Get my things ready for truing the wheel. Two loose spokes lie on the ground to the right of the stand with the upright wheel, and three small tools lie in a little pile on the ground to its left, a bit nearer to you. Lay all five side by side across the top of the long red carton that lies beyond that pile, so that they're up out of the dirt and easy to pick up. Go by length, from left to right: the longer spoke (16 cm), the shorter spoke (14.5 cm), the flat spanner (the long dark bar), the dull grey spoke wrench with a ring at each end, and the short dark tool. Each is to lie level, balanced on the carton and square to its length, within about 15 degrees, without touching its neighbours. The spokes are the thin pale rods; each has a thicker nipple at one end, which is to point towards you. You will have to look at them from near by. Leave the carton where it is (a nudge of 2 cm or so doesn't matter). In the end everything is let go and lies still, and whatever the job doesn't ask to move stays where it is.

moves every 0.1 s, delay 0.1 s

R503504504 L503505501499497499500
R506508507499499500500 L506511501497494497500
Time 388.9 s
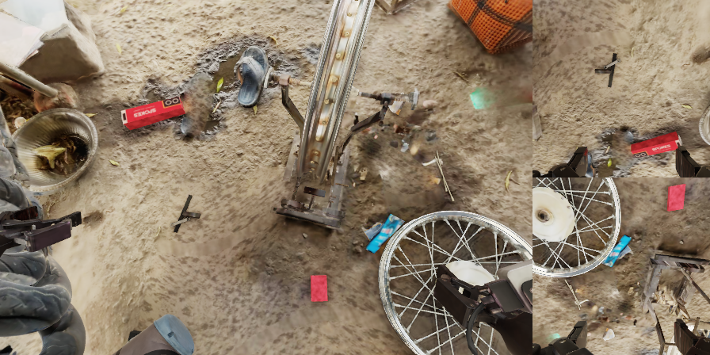C573 R572610241506588548401500512088 L397613266509588547401503514087

R514517516497498500494 L513524503494488495493
R521525524495498499494 L519535505492482492493
R532537536493496499488 L529551508488473489486
R540546545491496499488 L536564509485465487486
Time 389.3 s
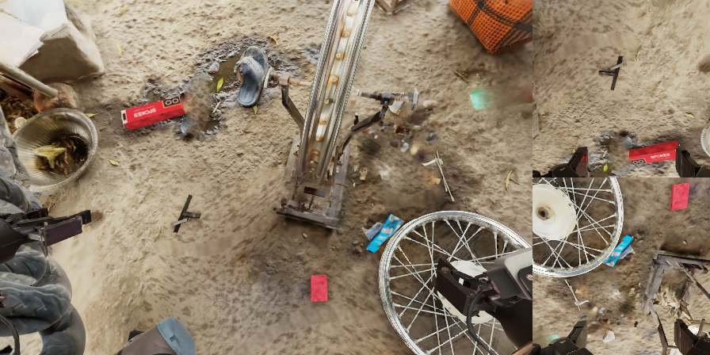C573 R575613244506589546401501511086 L399618266509590544400507505086

R548556554489495499483 L544577511482457486481
R554562560488494499486 L550586512480451486485
R558566564487493499481 L551594513479447487479
R561569566487493499484 L550598514479444488483
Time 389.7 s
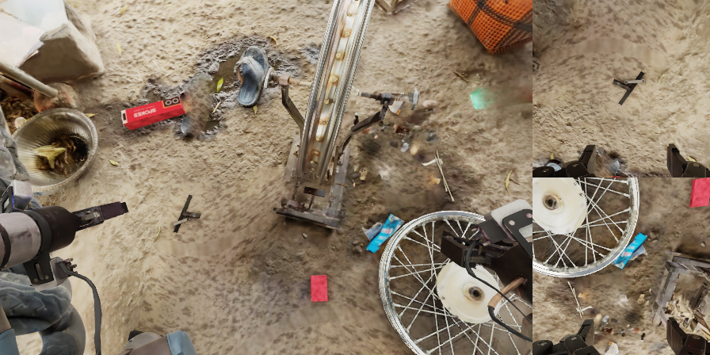C573 R585626257505592538400503507074 L409635269507594533406517471072

R562570567487493500481 L536603516479440490477
R562571568487493500485 L523606519478438492481
R562571568487493500481 L507601520480440495479
R562572569487492500485 L495595520481444497483
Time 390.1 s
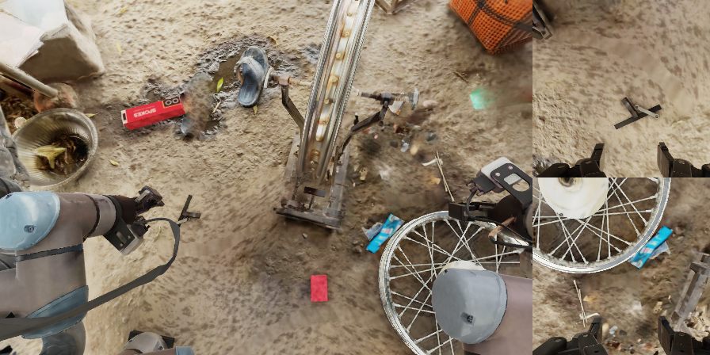C573 R600642273504596528400504501058 L418659273504598518433516427054

R562572569487492500481 L489580518484453499484
R562572569487492500485 L487567515487460500490
R562572569486492501481 L489550511491471500491
R562573568486492501485 L491537508493478500495
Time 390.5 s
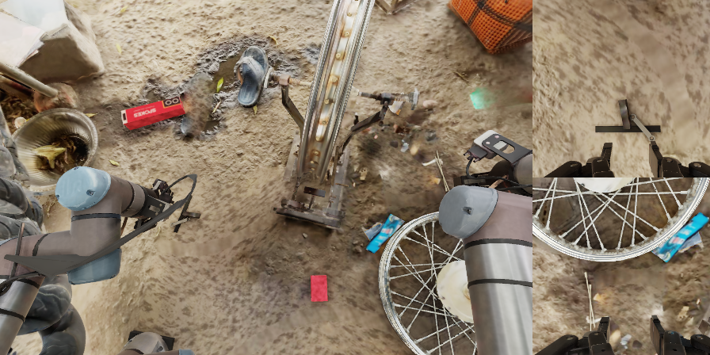C573 R614659290502598518400504494043 L416679278501600505469505405039

R559568564487493501483 L493524505496486500500
R555564559488494501487 L495515504497491500500
R546554549490495501487 L497509502499495500500
R539546541492495501491 L498505502
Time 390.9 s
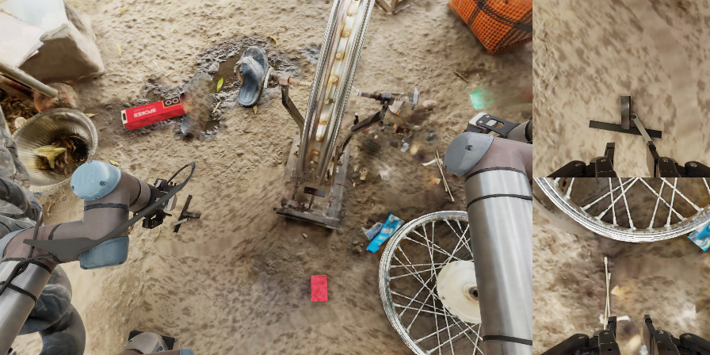C573 R628675306501600507401502487028 L415686279500600500483500401035

R529534530494496501493 L499502501
R521525522496497500500
R514517514497498500500
R509511509
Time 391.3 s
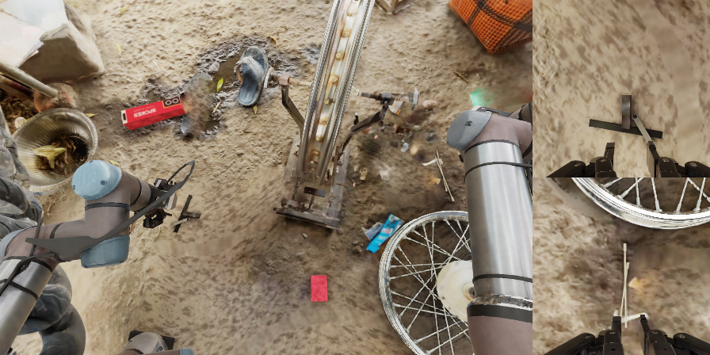C573 R635684314500600501401500484020 L414687280500600500485500401035

R505507505
R503504502
R502502501
R502501500
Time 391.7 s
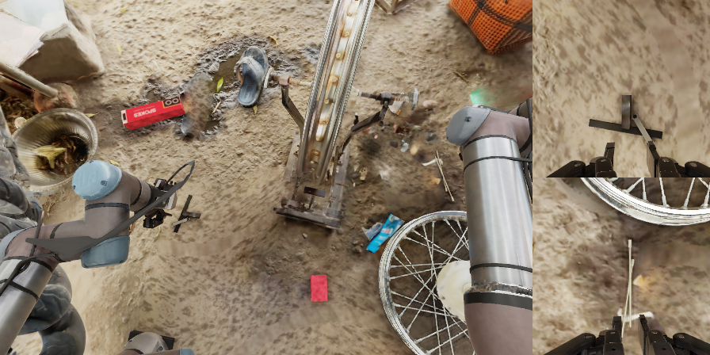C573 R637686316500600500401500483020 L414687279500600500485500401035

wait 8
R500504496 L502504500
R500508492 L505509500
R501518481 L510519499
R502525472 L516528498
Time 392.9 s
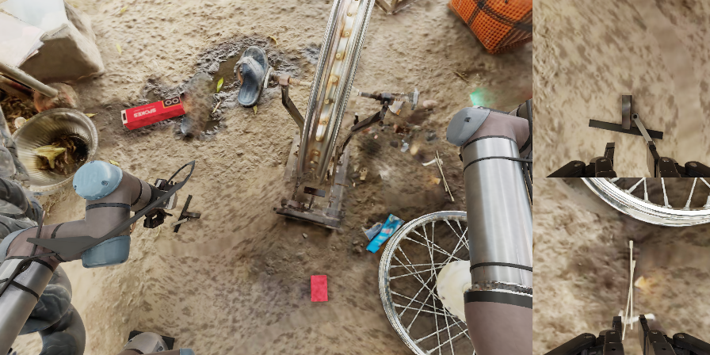C573 R637688315500600500401500483020 L415688280500600500485500401035

R503535459 L522542497
R504544449 L528552496
R505551444500499500500 L529559496
R505554443 L529562496
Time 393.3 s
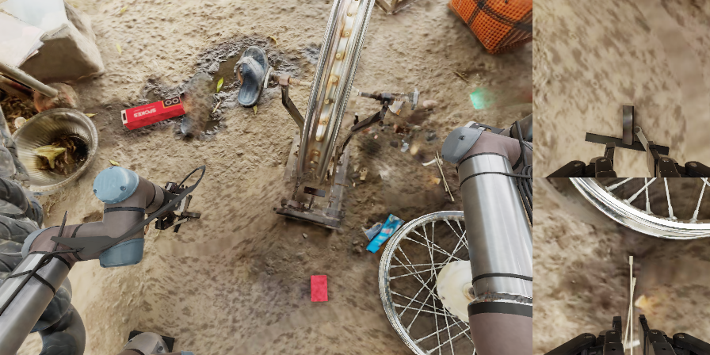C573 R638696306500600499401500483020 L419697279500600500485500401035

R504551453 L523556496
R502548464 L517550497
R501537477 L511538498
R500529487 L506529499
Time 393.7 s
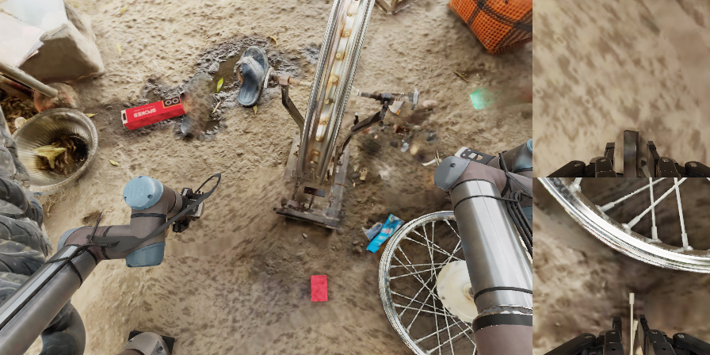C573 R639709295500600499402500482020 L425710278500600500485500401035

R500520493 L504519499
R500514496 L502512499
R500508498 L501507499
R500505499 L501503500
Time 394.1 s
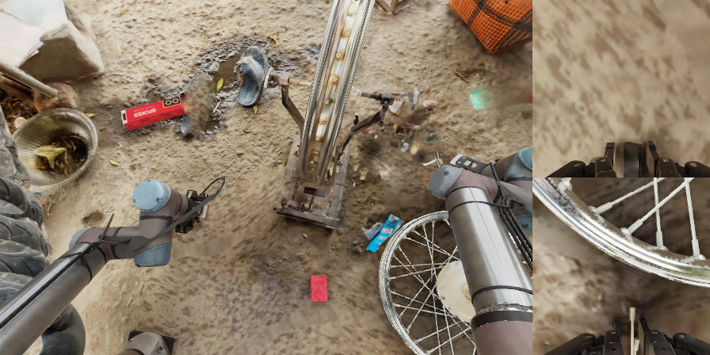C573 R640714293500600500402500482020 L426716278500600500485500401035

R500503499
R500502499
hold
hold
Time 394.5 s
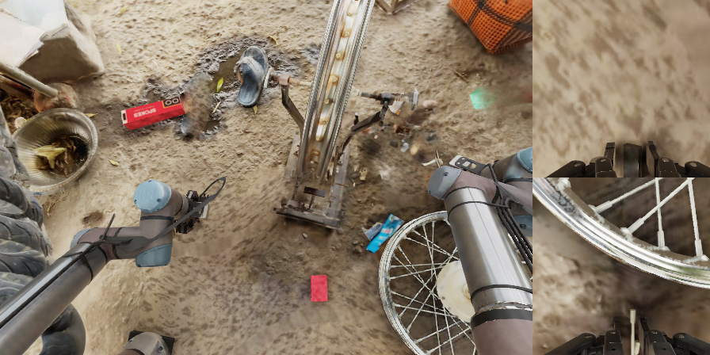C573 R640715292500600500402500482020 L426716278500600500485500401035

hold
hold
hold
L500501500
R499500500
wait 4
R500498501 L500499499
R500498501 L500497499
R500498501 L500497499
R500498501 L500497499
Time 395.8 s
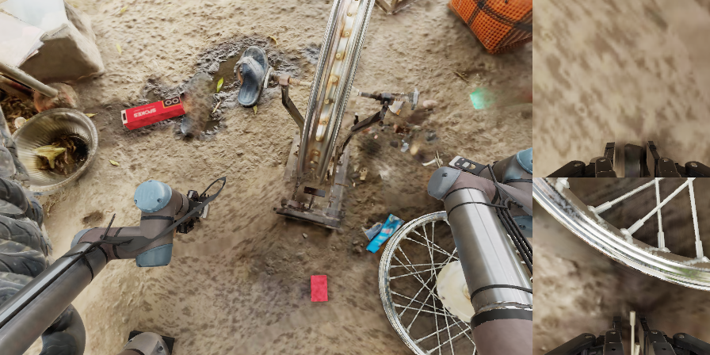C573 R640715292500600499402500482020 L426716278500600500485500401035

R500498501500500500483 L500497500500500500483
R500498501501500500483 L500498500500500500483
R500498501501500500481 L500498501500500500465
R500498501 L500499501500500500465
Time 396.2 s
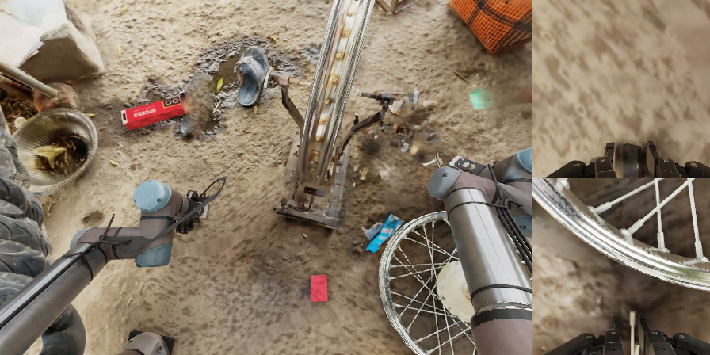C573 R640715292500600499402500482016 L426716278500600500485500401031

R500498501501500500489 L500499500500500500473
L500500500500499500482
L500500500500500500485
L500500500500500500485
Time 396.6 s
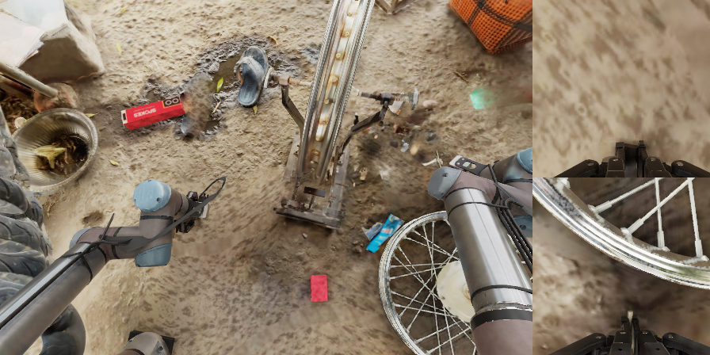C573 R640715292500600500402500482004 L426716278500600500485500401016

L500500500500500500485
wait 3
R500494499 L500495500
R500488500 L500489500
R500472499 L499474502
R500458500 L499462505500501500490
R496438499 L494454522500507500490
R492423497500500501497 L489451539500513500490
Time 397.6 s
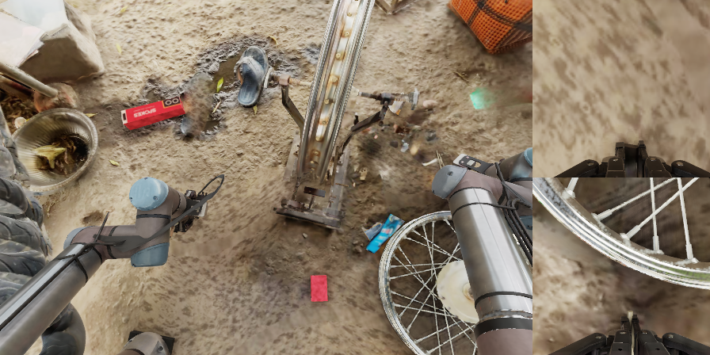C573 R639709292500600500402500482004 L426710279500600500485500401016

R472419486500502505497 L482460563500520500490
R453419477501503509497 L477471581500526501490
R431434466501504513497 L474481594500530501490
R414450456502506516497 L471488601500532501490
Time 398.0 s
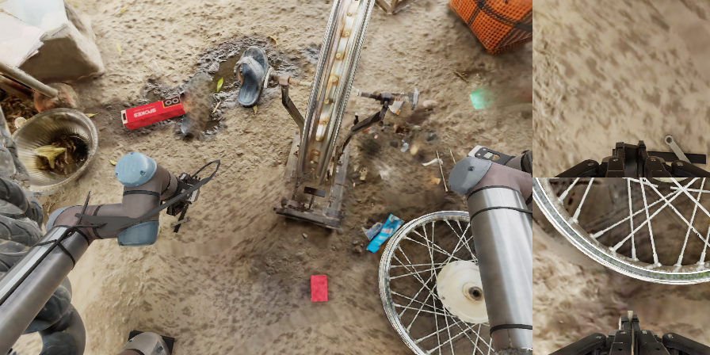C573 R634690289497600501401497484004 L423700292500600500470500404016

R404464451502506518497 L470492605500534500490
R398473447502507519497 L470494607499534500490
R395478446501507520497 L469495608499535500490
R393480445501507520497 L469496608499535500490
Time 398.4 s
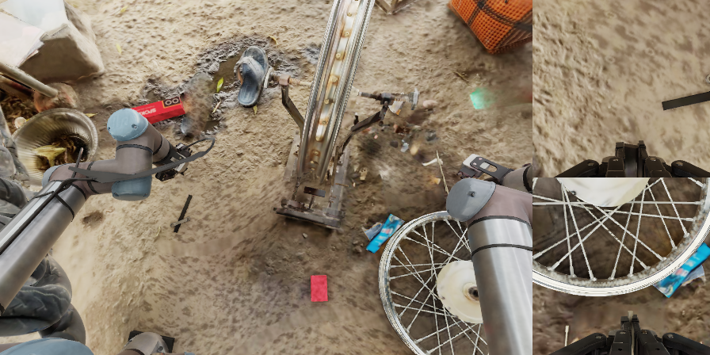C573 R613680278482598503402483488004 L416697317500600500445500416016

R393481445500507521497 L469496608500535500490
R393481445500507521497 L469496608500535500490
R393481444500507521497 L469496607500535500490
R393481444500507520497 L469497607500535500490
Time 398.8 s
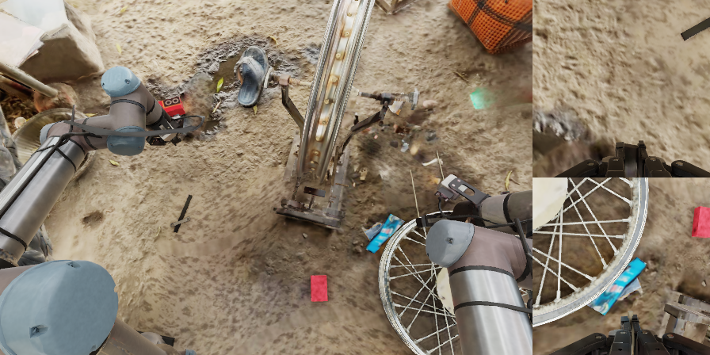C573 R587675265466594505406466494004 L408695343500600500423500436016

R393481444500507520497 L472503599500532500490
R393481444499506520497 L475510592499529500490
R394482444499506521497 L481521571499522500490
R394482444498506521497 L486529554499516500490
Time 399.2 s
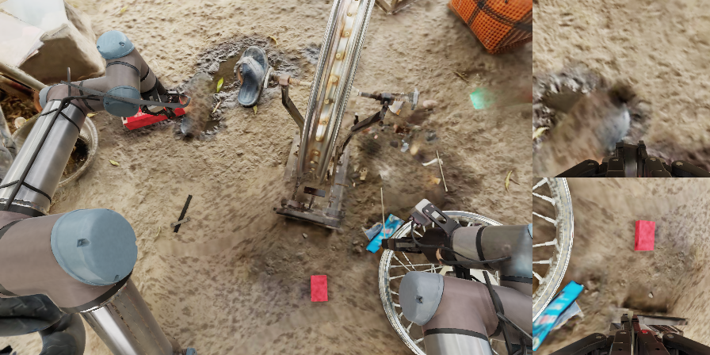C573 R561670251451587508413451499004 L402695368500600500409500459016

R394481444498506521497 L491530534500509500490
R394481444498505521497 L495528521500505500490
R401482447498505520497 L497521511
R407483450498504518497 L498515506
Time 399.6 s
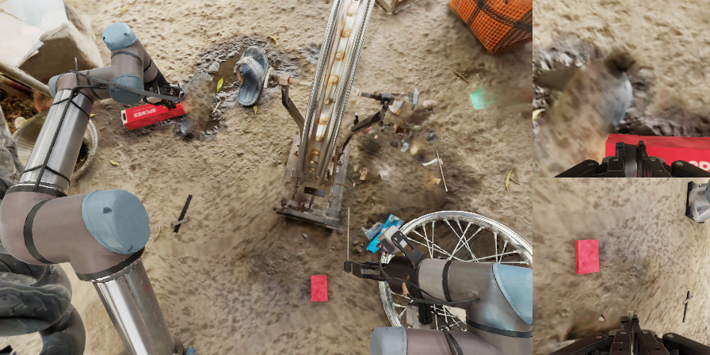C573 R536665238437577510423437504004 L399701378500600500405500468016

R422486457498503516497 L499510503
R435488463498503513497 L499507502
R452492472498502510497 L499505501
R465494480498501507497 L499504501
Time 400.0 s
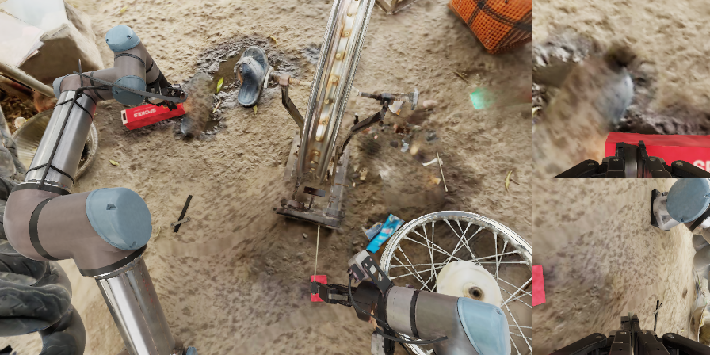C573 R516662228428568511432427507004 L399703379500600500405500469016

R478496487499501505497 L499503500
R486498492 L499502500
R492499495
R495500497
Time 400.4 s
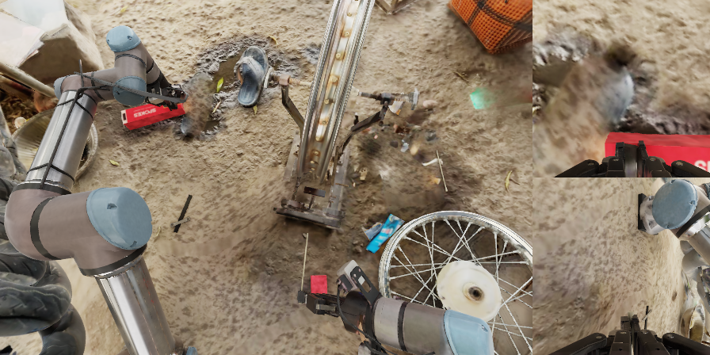C573 R509660224424565511436424509004 L399704379500600500405500469016

R497500499
hold
hold
hold
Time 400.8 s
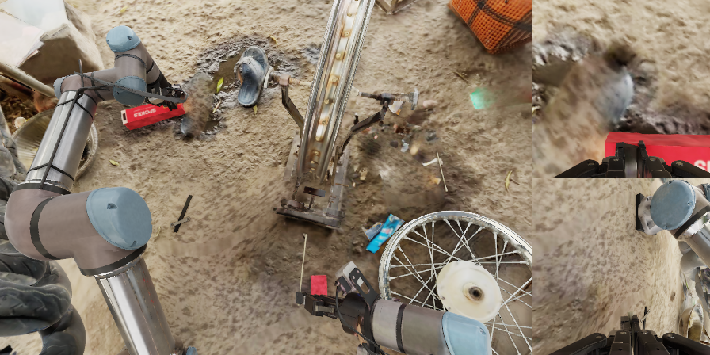C573 R509660223424564511437423509004 L399704379500600500405500469015

hold
R495501501 L500501500500500500514
R490501502 L500500500500500500509
R479501506 L500500500500500500509
R469501508 L500499500500500500509
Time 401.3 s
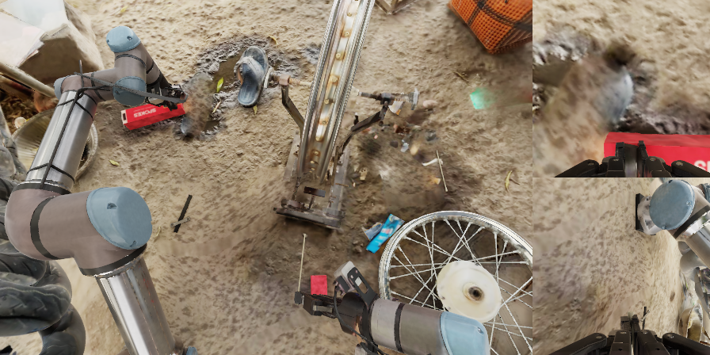C573 R507660223424564511437423509004 L399704379500600500405500469016

R455501512 L500497499500500500508
R443501515 L500494499
R436501517 L501483495
R433500518 L502473492
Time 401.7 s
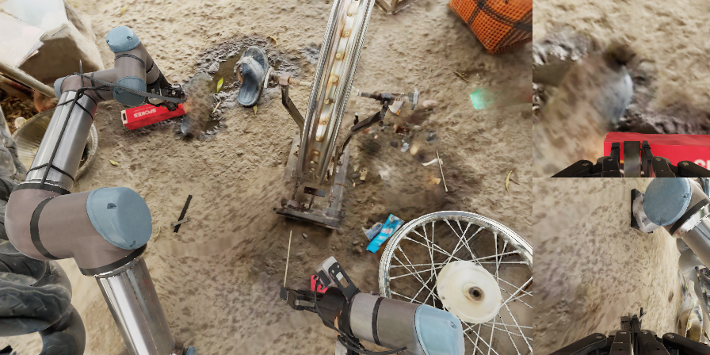C573 R498661226424564511436423509004 L399704379500600500405500469024

R439499516 L510460476499502497500
R447499514 L517453461499504495500
R460499511 L529453440499506491500
R470499508 L538456424499507488500
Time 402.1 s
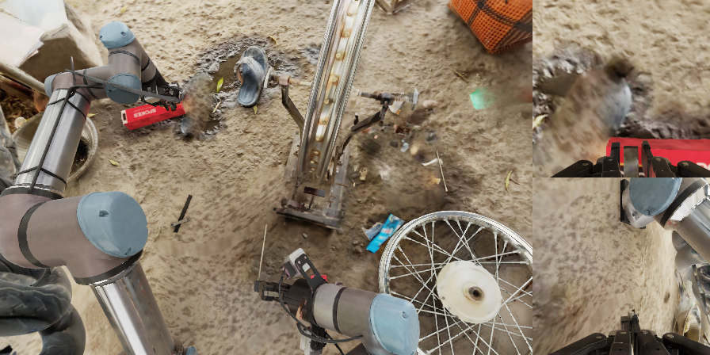C573 R483661230424564511436423509004 L401697374502600499405502470024

R481499505 L544460412499508485500
R488499504 L548462406499509484500
R493500502 L550464402500509483500
R496500502 L551465400500509483500
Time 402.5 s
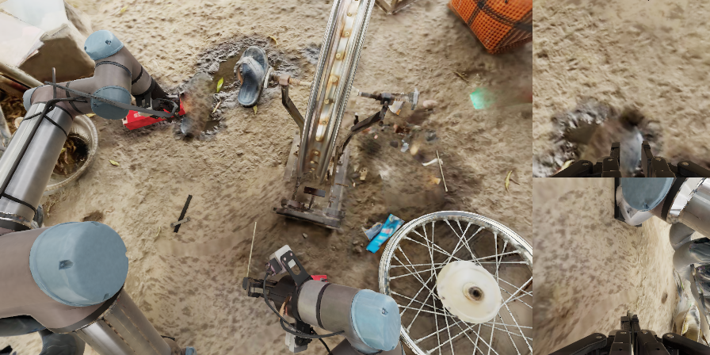C573 R477661231424564511436423509004 L411687355513599497404512476024

R498500501 L552466399500509483500
L552466399500509483500
L552466399501509483500
L552466399501509482500
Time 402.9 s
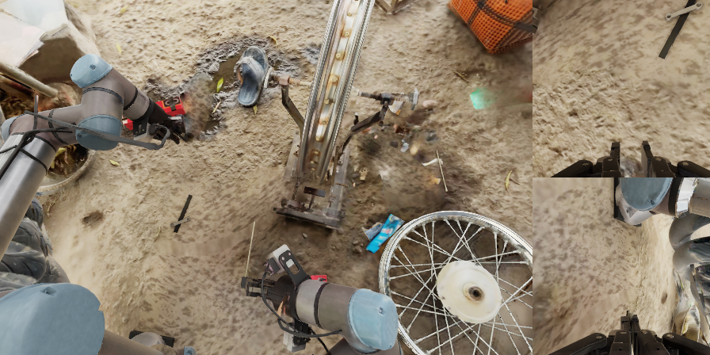C573 R477661231424564511436423509004 L423679331527596495405526484024

L552466398501509482500
L552467398502509482500
L552467398502509482500
L552467398502508482500
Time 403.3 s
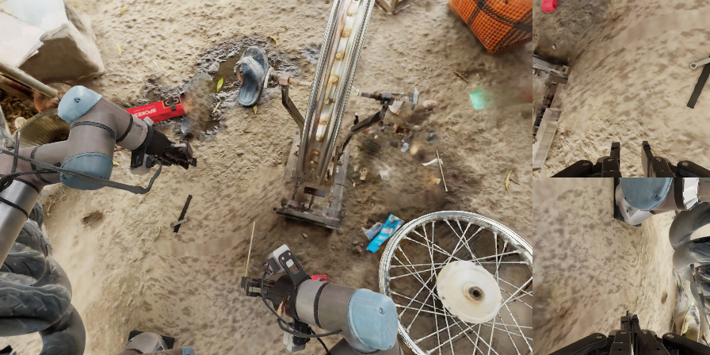C573 R477661231424564511436423509004 L436671307540591494409540491024

L552467399502508482500
L552467399503508482500
L552467399503508483504
L552467399503508483500
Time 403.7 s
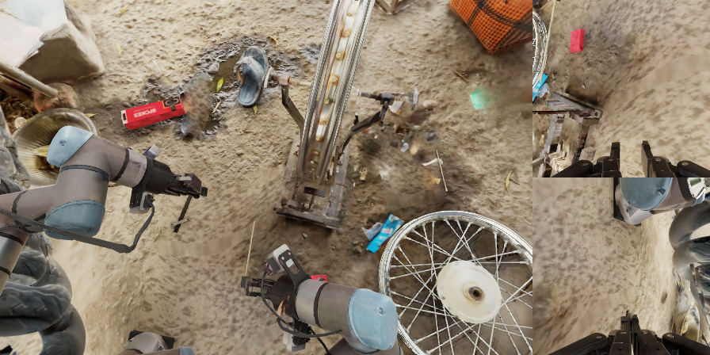C573 R477661231424564511436423509004 L448663283553584492415553498024

L552468398504508483505
L553469399504507482505
L555483410503506484500
L558496422503505487500
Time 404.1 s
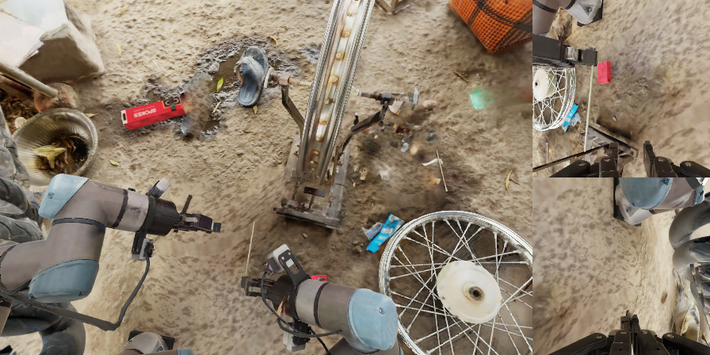C573 R477661231424564511436423509004 L461656259564576491424565505028

L553510444502504491500
L548519461501502494500
L536520476501501496500
L527518486
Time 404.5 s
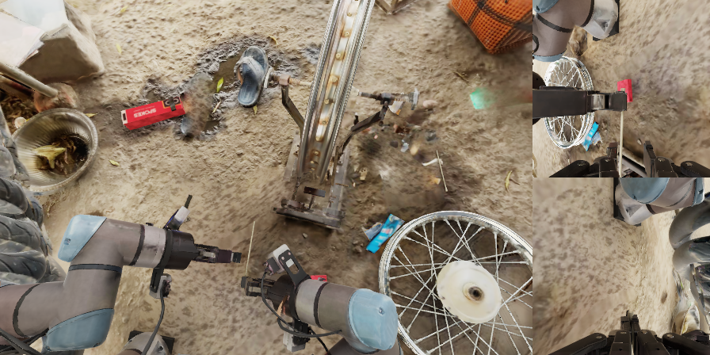C573 R477661231424564511436423509004 L474657244570571490430571509029

L518513492
L512508495
L507504497
L504502498
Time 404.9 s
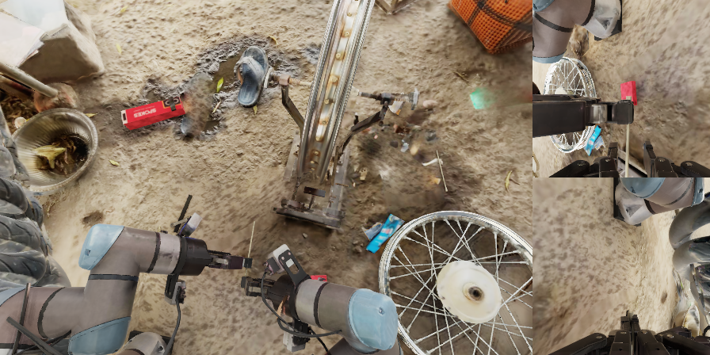C573 R477661231424564511436423509004 L479660241571569490431572509029

L502501499
hold
hold
hold
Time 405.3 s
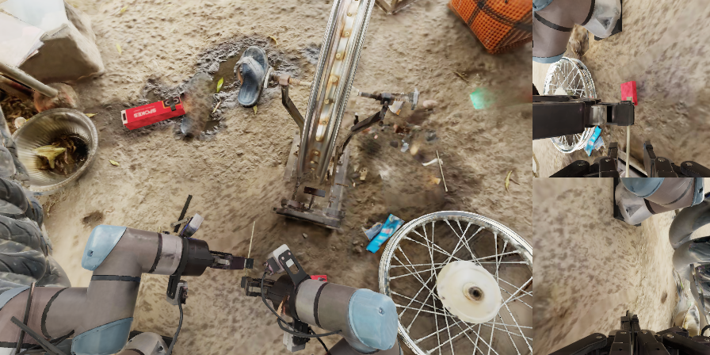C573 R477661231424564511436423509004 L479661241571569490431572509029

hold
L502498499501501500500
L503497499502502500500
L503497499501502500483
L502497500501501500483
L501497501501501500471
L500498501501501500471
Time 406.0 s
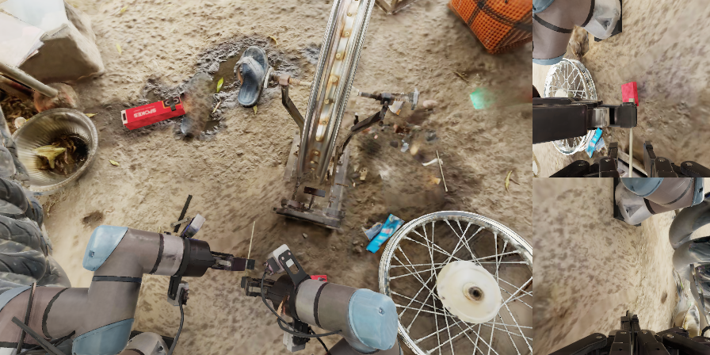C573 R477661231424564511436423509004 L480661241571569490431572511025

L500499501501500500478
L500499501500500500488
L500499501500500500494
hold
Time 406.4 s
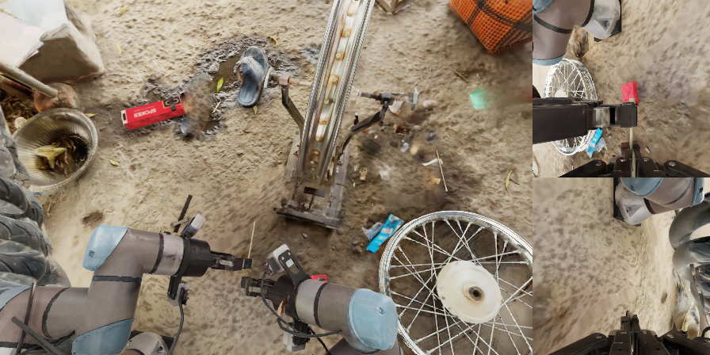C573 R477661231424564511436423509004 L480661241571569490431572511004

hold
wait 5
R500500500500500500514
R500500500500500500513
R500500500500500500519
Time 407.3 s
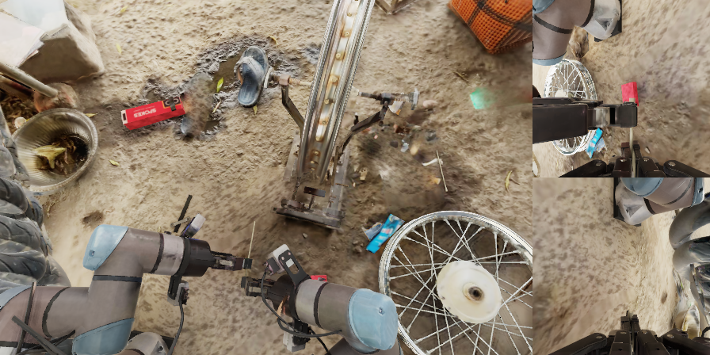C573 R477661231424564511436423509004 L480661241571569489431572511004

R501500500500500500519
R507500499500500500514 L494498503
R512500497500500500505 L488498505
R527499493 L475499512500500502496
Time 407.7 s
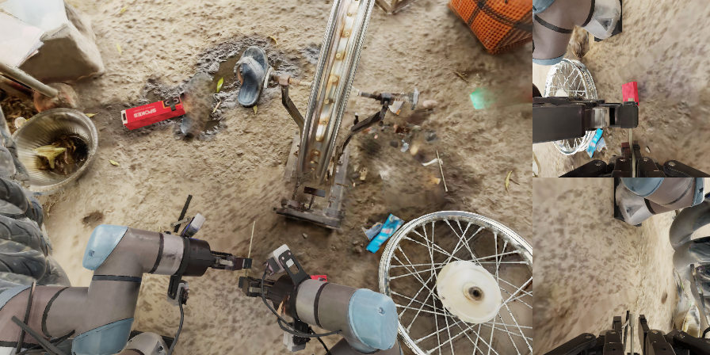C573 R477661231424564511436423509021 L480660241571569490432572511004

R539499490 L464499519
R558500486 L455505536499498507496
R573500484 L449510551498497511496
R588503491500500497500 L442515566497496515496
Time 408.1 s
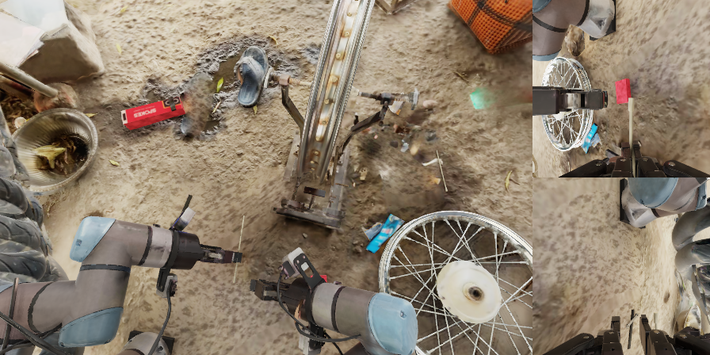C573 R486661229424564511436423509023 L473660246570571490430571510004

R599506498500499495500 L437520576496495519496
R601511516500499492500 L432522582496494520496
R601514532500498489500 L428523585496493521496
R598518546500498487500 L425524586496493521496
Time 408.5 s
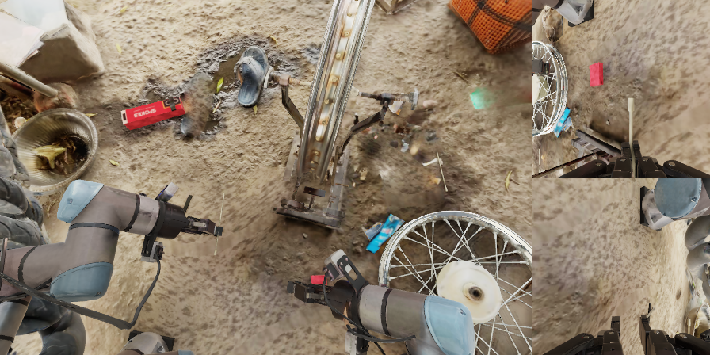C573 R508663230427568511433426509023 L458664263560580490420560506004

R595521556499498485500 L423524586497493521496
R594523562499498484500 L423524586497493521496
R593524566499497483500 L422524586497492521496
R593525568499497483500 L423524586498492521496
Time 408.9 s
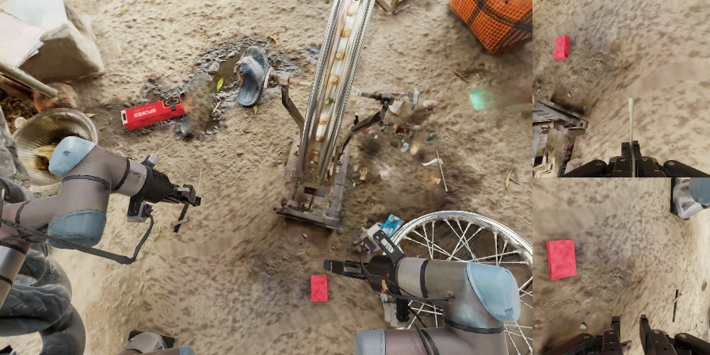C573 R531667242436576509424435508023 L440670283545589490411545499004

R592526569499497483500 L422524586498492521496
R592526570499497483500 L422524586498492521496
R592527570499497482500 L422523586499492521496
R592527570499497482500 L422523585499492521496
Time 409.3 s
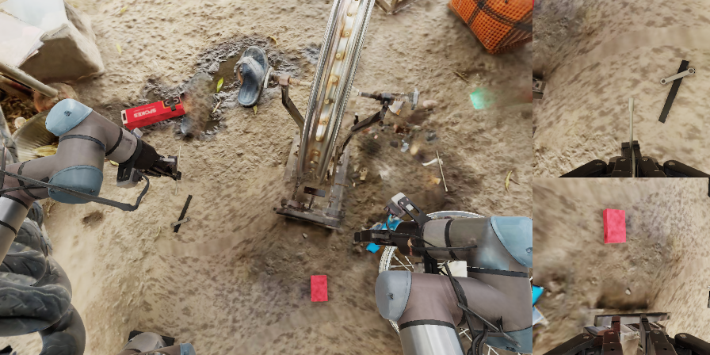C573 R553673259447584507416447506023 L422675304530595491405529492004

R592527570499497482500 L423523585499492521496
R592526570499497482500 L423523585500492521496
R592526570499497482500 L423524585500491521496
R592526570499496483500 L422524586501491521496
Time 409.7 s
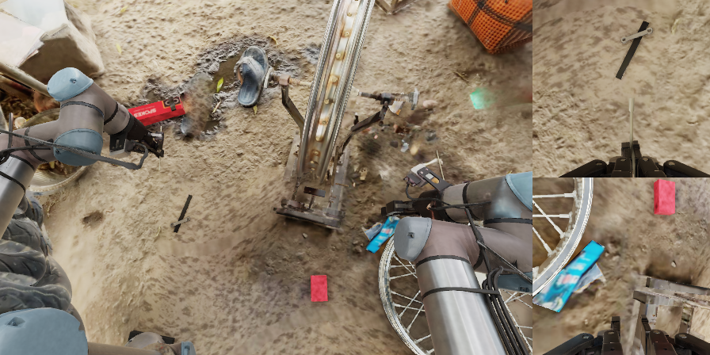C573 R574680276460592506409460504023 L403681324513599492402512486004

R592526570498496483500 L422524586501491520496
R592526570498496483500 L422523585501492520496
R592526570498497482500 L422523585501492520496
R592526570498497482500 L429528577501493518496
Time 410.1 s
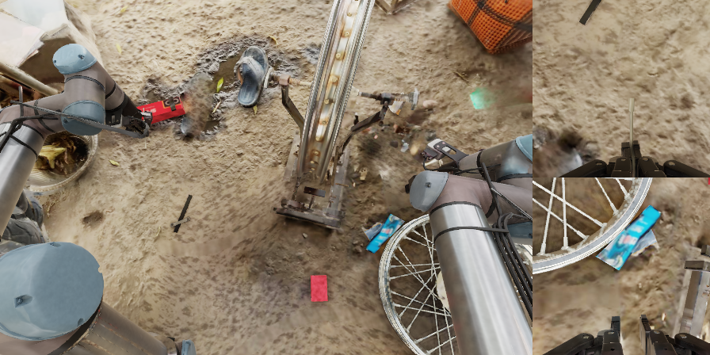C573 R596686294473596504404473501023 L385686345497600493402496479004

R592526570498497482500 L435532570501493517496
R587525566498497483500 L450536554501495513496
R581523562498497485500 L463539541501496509496
R568520552498497487500 L476534527501498506496
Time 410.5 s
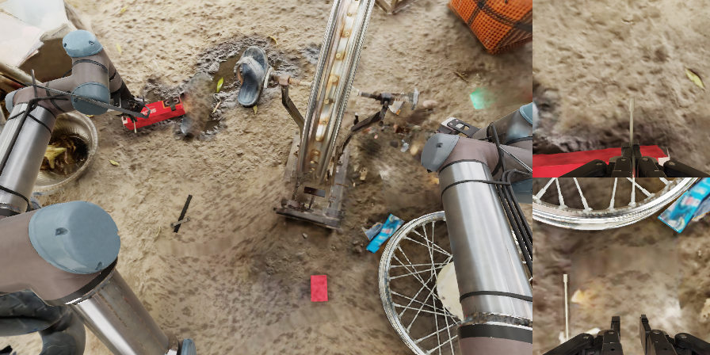C573 R617692311488599502401488499023 L369693362484598493405482473004

R557517543498498489500 L485529517501499503496
R542513532499498492500 L491520510
R531509523499499494500 L495514505
R521506515499499496500 L497508502
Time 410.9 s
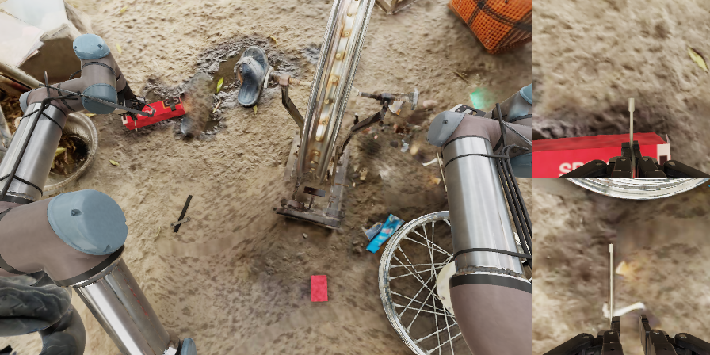C573 R632696322497600500400497497023 L365700367480598494406479472004

R514504509 L498505501
R508502505 L498503500
R505501503 L498502500
R503501501 L498502500
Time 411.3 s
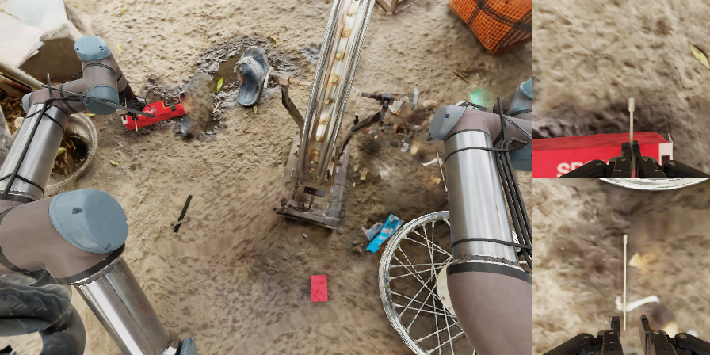C573 R635697325500600499400500496023 L365702368480598494406479472004

R502501501 L498502500
L498502500
hold
hold
hold
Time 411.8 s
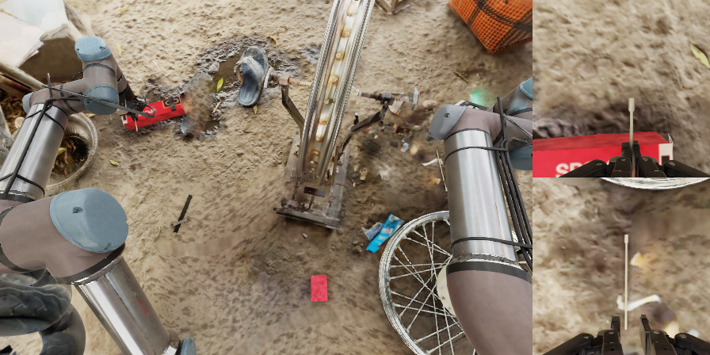C573 R636697325500600499400500496023 L364702368480598494406479472004

hold
hold
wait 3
L501499500500500500514
L501499500500500500509
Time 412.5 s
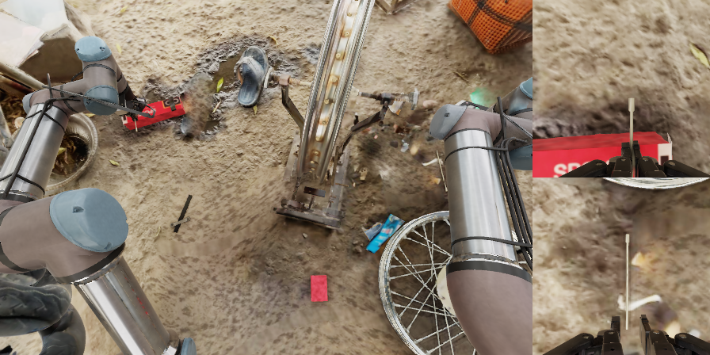C573 R636698325500600499400500496023 L364702368480598494406479472004

L501499500500500500510
L501499500500500500509
L501496499500500500506
L501493499
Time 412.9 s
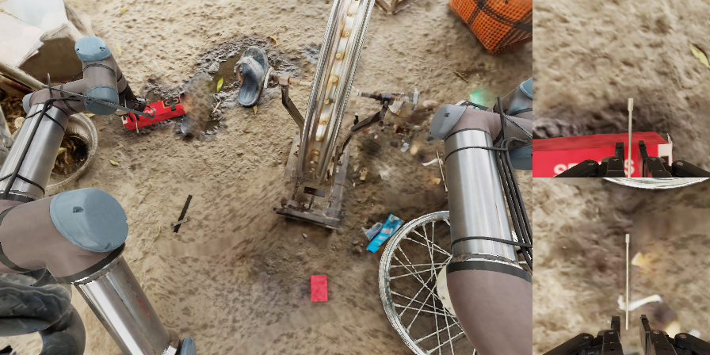C573 R636698325500600499400500496023 L364702368480598494406479472014

L502484495
L502474492500501500500
L511468476499508498500
L520468459497515497500
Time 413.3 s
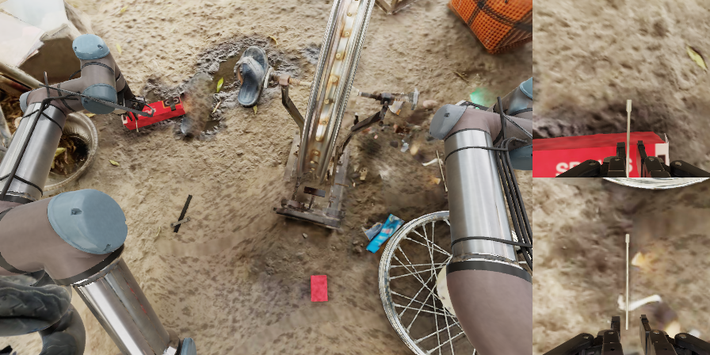C573 R636698325500600499400500496023 L364699367480598494406479472014

L532477439496525495500
L542485425496532494500
L548494414495537493506
L552500408495540493506
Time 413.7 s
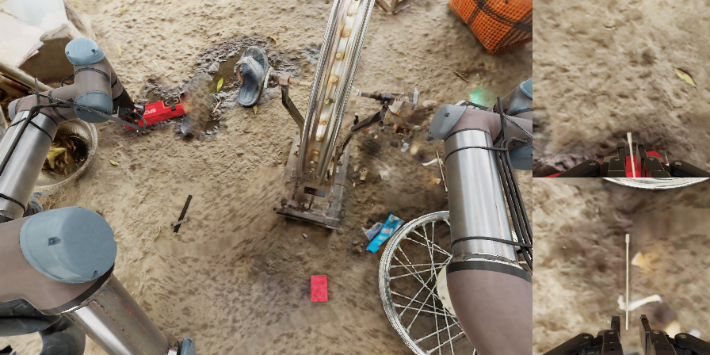C573 R636698325500600499400500496023 L371693355482598494402482490014

L554503405496541492508
L555505403496542492508
L555505402497542492507
L555505402497543493500
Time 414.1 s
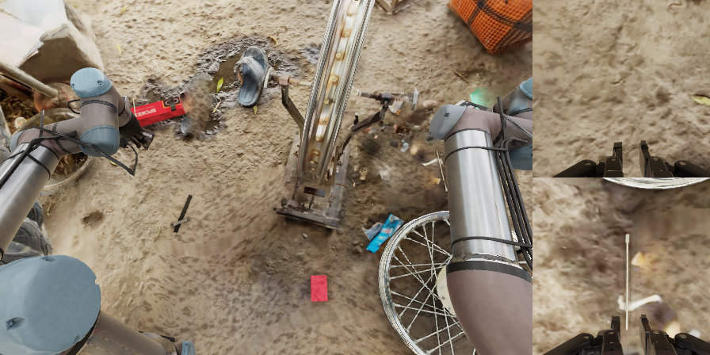C573 R636698325500600499400500496023 L384694332487599495404488524020

L555506402498543493505
L555506402498543493500
L555506402499543493505
L555506402499543493500
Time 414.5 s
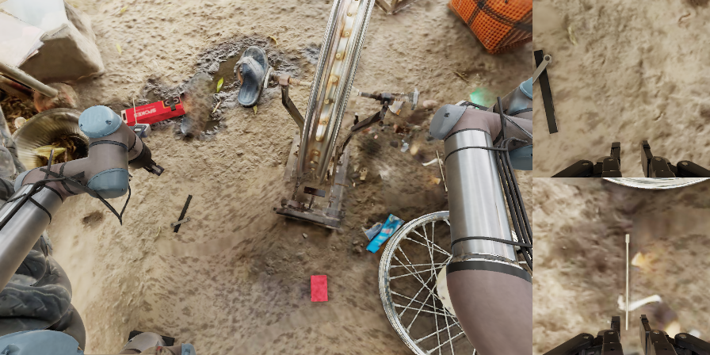C573 R636698325500600499400500496023 L397695309492600497418495557024

L551506408500540494505
L547506414500538494500
L539505427500532495500
L532504438501527496500
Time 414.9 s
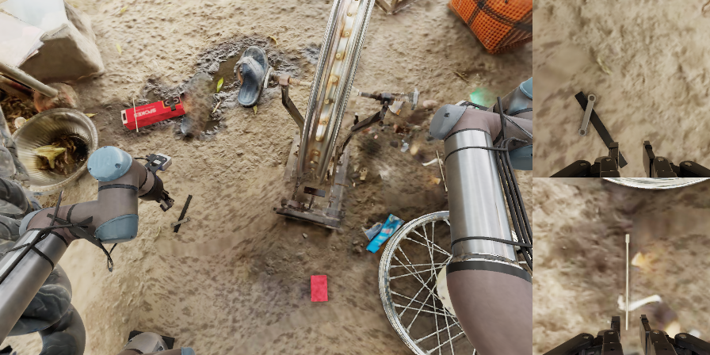C573 R636698325500600499400500496023 L409696287496600499441499581028

L523503454501520497500
L517503466501515498500
L511502477500510498500
L507501486500506499500
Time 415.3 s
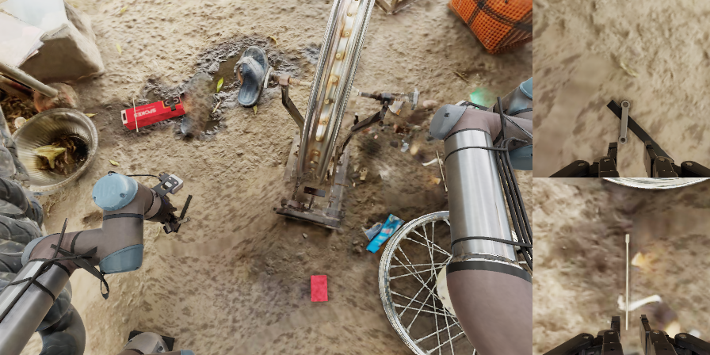C573 R636698325500600499400500496023 L416697275499600500457500590029

L504501491500504499500
L502501495
L501501497
L501500498
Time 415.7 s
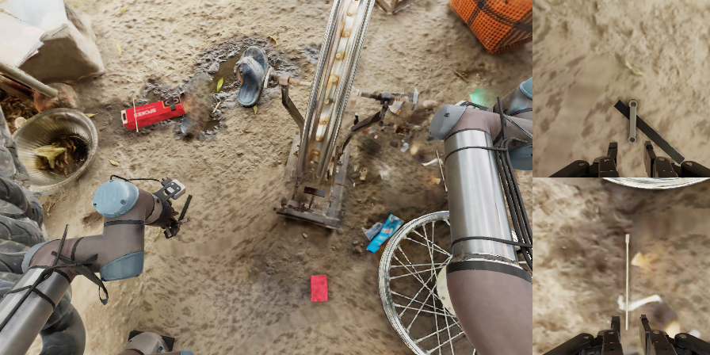C573 R636698325500600499400500496023 L417697272500600500461500592029

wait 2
R500505500 L500506499
R500511500 L499513498
R500525499 L495527499
R500539499 L490539499
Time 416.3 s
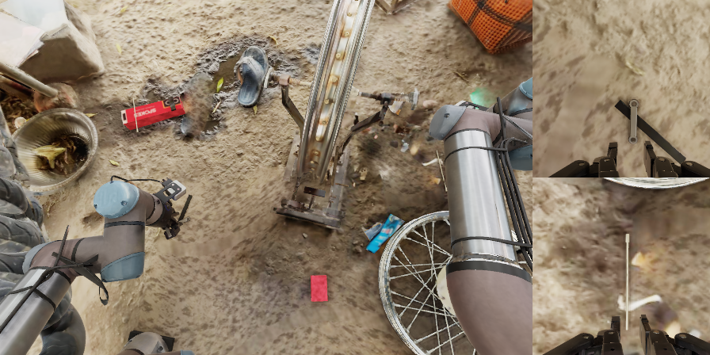C573 R636698325500600499400500496023 L417698272500600500462500592029

R500547499 L487545499
R500550499 L485546500
R500542499 L487539500
R500535499 L490531500
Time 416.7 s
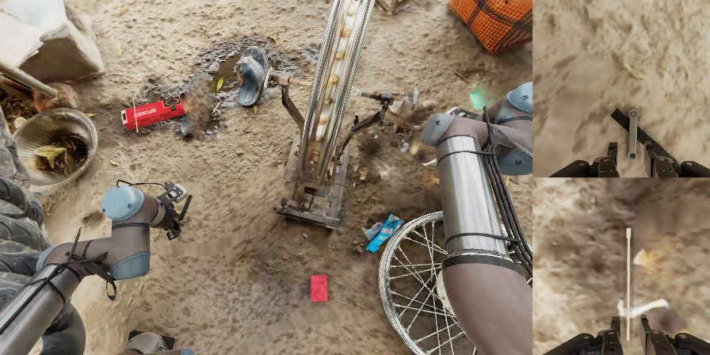C573 R636707325500600500400500496023 L414708272500600500462500592029

R500524499 L493522499
R500517499 L496514499
R500511499 L498509499
R500508499 L499505499
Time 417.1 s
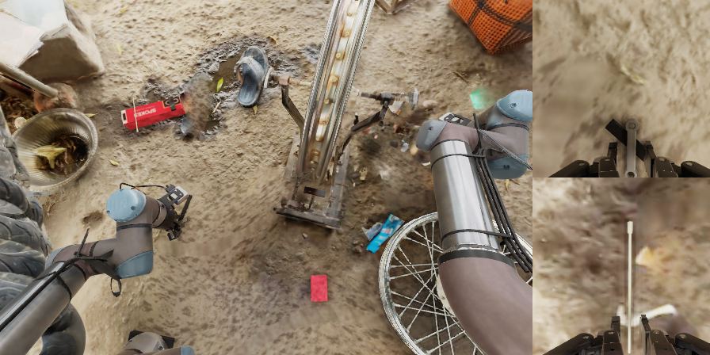C573 R636713325500600500400500496023 L412713272500600500462500592029

R500505499 L499503499
R500504499 L500502499
R500503499
R500503500
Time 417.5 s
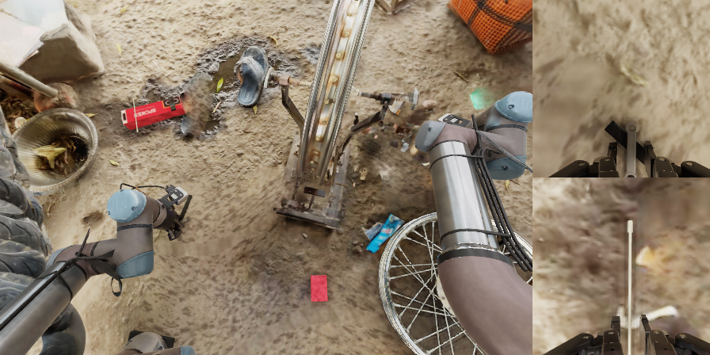C573 R636714325500600500400500496023 L412714272500600500462500592029

R500502500
hold
hold
hold
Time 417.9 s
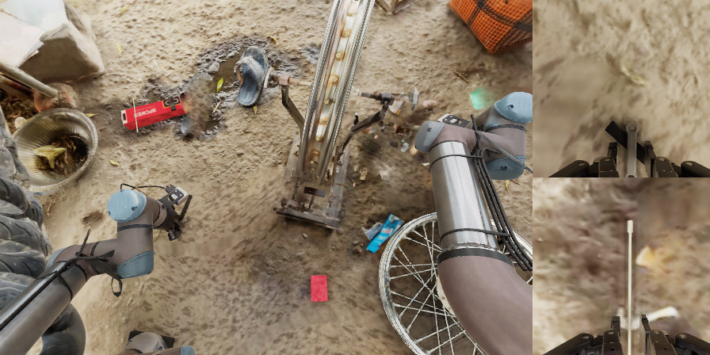C573 R636715325500600499400500496023 L412714272500600500462500592029

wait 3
R500500500501500500483 L500500501500500500483
R500500500501500500483 L500500501500500500483
R500500500501500500478 L500500501500500500471
R500500499500500500478 L500500501500501500471
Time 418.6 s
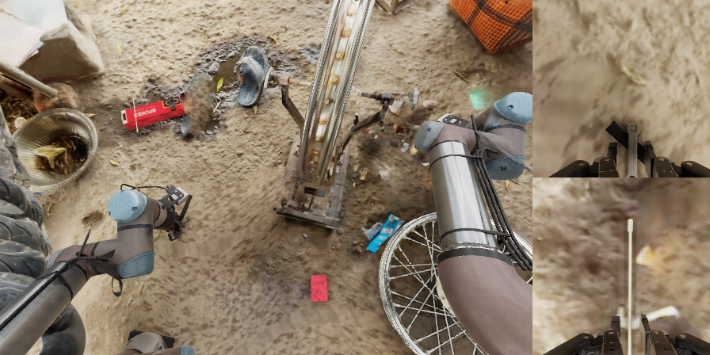C573 R636715325500600500400500496018 L412715272500600500462500592026

R501499499500500500486 L499500501500500500478
R501499499500500500495 L499499501500500500487
L499499501500500500487
L500499501500500500487
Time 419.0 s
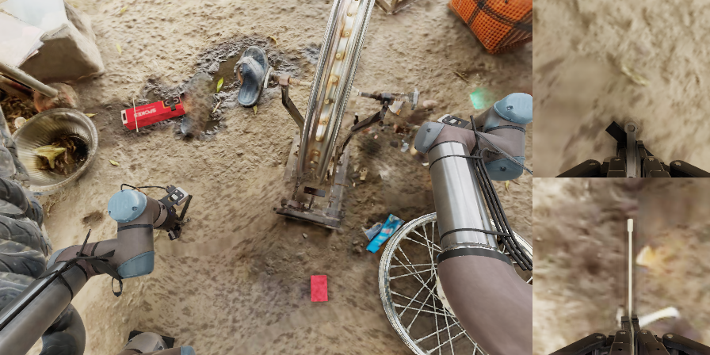C573 R636715325500600500400500496004 L412715272500600499462501592013

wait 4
R500493500 L502494500
R500487500 L504489500
R500472501 L508476501
R500459501 L511464502501499500490
R497441500 L508456518501492500490
R495427498500500501497 L504451535500485500490
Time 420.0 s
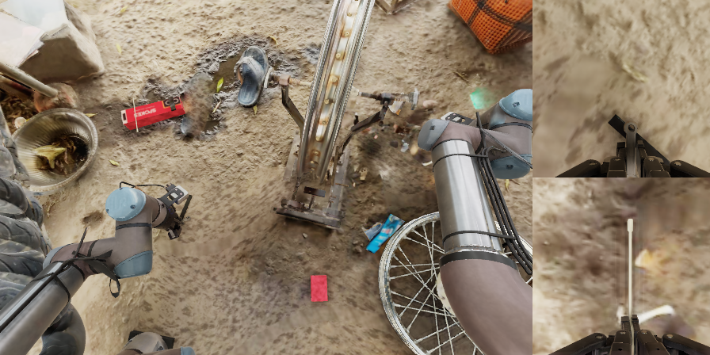C573 R636710324500600499400500496004 L414710272500600499462501592013

R479421487501501504497 L495459558500476500490
R463418478501501507497 L487469577500469500490
R443432465502502511497 L481480589500464500490
R428447454502503514497 L477487597500462500490
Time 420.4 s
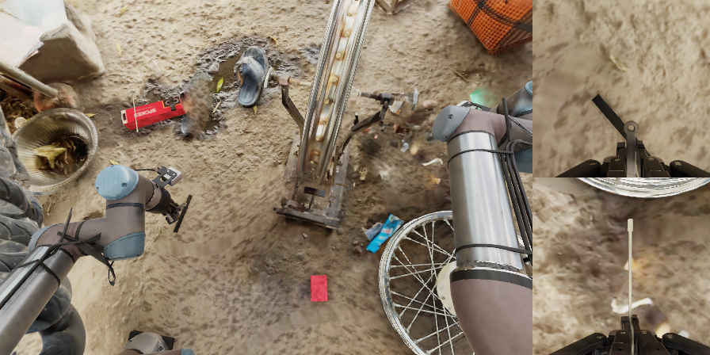C573 R632692322497600500400497497004 L413700284500600500446500584013

R417461447502503516497 L474491601500460500490
R411471443502503517497 L473493603500459500490
R408477441502503518497 L473494604500459500490
R407480440502504518497 L472495604500459500490
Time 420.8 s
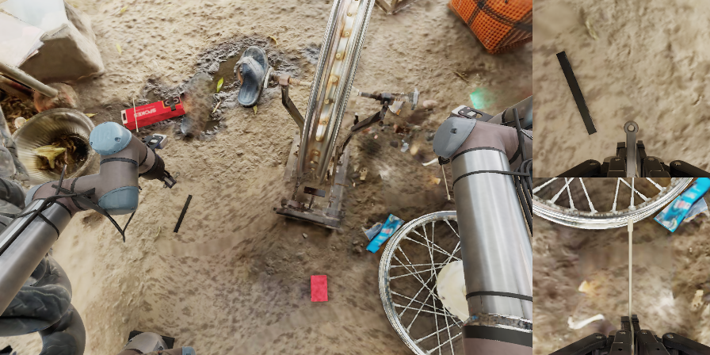C573 R614681309485599502401485499004 L407697308500600500422500563013

R406481439502504519497 L472495604500459500490
R406481439502504519497 L472495604500459500490
R406482438502503519497 L472495604500459500490
R406482438501503519497 L472495604500459500490
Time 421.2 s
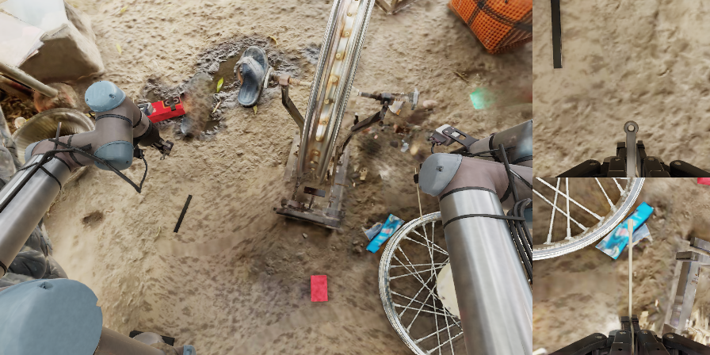C573 R591676295470595504405469502004 L401696334500600500405500533013

R406482438501503519497 L472496604500459500490
R406482438501503519497 L472496603500459500490
R406482439501503518497 L474503596500462500490
R406482439501503518497 L477510588500465500490
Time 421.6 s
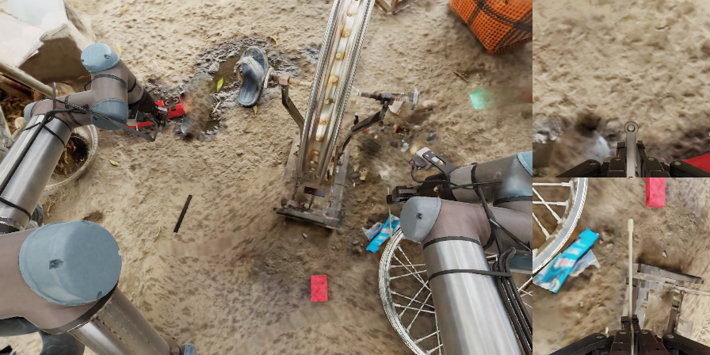C573 R569672280455589506411455504004 L394694359500600500400500499013

R406482439501503518497 L482520568500474500490
R406481438500503519497 L487527550500481500490
R406481438500503519497 L492527532500489500490
R407481438500503519497 L495525519500493500490
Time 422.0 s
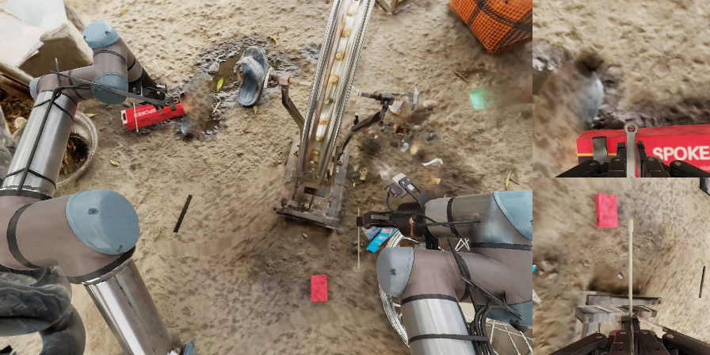C573 R546667265442581508419442506004 L389698377500600500403500475013

R413483441500503518497 L497518511500497500490
R418484445500502517497 L498513506
R431487453500502514497 L498508504
R443488461500501512497 L499505502
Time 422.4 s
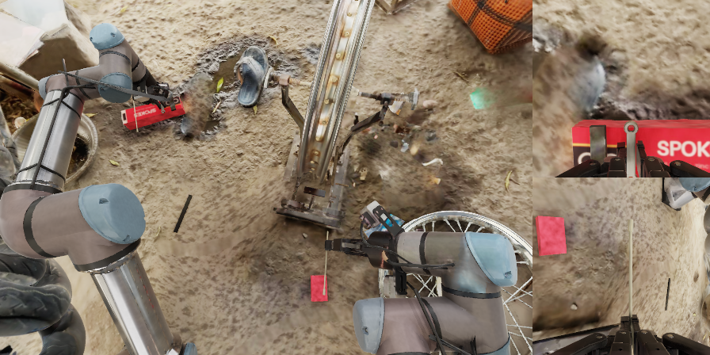C573 R525663251431572510429430508004 L389703381500600500404500472013

R458491471500501509497 L499503501
R469493479500500506497 L499502501
R480496486500500504497
R487498491
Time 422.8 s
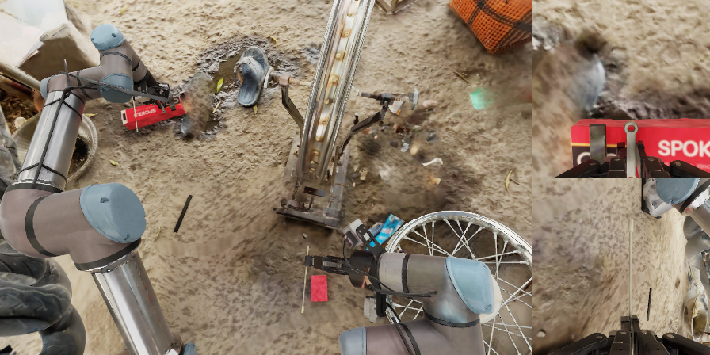C573 R514661243425566510435425509004 L389703381500600500404500472013

R492499495
R495499498
R497499499
hold
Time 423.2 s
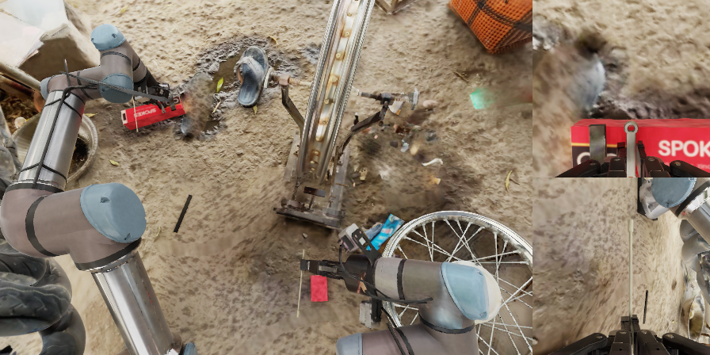C573 R512660241424565510436424509004 L389703381500600500404500472013

hold
hold
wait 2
R495500502 L500499499500500500514
R490500503 L500499499500500500510
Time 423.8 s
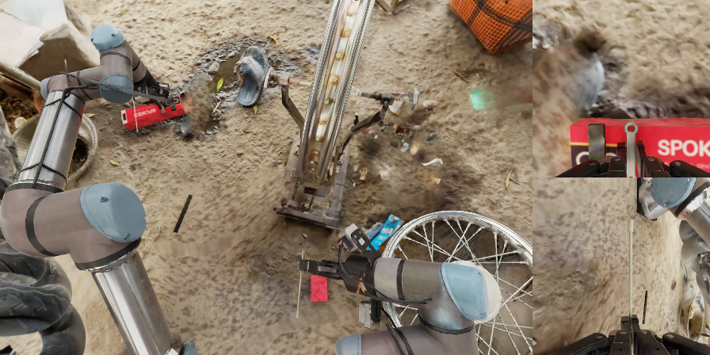C573 R511660241424565510436424509004 L388704381500600500404500471013

R479501506 L500499499500500500510
R469501509 L500499499500500500510
R455502512 L500496499499500500509
R443501515 L500493499
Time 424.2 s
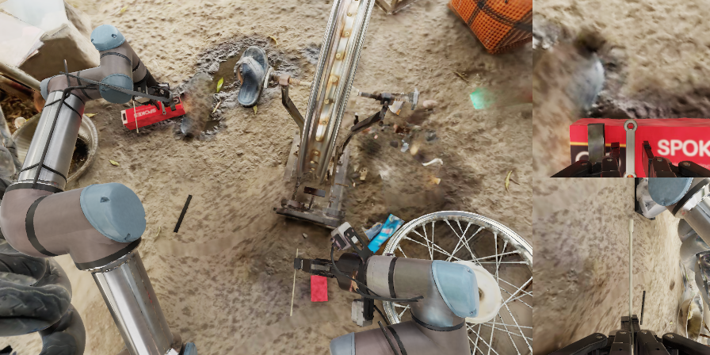C573 R507660242424564510436423509004 L388704381500600500404500471024

R436501517 L501483496
R433501518 L502473493
R440500517 L510463479500501497500
R447500514 L518454465500503495500
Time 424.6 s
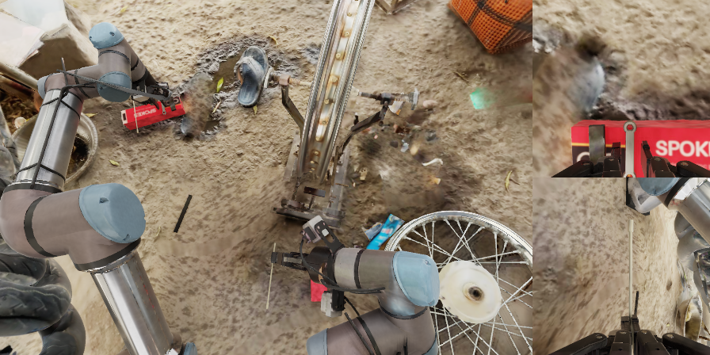C573 R493660246424565510436424509004 L388701380500600499404500471023

R460500511 L531457444499505491500
R470500508 L540460429499506489500
R481500506 L548464418499507487500
R488500504 L552468411499508486500
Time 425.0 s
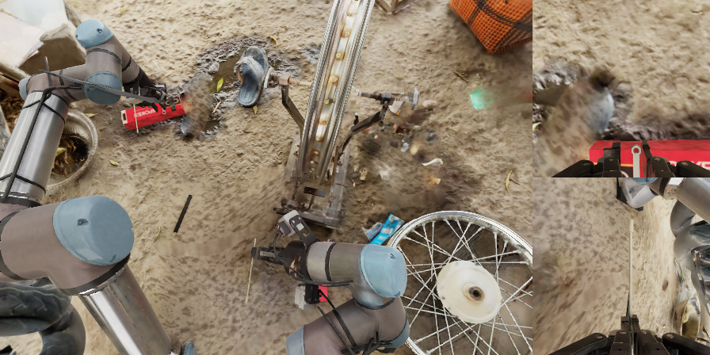C573 R482660248424564510436424509004 L395691369506600498404506474023

R494500503 L555469407499508485500
R497501502 L556470406499508485500
R499501502 L556471405500508484500
L556471405500508484500
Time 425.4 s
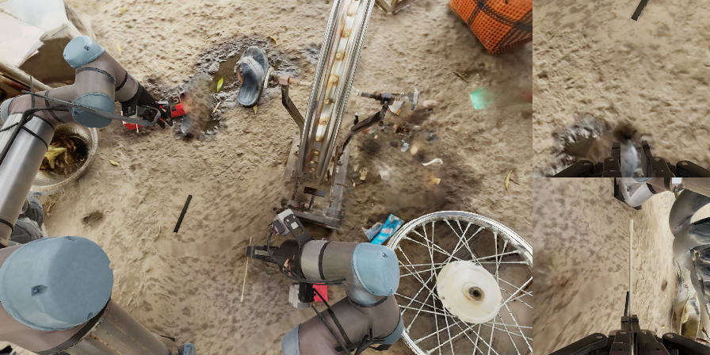C573 R480660249424564510436424509004 L407683347518598497404517480023

L556471405500508484500
L556471405501508484500
L557471405501508484500
L557472404501508484500
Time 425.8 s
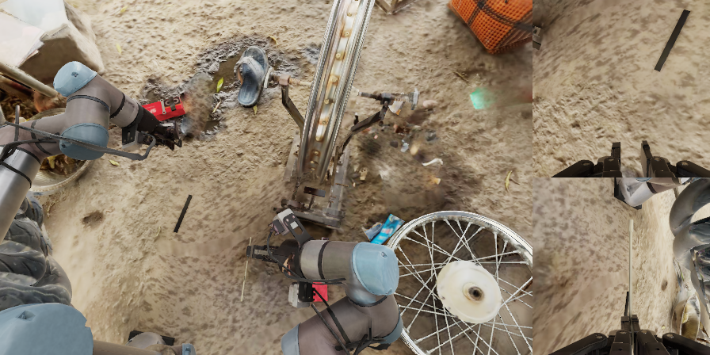C573 R480660249424564510436424509004 L421676325531595495406530486023

L557472404501508484500
L556472405501508484500
L556472405501508484504
L556472405502508484500
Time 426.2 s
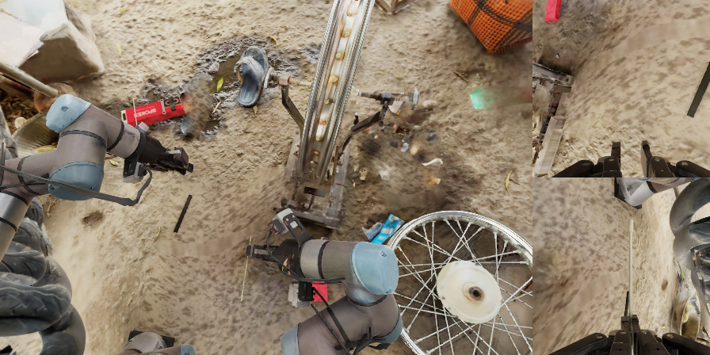C573 R480660249424565510436424509004 L435669302543590494410543493023

L556472405502508484505
L556472405502508484505
L556472405502507484500
L555472405503507484500
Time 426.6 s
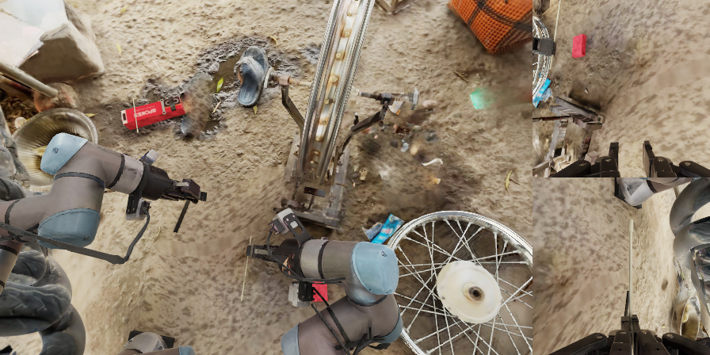C573 R480660249424565510436424509004 L448662279555583492416555499027

L555472404503507484500
L554472404503507484500
L555485414503506486500
L555498425502505488500
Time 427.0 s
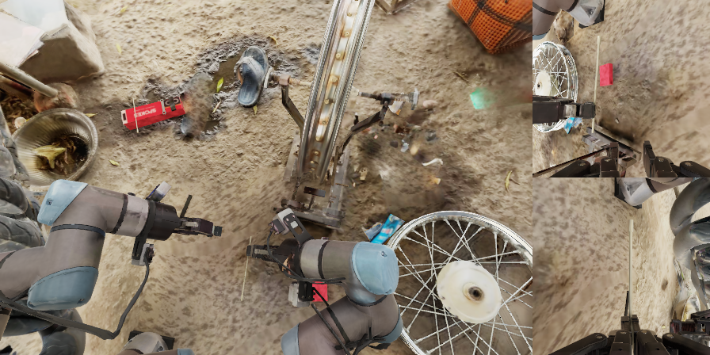C573 R480660249424565510436424509004 L462655256565576491424565505028

L550511445502503491500
L544521462501502494500
L533521477501501497500
L525519487
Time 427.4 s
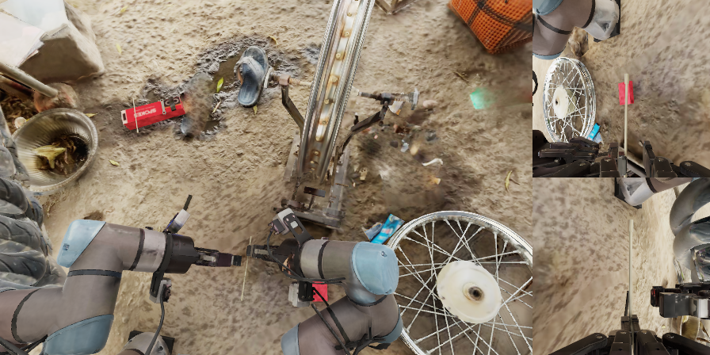C573 R480660249424565510436424509004 L474656242570570490430571509028

L516514493
L511510496
L506506498
L504503498
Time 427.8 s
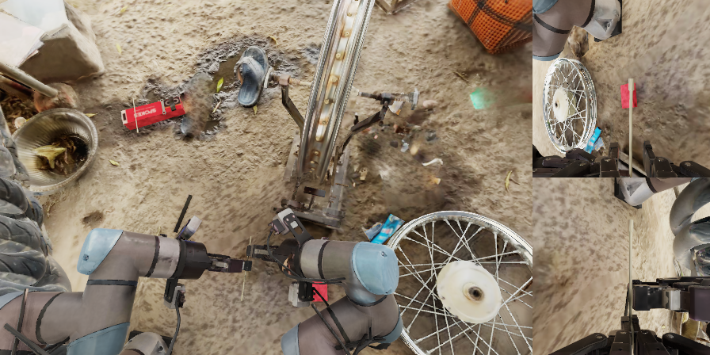C573 R480660249424565510436424509004 L479660240571570490431572509028

L502501499
hold
hold
hold
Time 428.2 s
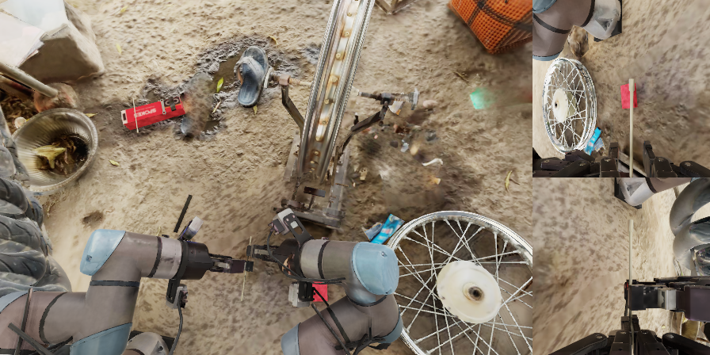C573 R480660249424565510436424509004 L479661240571570490431572509028

L500501500499500500483
L500501500499500500483
L500501500499500500472
L500500500500500500472
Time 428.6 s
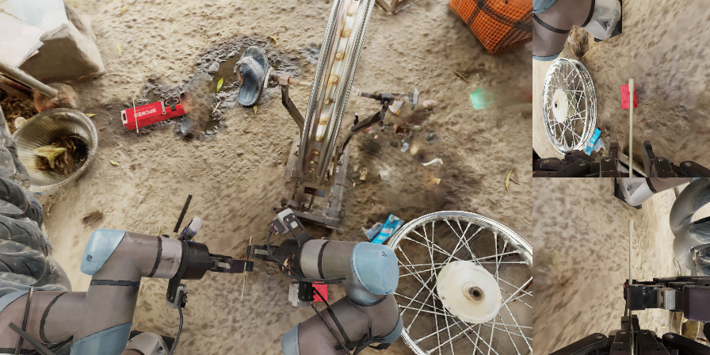C573 R480660249424565510436424509004 L479661239571570490431572509024

L500500500500500500480
L500499500500500500489
L500499500500500500494
hold
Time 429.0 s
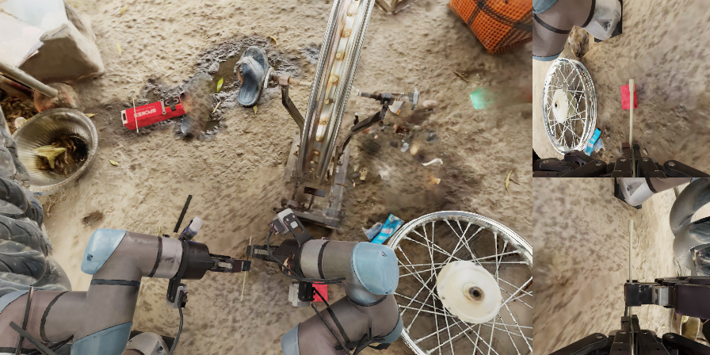C573 R480660249424565510436424509004 L479661239571570490431572509004

hold
hold
R500500500500500500514
R500500500500500500513
R500500500500500500519
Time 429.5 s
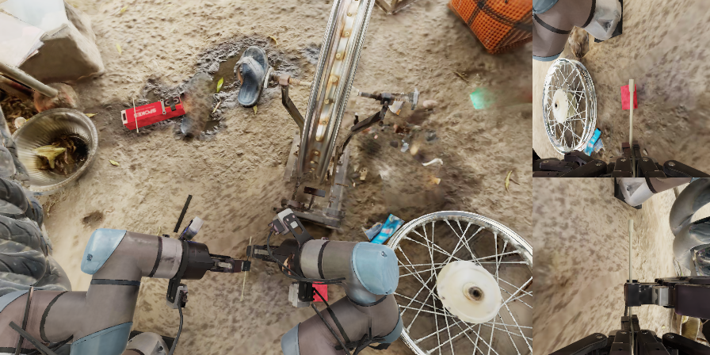C573 R480660249424564510436424509004 L479661239571570490431572509004

R500500500500500500519
R507500499500500500514 L494500503
R513500497500500500505 L488499505
R528500493 L476500514
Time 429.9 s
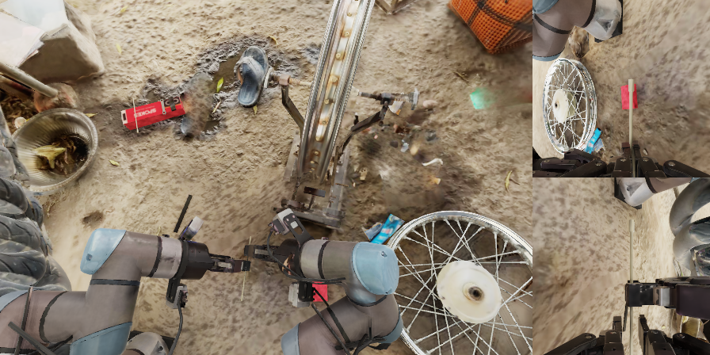C573 R480660249424565510436424509021 L479661240571570490431572509004

R541500489 L466501522500499502497
R559500484500500500523 L459506541499498506497
R574500480500500500523 L456511557498497510497
R582499477500500500540 L449517572497496513497
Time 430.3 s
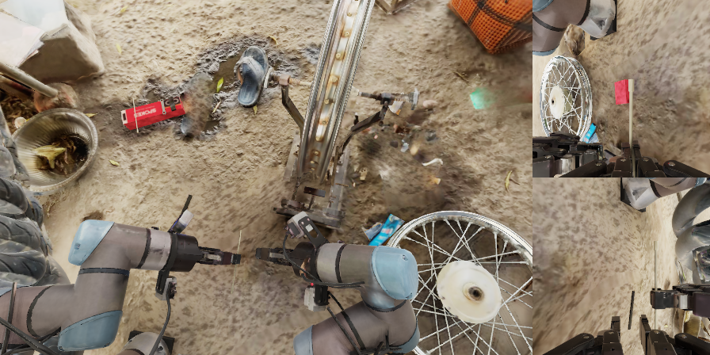C573 R489660247424565510436424509023 L472661245570571490429570508004

R586499476500500501540 L444521583497495515497
R577499478500500501540 L439523590497494517497
R567499481500500501537 L435525593497493517497
R550499485500500501534 L433525594497493517497
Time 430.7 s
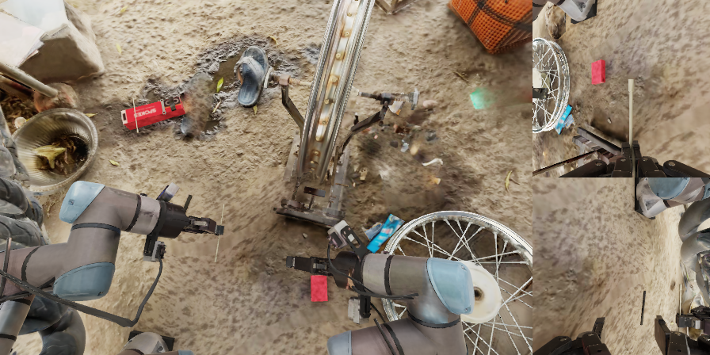C573 R509660242424565510436424509058 L459665263561579491421562504004

R537499489500500500525 L431525594497493517497
R524499493500500500521 L430525593497492517497
R515499496500500500511 L430525593498492517497
R508499498 L430526593498492517497
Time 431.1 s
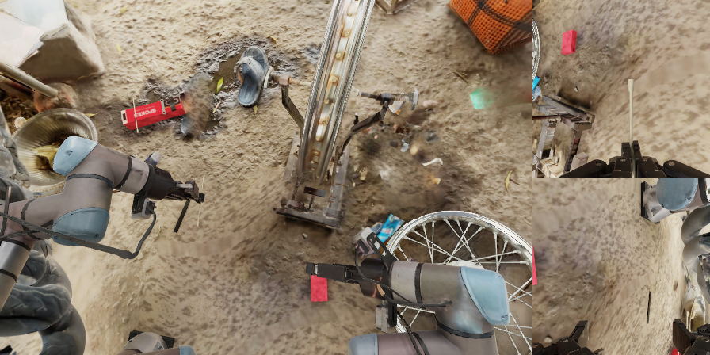C573 R519660239424564510436424509086 L443671286550586492413550497004

R504499499 L429526593499492517497
R502499500 L429526593499492517497
L429525593499492517497
L429525593499492517497
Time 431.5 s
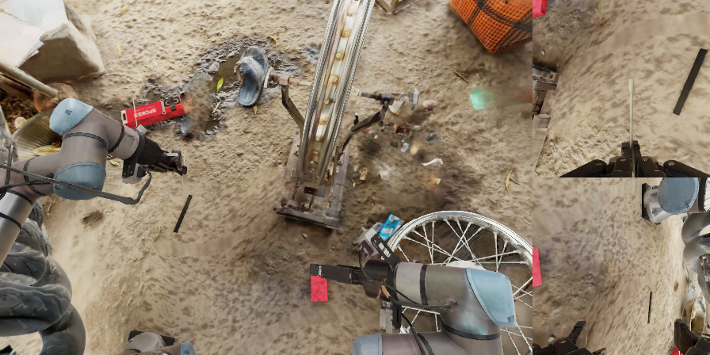C573 R521660238424564510436424509088 L426676308537593494407537491004

L429525593499492517497
L429525593500492517497
L429526593500492517497
L430526592500492517497
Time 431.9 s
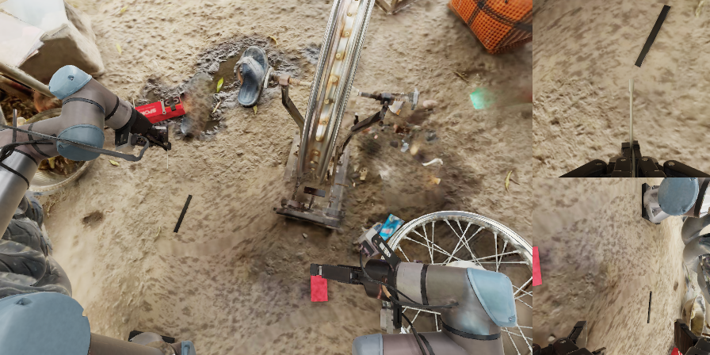C573 R521660238424564510436423509088 L409682331524597496404523484004

L430526592500491517497
L429526591501491517497
L428526590501491517497
L432530582501493515497
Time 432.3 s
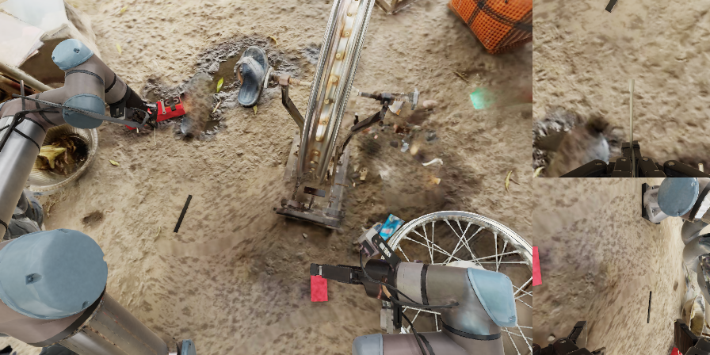C573 R521660238424564510436423509088 L391687353510599497403509478004

L437534574501494513497
L449538557501495509497
L460540542501497506497
L473536527500498504497
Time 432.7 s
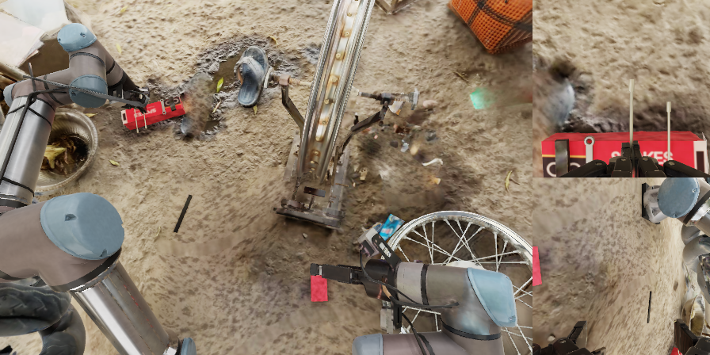C573 R521660238424564510436423509088 L376694371499600499404499473004

L482530517
L489522510
L493516505
L496510503
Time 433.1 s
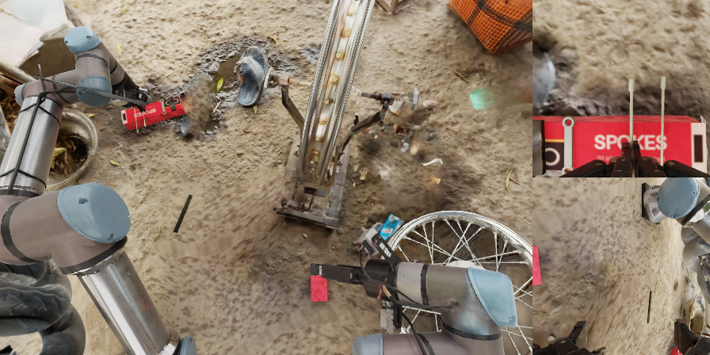C573 R521660239424564510436423509088 L371701377496600499404496471004

L497507501
L498505501
L499504500
L499503500
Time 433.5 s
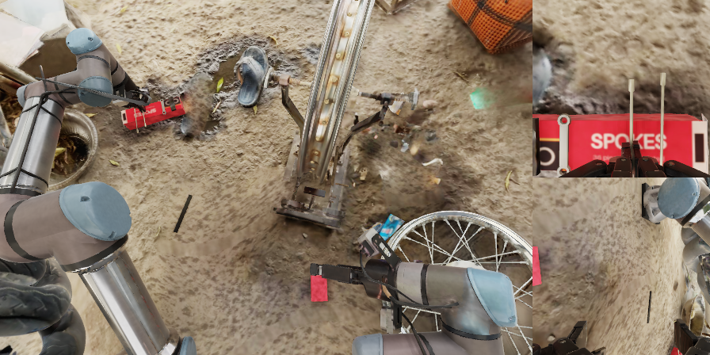C573 R521660238424564510436423509088 L370703377496600499404496471004

L500503500
L500503500
L500503500
L500503500
L500503500
L500502500
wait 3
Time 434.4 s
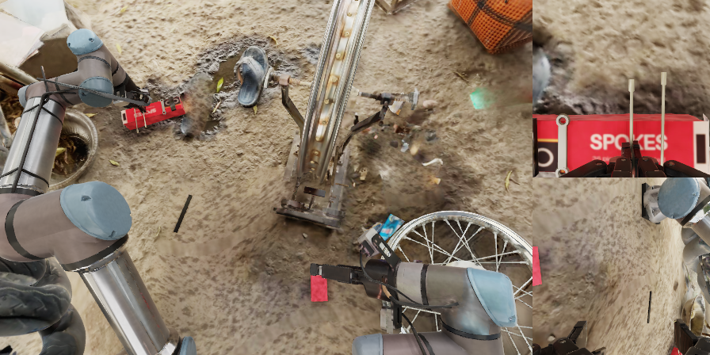C573 R521660238424564510436423509088 L370703377496600498404496471004

hold
L500500500500500500514
L500499500500500500510
L500499500500500500510
L500499500500500500510
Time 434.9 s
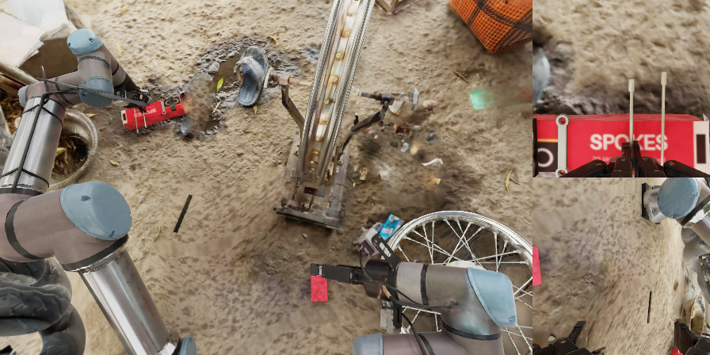C573 R521660238424564510436423509088 L370703377496600498404496471006

L500497499500500500506
L501494499
L504485495
L507476492
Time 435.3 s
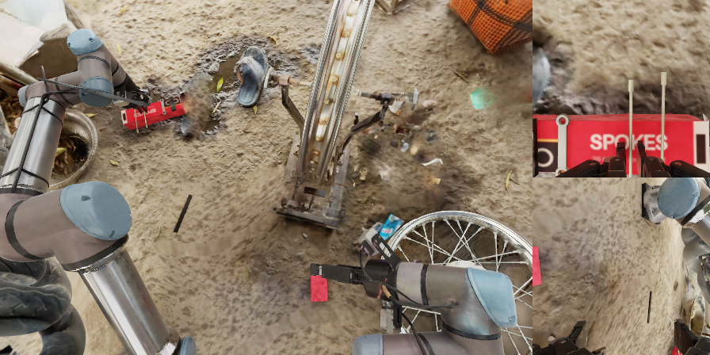C573 R521660238424564510436423509088 L370703377496600498404496471014

L516468476500503499500
L525466461500506499500
L533475441500510499500
L540484426500513499500
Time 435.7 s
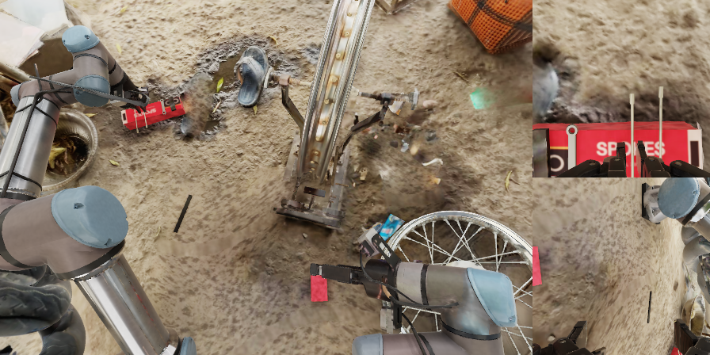C573 R521660238424564510436423509088 L373697372497600498404496473014

L543493414500516499506
L544498406500517499506
L544502402500518499508
L544503400500518499508
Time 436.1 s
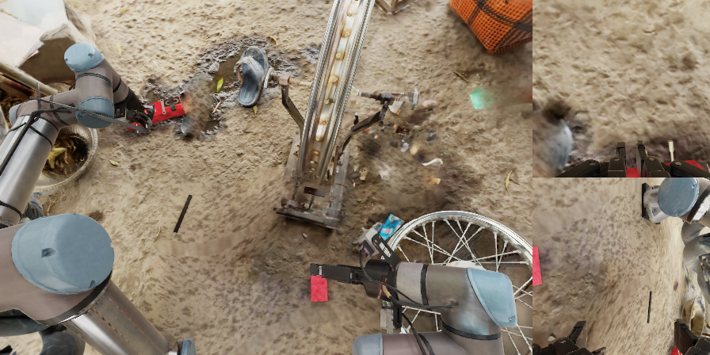C573 R521660238424564510436423509088 L383695353497600498401497485015

L544504399500518498507
L544505399501518498500
L544505399501519498505
L544505399501519499500
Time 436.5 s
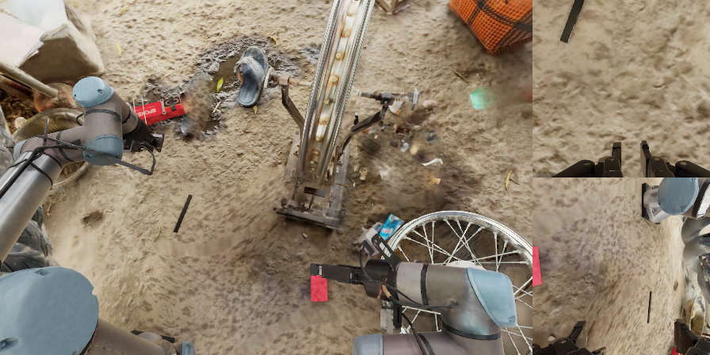C573 R521660238424564510436423509088 L394696330498600499400498500022

L544505399500519499505
L544505399500519499505
L541505405500517499505
L538505411500516499500
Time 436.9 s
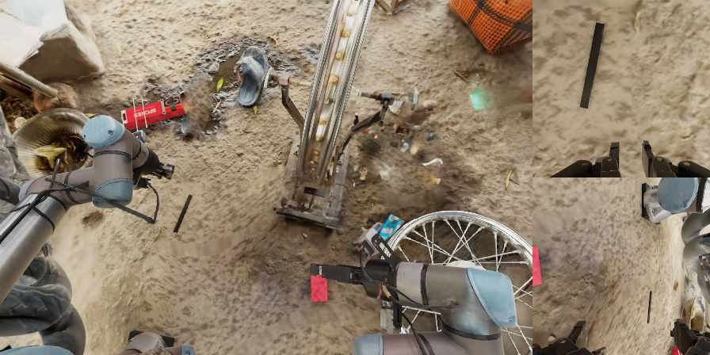C573 R521660238424564510436423509088 L404697306499600499401499516026

L532505425500514499500
L527504437500511499500
L520503453500509499500
L515502466501506499500
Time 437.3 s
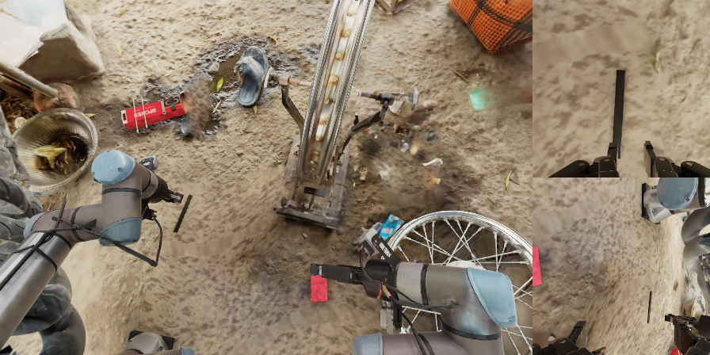C573 R521660238424564510436423509088 L412698287499600499404500528029

L510501478501504499500
L506501486
L504500492
L502500495
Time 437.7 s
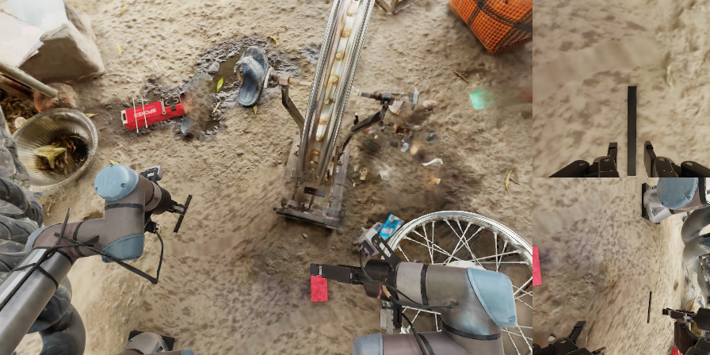C573 R521660238424564510436423509088 L415698281500600500405500532029

L502500497
L501500498
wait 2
L500505499
L499511500
L496525500
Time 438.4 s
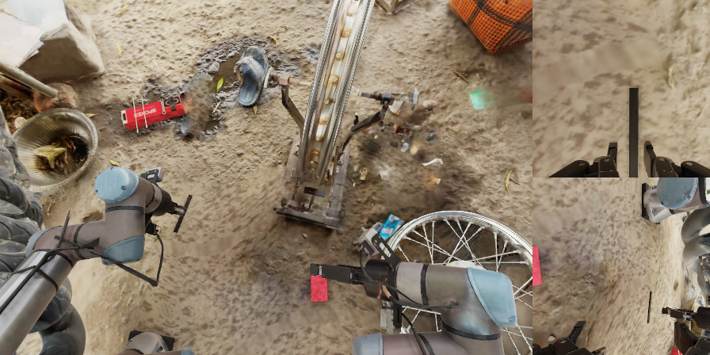C573 R521660238424564510436423509088 L415699280500600500405500532029

L494538500
L493544500499499500500
L494546500
L496539500
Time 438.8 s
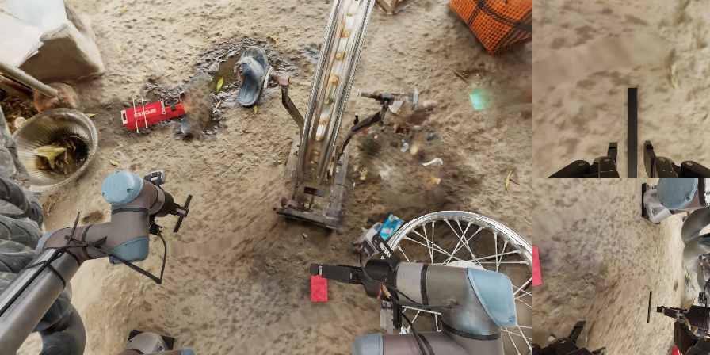C573 R521660238424564510436423509088 L414706280500600500405500532029

L497532499
L498522499
L499515499
L499509499
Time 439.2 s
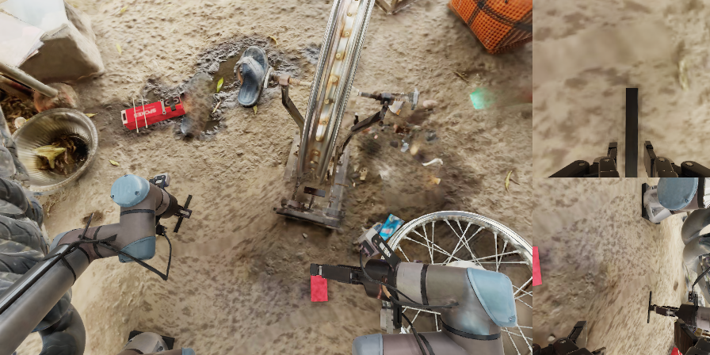C573 R521660238424564510436423509088 L414714280500600500405500531029

L500505499
L500503499
hold
hold
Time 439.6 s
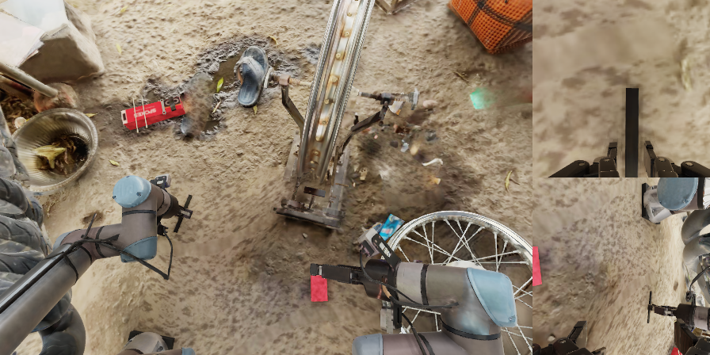C573 R521660238424564510436423509088 L413716280500600499405500531029

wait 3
L500501500500500500483
L500500500500500500483
L500500500500500500471
L500500500500500500471
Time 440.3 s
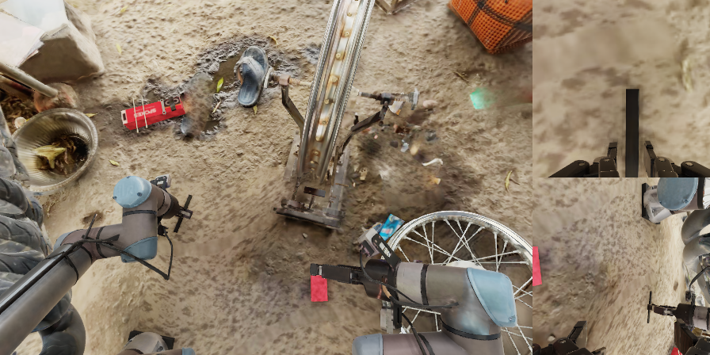C573 R521660238424564510436423509088 L413716280500600499405500531026

L500500500500500500478
L500500500500500500488
L500500500500500500490
L500500500500500500490
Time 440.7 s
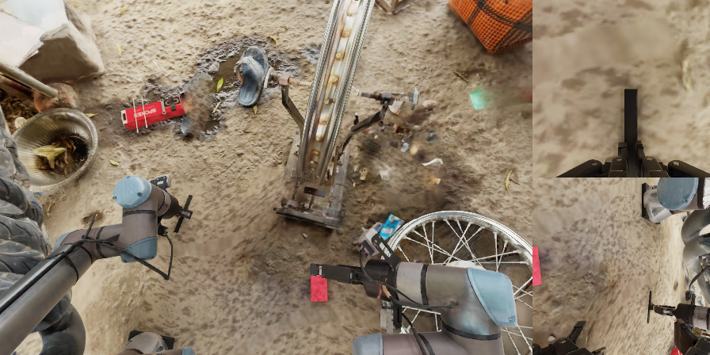C573 R521660238424564510436423509088 L413716280500600499405500531011

L500500500500500500490
hold
L500494500
L501488500
L502473501
L502459504
L496450521501496500490
L490446537501493500490
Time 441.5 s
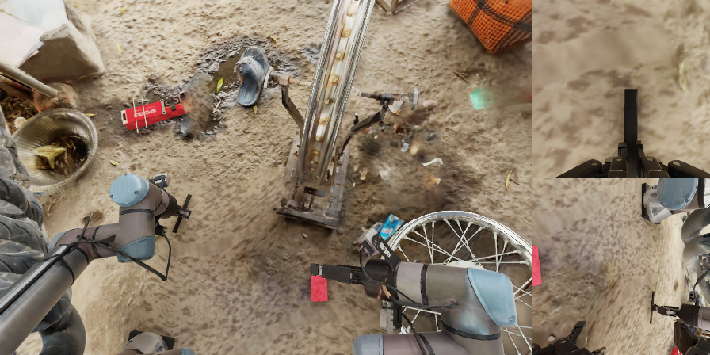C573 R521660238424564510436423509088 L414711280500600499405500531011

L481455561501489500490
L473466579501486500490
L468477592500483500490
L464485600500482500490
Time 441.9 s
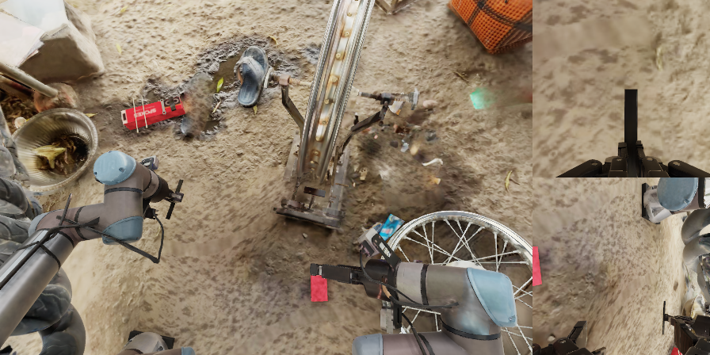C573 R521660238424564510436423509088 L410700292500600500403500524011

L462489603500481500490
L462491605500481500490
L461492606500481500490
L461493606500481500490
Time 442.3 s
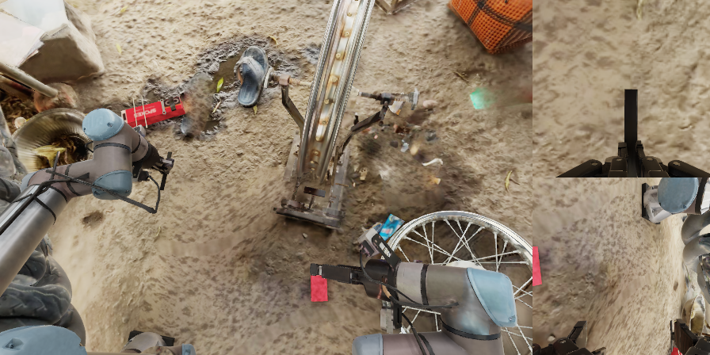C573 R521660238424564510436423509088 L401697317500600499400500508011

L461493606500481500490
L461493606500481500490
L461493606500480500490
L461493606500480500490
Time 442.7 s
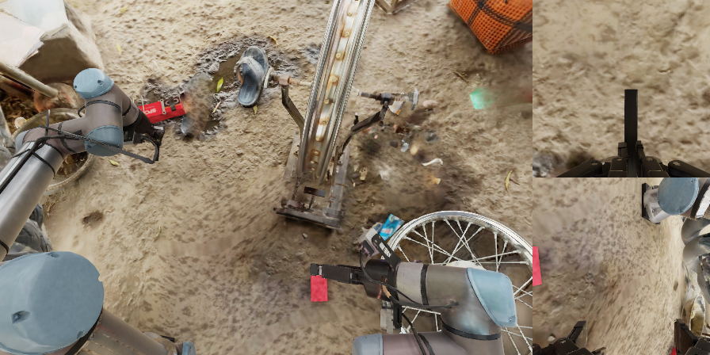C573 R521660238424564510436423509088 L392696342500600499400500493011

L464500599500482500490
L468506591500484500490
L476517571500488500490
L483525553500491500490
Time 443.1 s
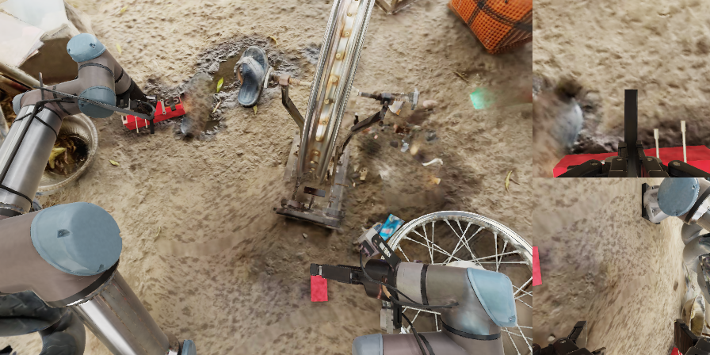C573 R521660238424564510436423509088 L383695367500600499403500477011

L490526534500494500490
L494524521501497500490
L497517512
L498511507
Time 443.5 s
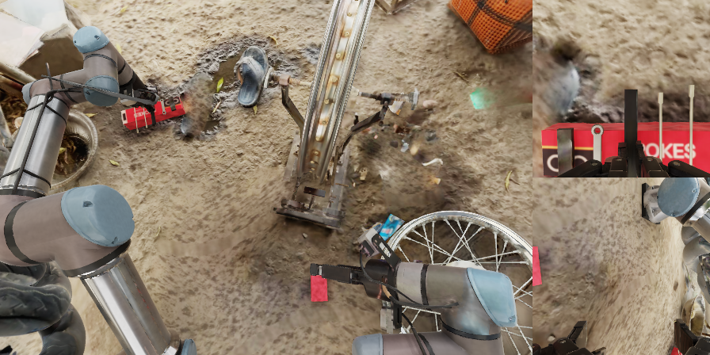C573 R521660238424564510436423509088 L380701377500600499404500472011

L499506504
L499503503
hold
hold
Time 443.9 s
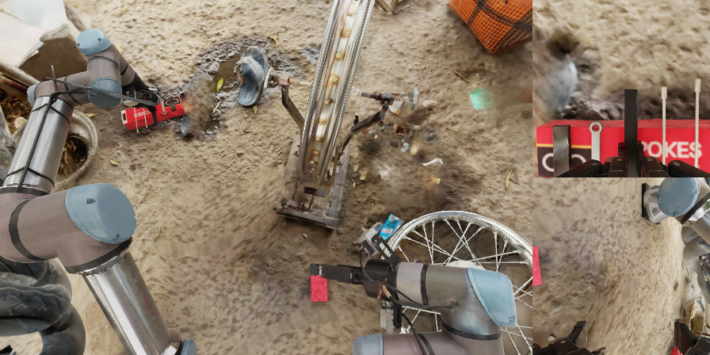C573 R521660238424564510436423509088 L379704378500600500404500472011

hold
hold
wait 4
L500499499499500500514
L500499499499500500510
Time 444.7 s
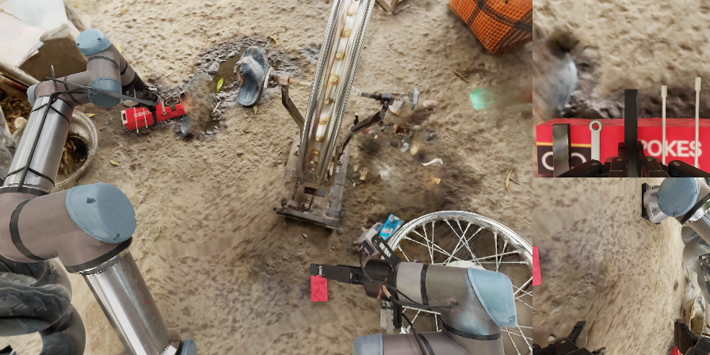C573 R521660238424564510436423509088 L379704378500600500404500471011

L500499500500500500510
L500500500500500500510
L500499499500500500508
L500497499
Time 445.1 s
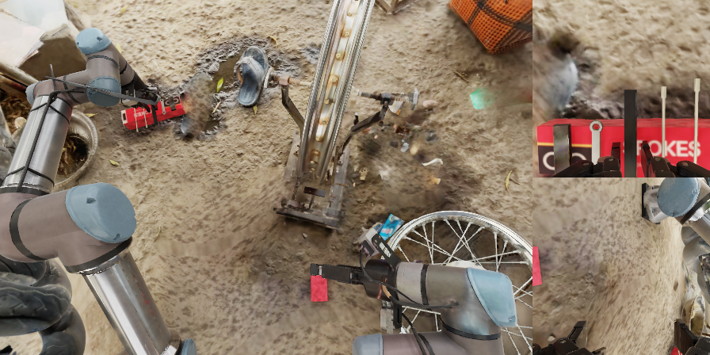C573 R521660238424564510436423509088 L379703378500600500404500471022

L500488498
L500480497
L500463497504500501515
L499450498507500502516
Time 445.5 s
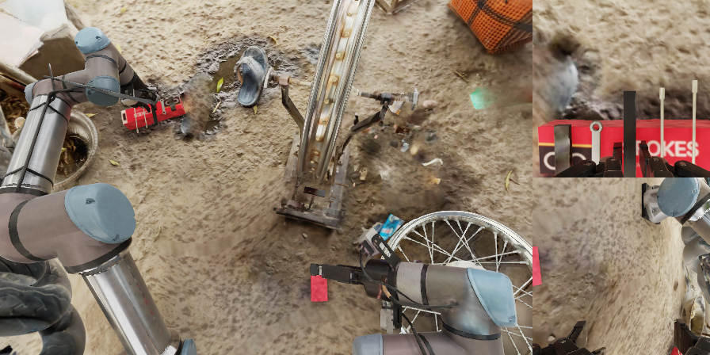C573 R521660238424564510436423509088 L379701378500600499404500471020

L499441500514500504540
L500437502519500506540
L500442503520500506540
L500448504519500506540
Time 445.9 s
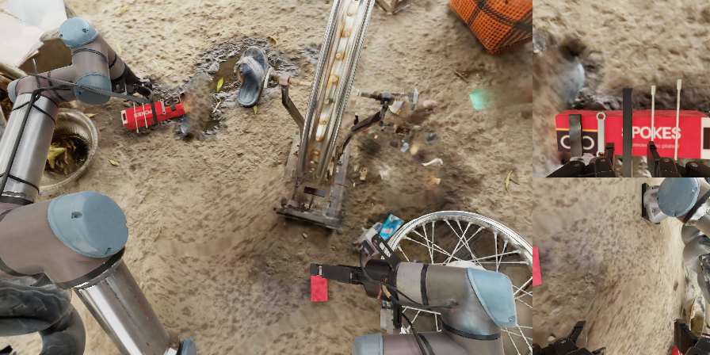C573 R521660238424564510436423509088 L379689378497600509404500471040

L501460503516500505540
L501470502512500504528
L501480501508500503525
L501487501505500502517
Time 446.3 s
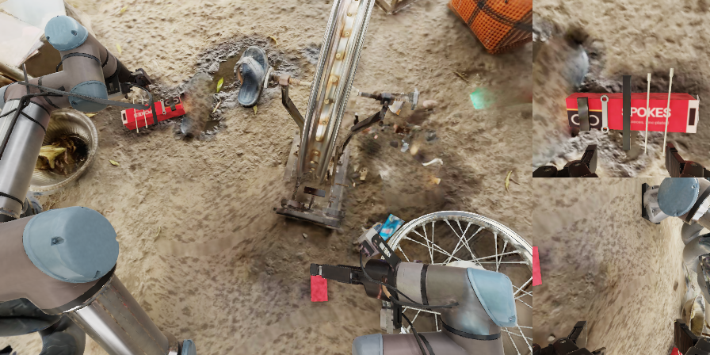C573 R521660238424564510436423509088 L379678379493597523404500471075

L501493500503500501508
L500496500
L500497500
L500498500
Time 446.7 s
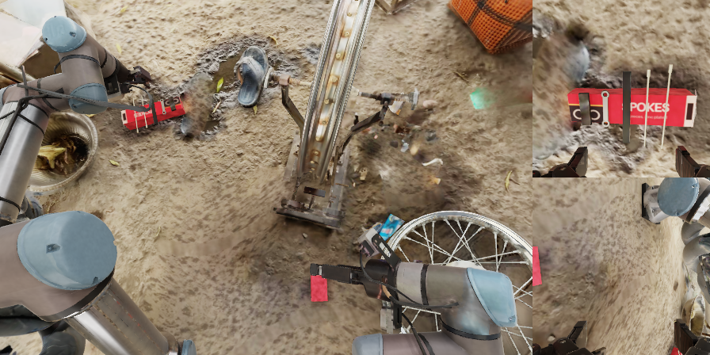C573 R521660238424564510436423509088 L379676379492596525404500471087

hold
hold
hold
hold
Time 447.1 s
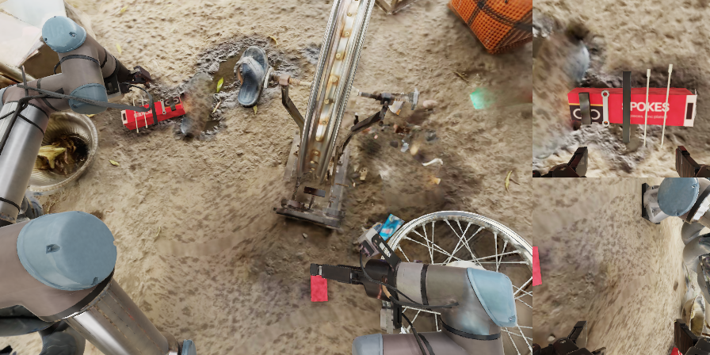C573 R521660238424564510436423509088 L379676379492596526404500471087

hold
hold
hold
hold
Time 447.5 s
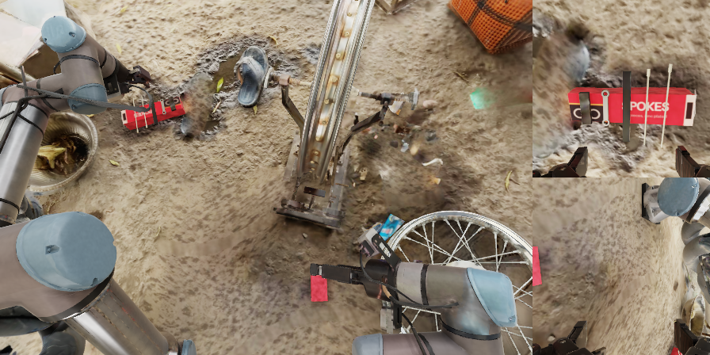C573 R521660238424564510436423509088 L379676379492596526404500471087

hold
hold
hold
hold
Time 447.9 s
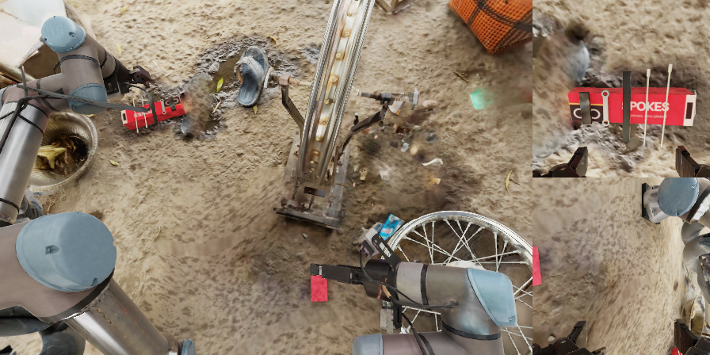C573 R521660238424564510436423509088 L379676379492596526404500471087

done
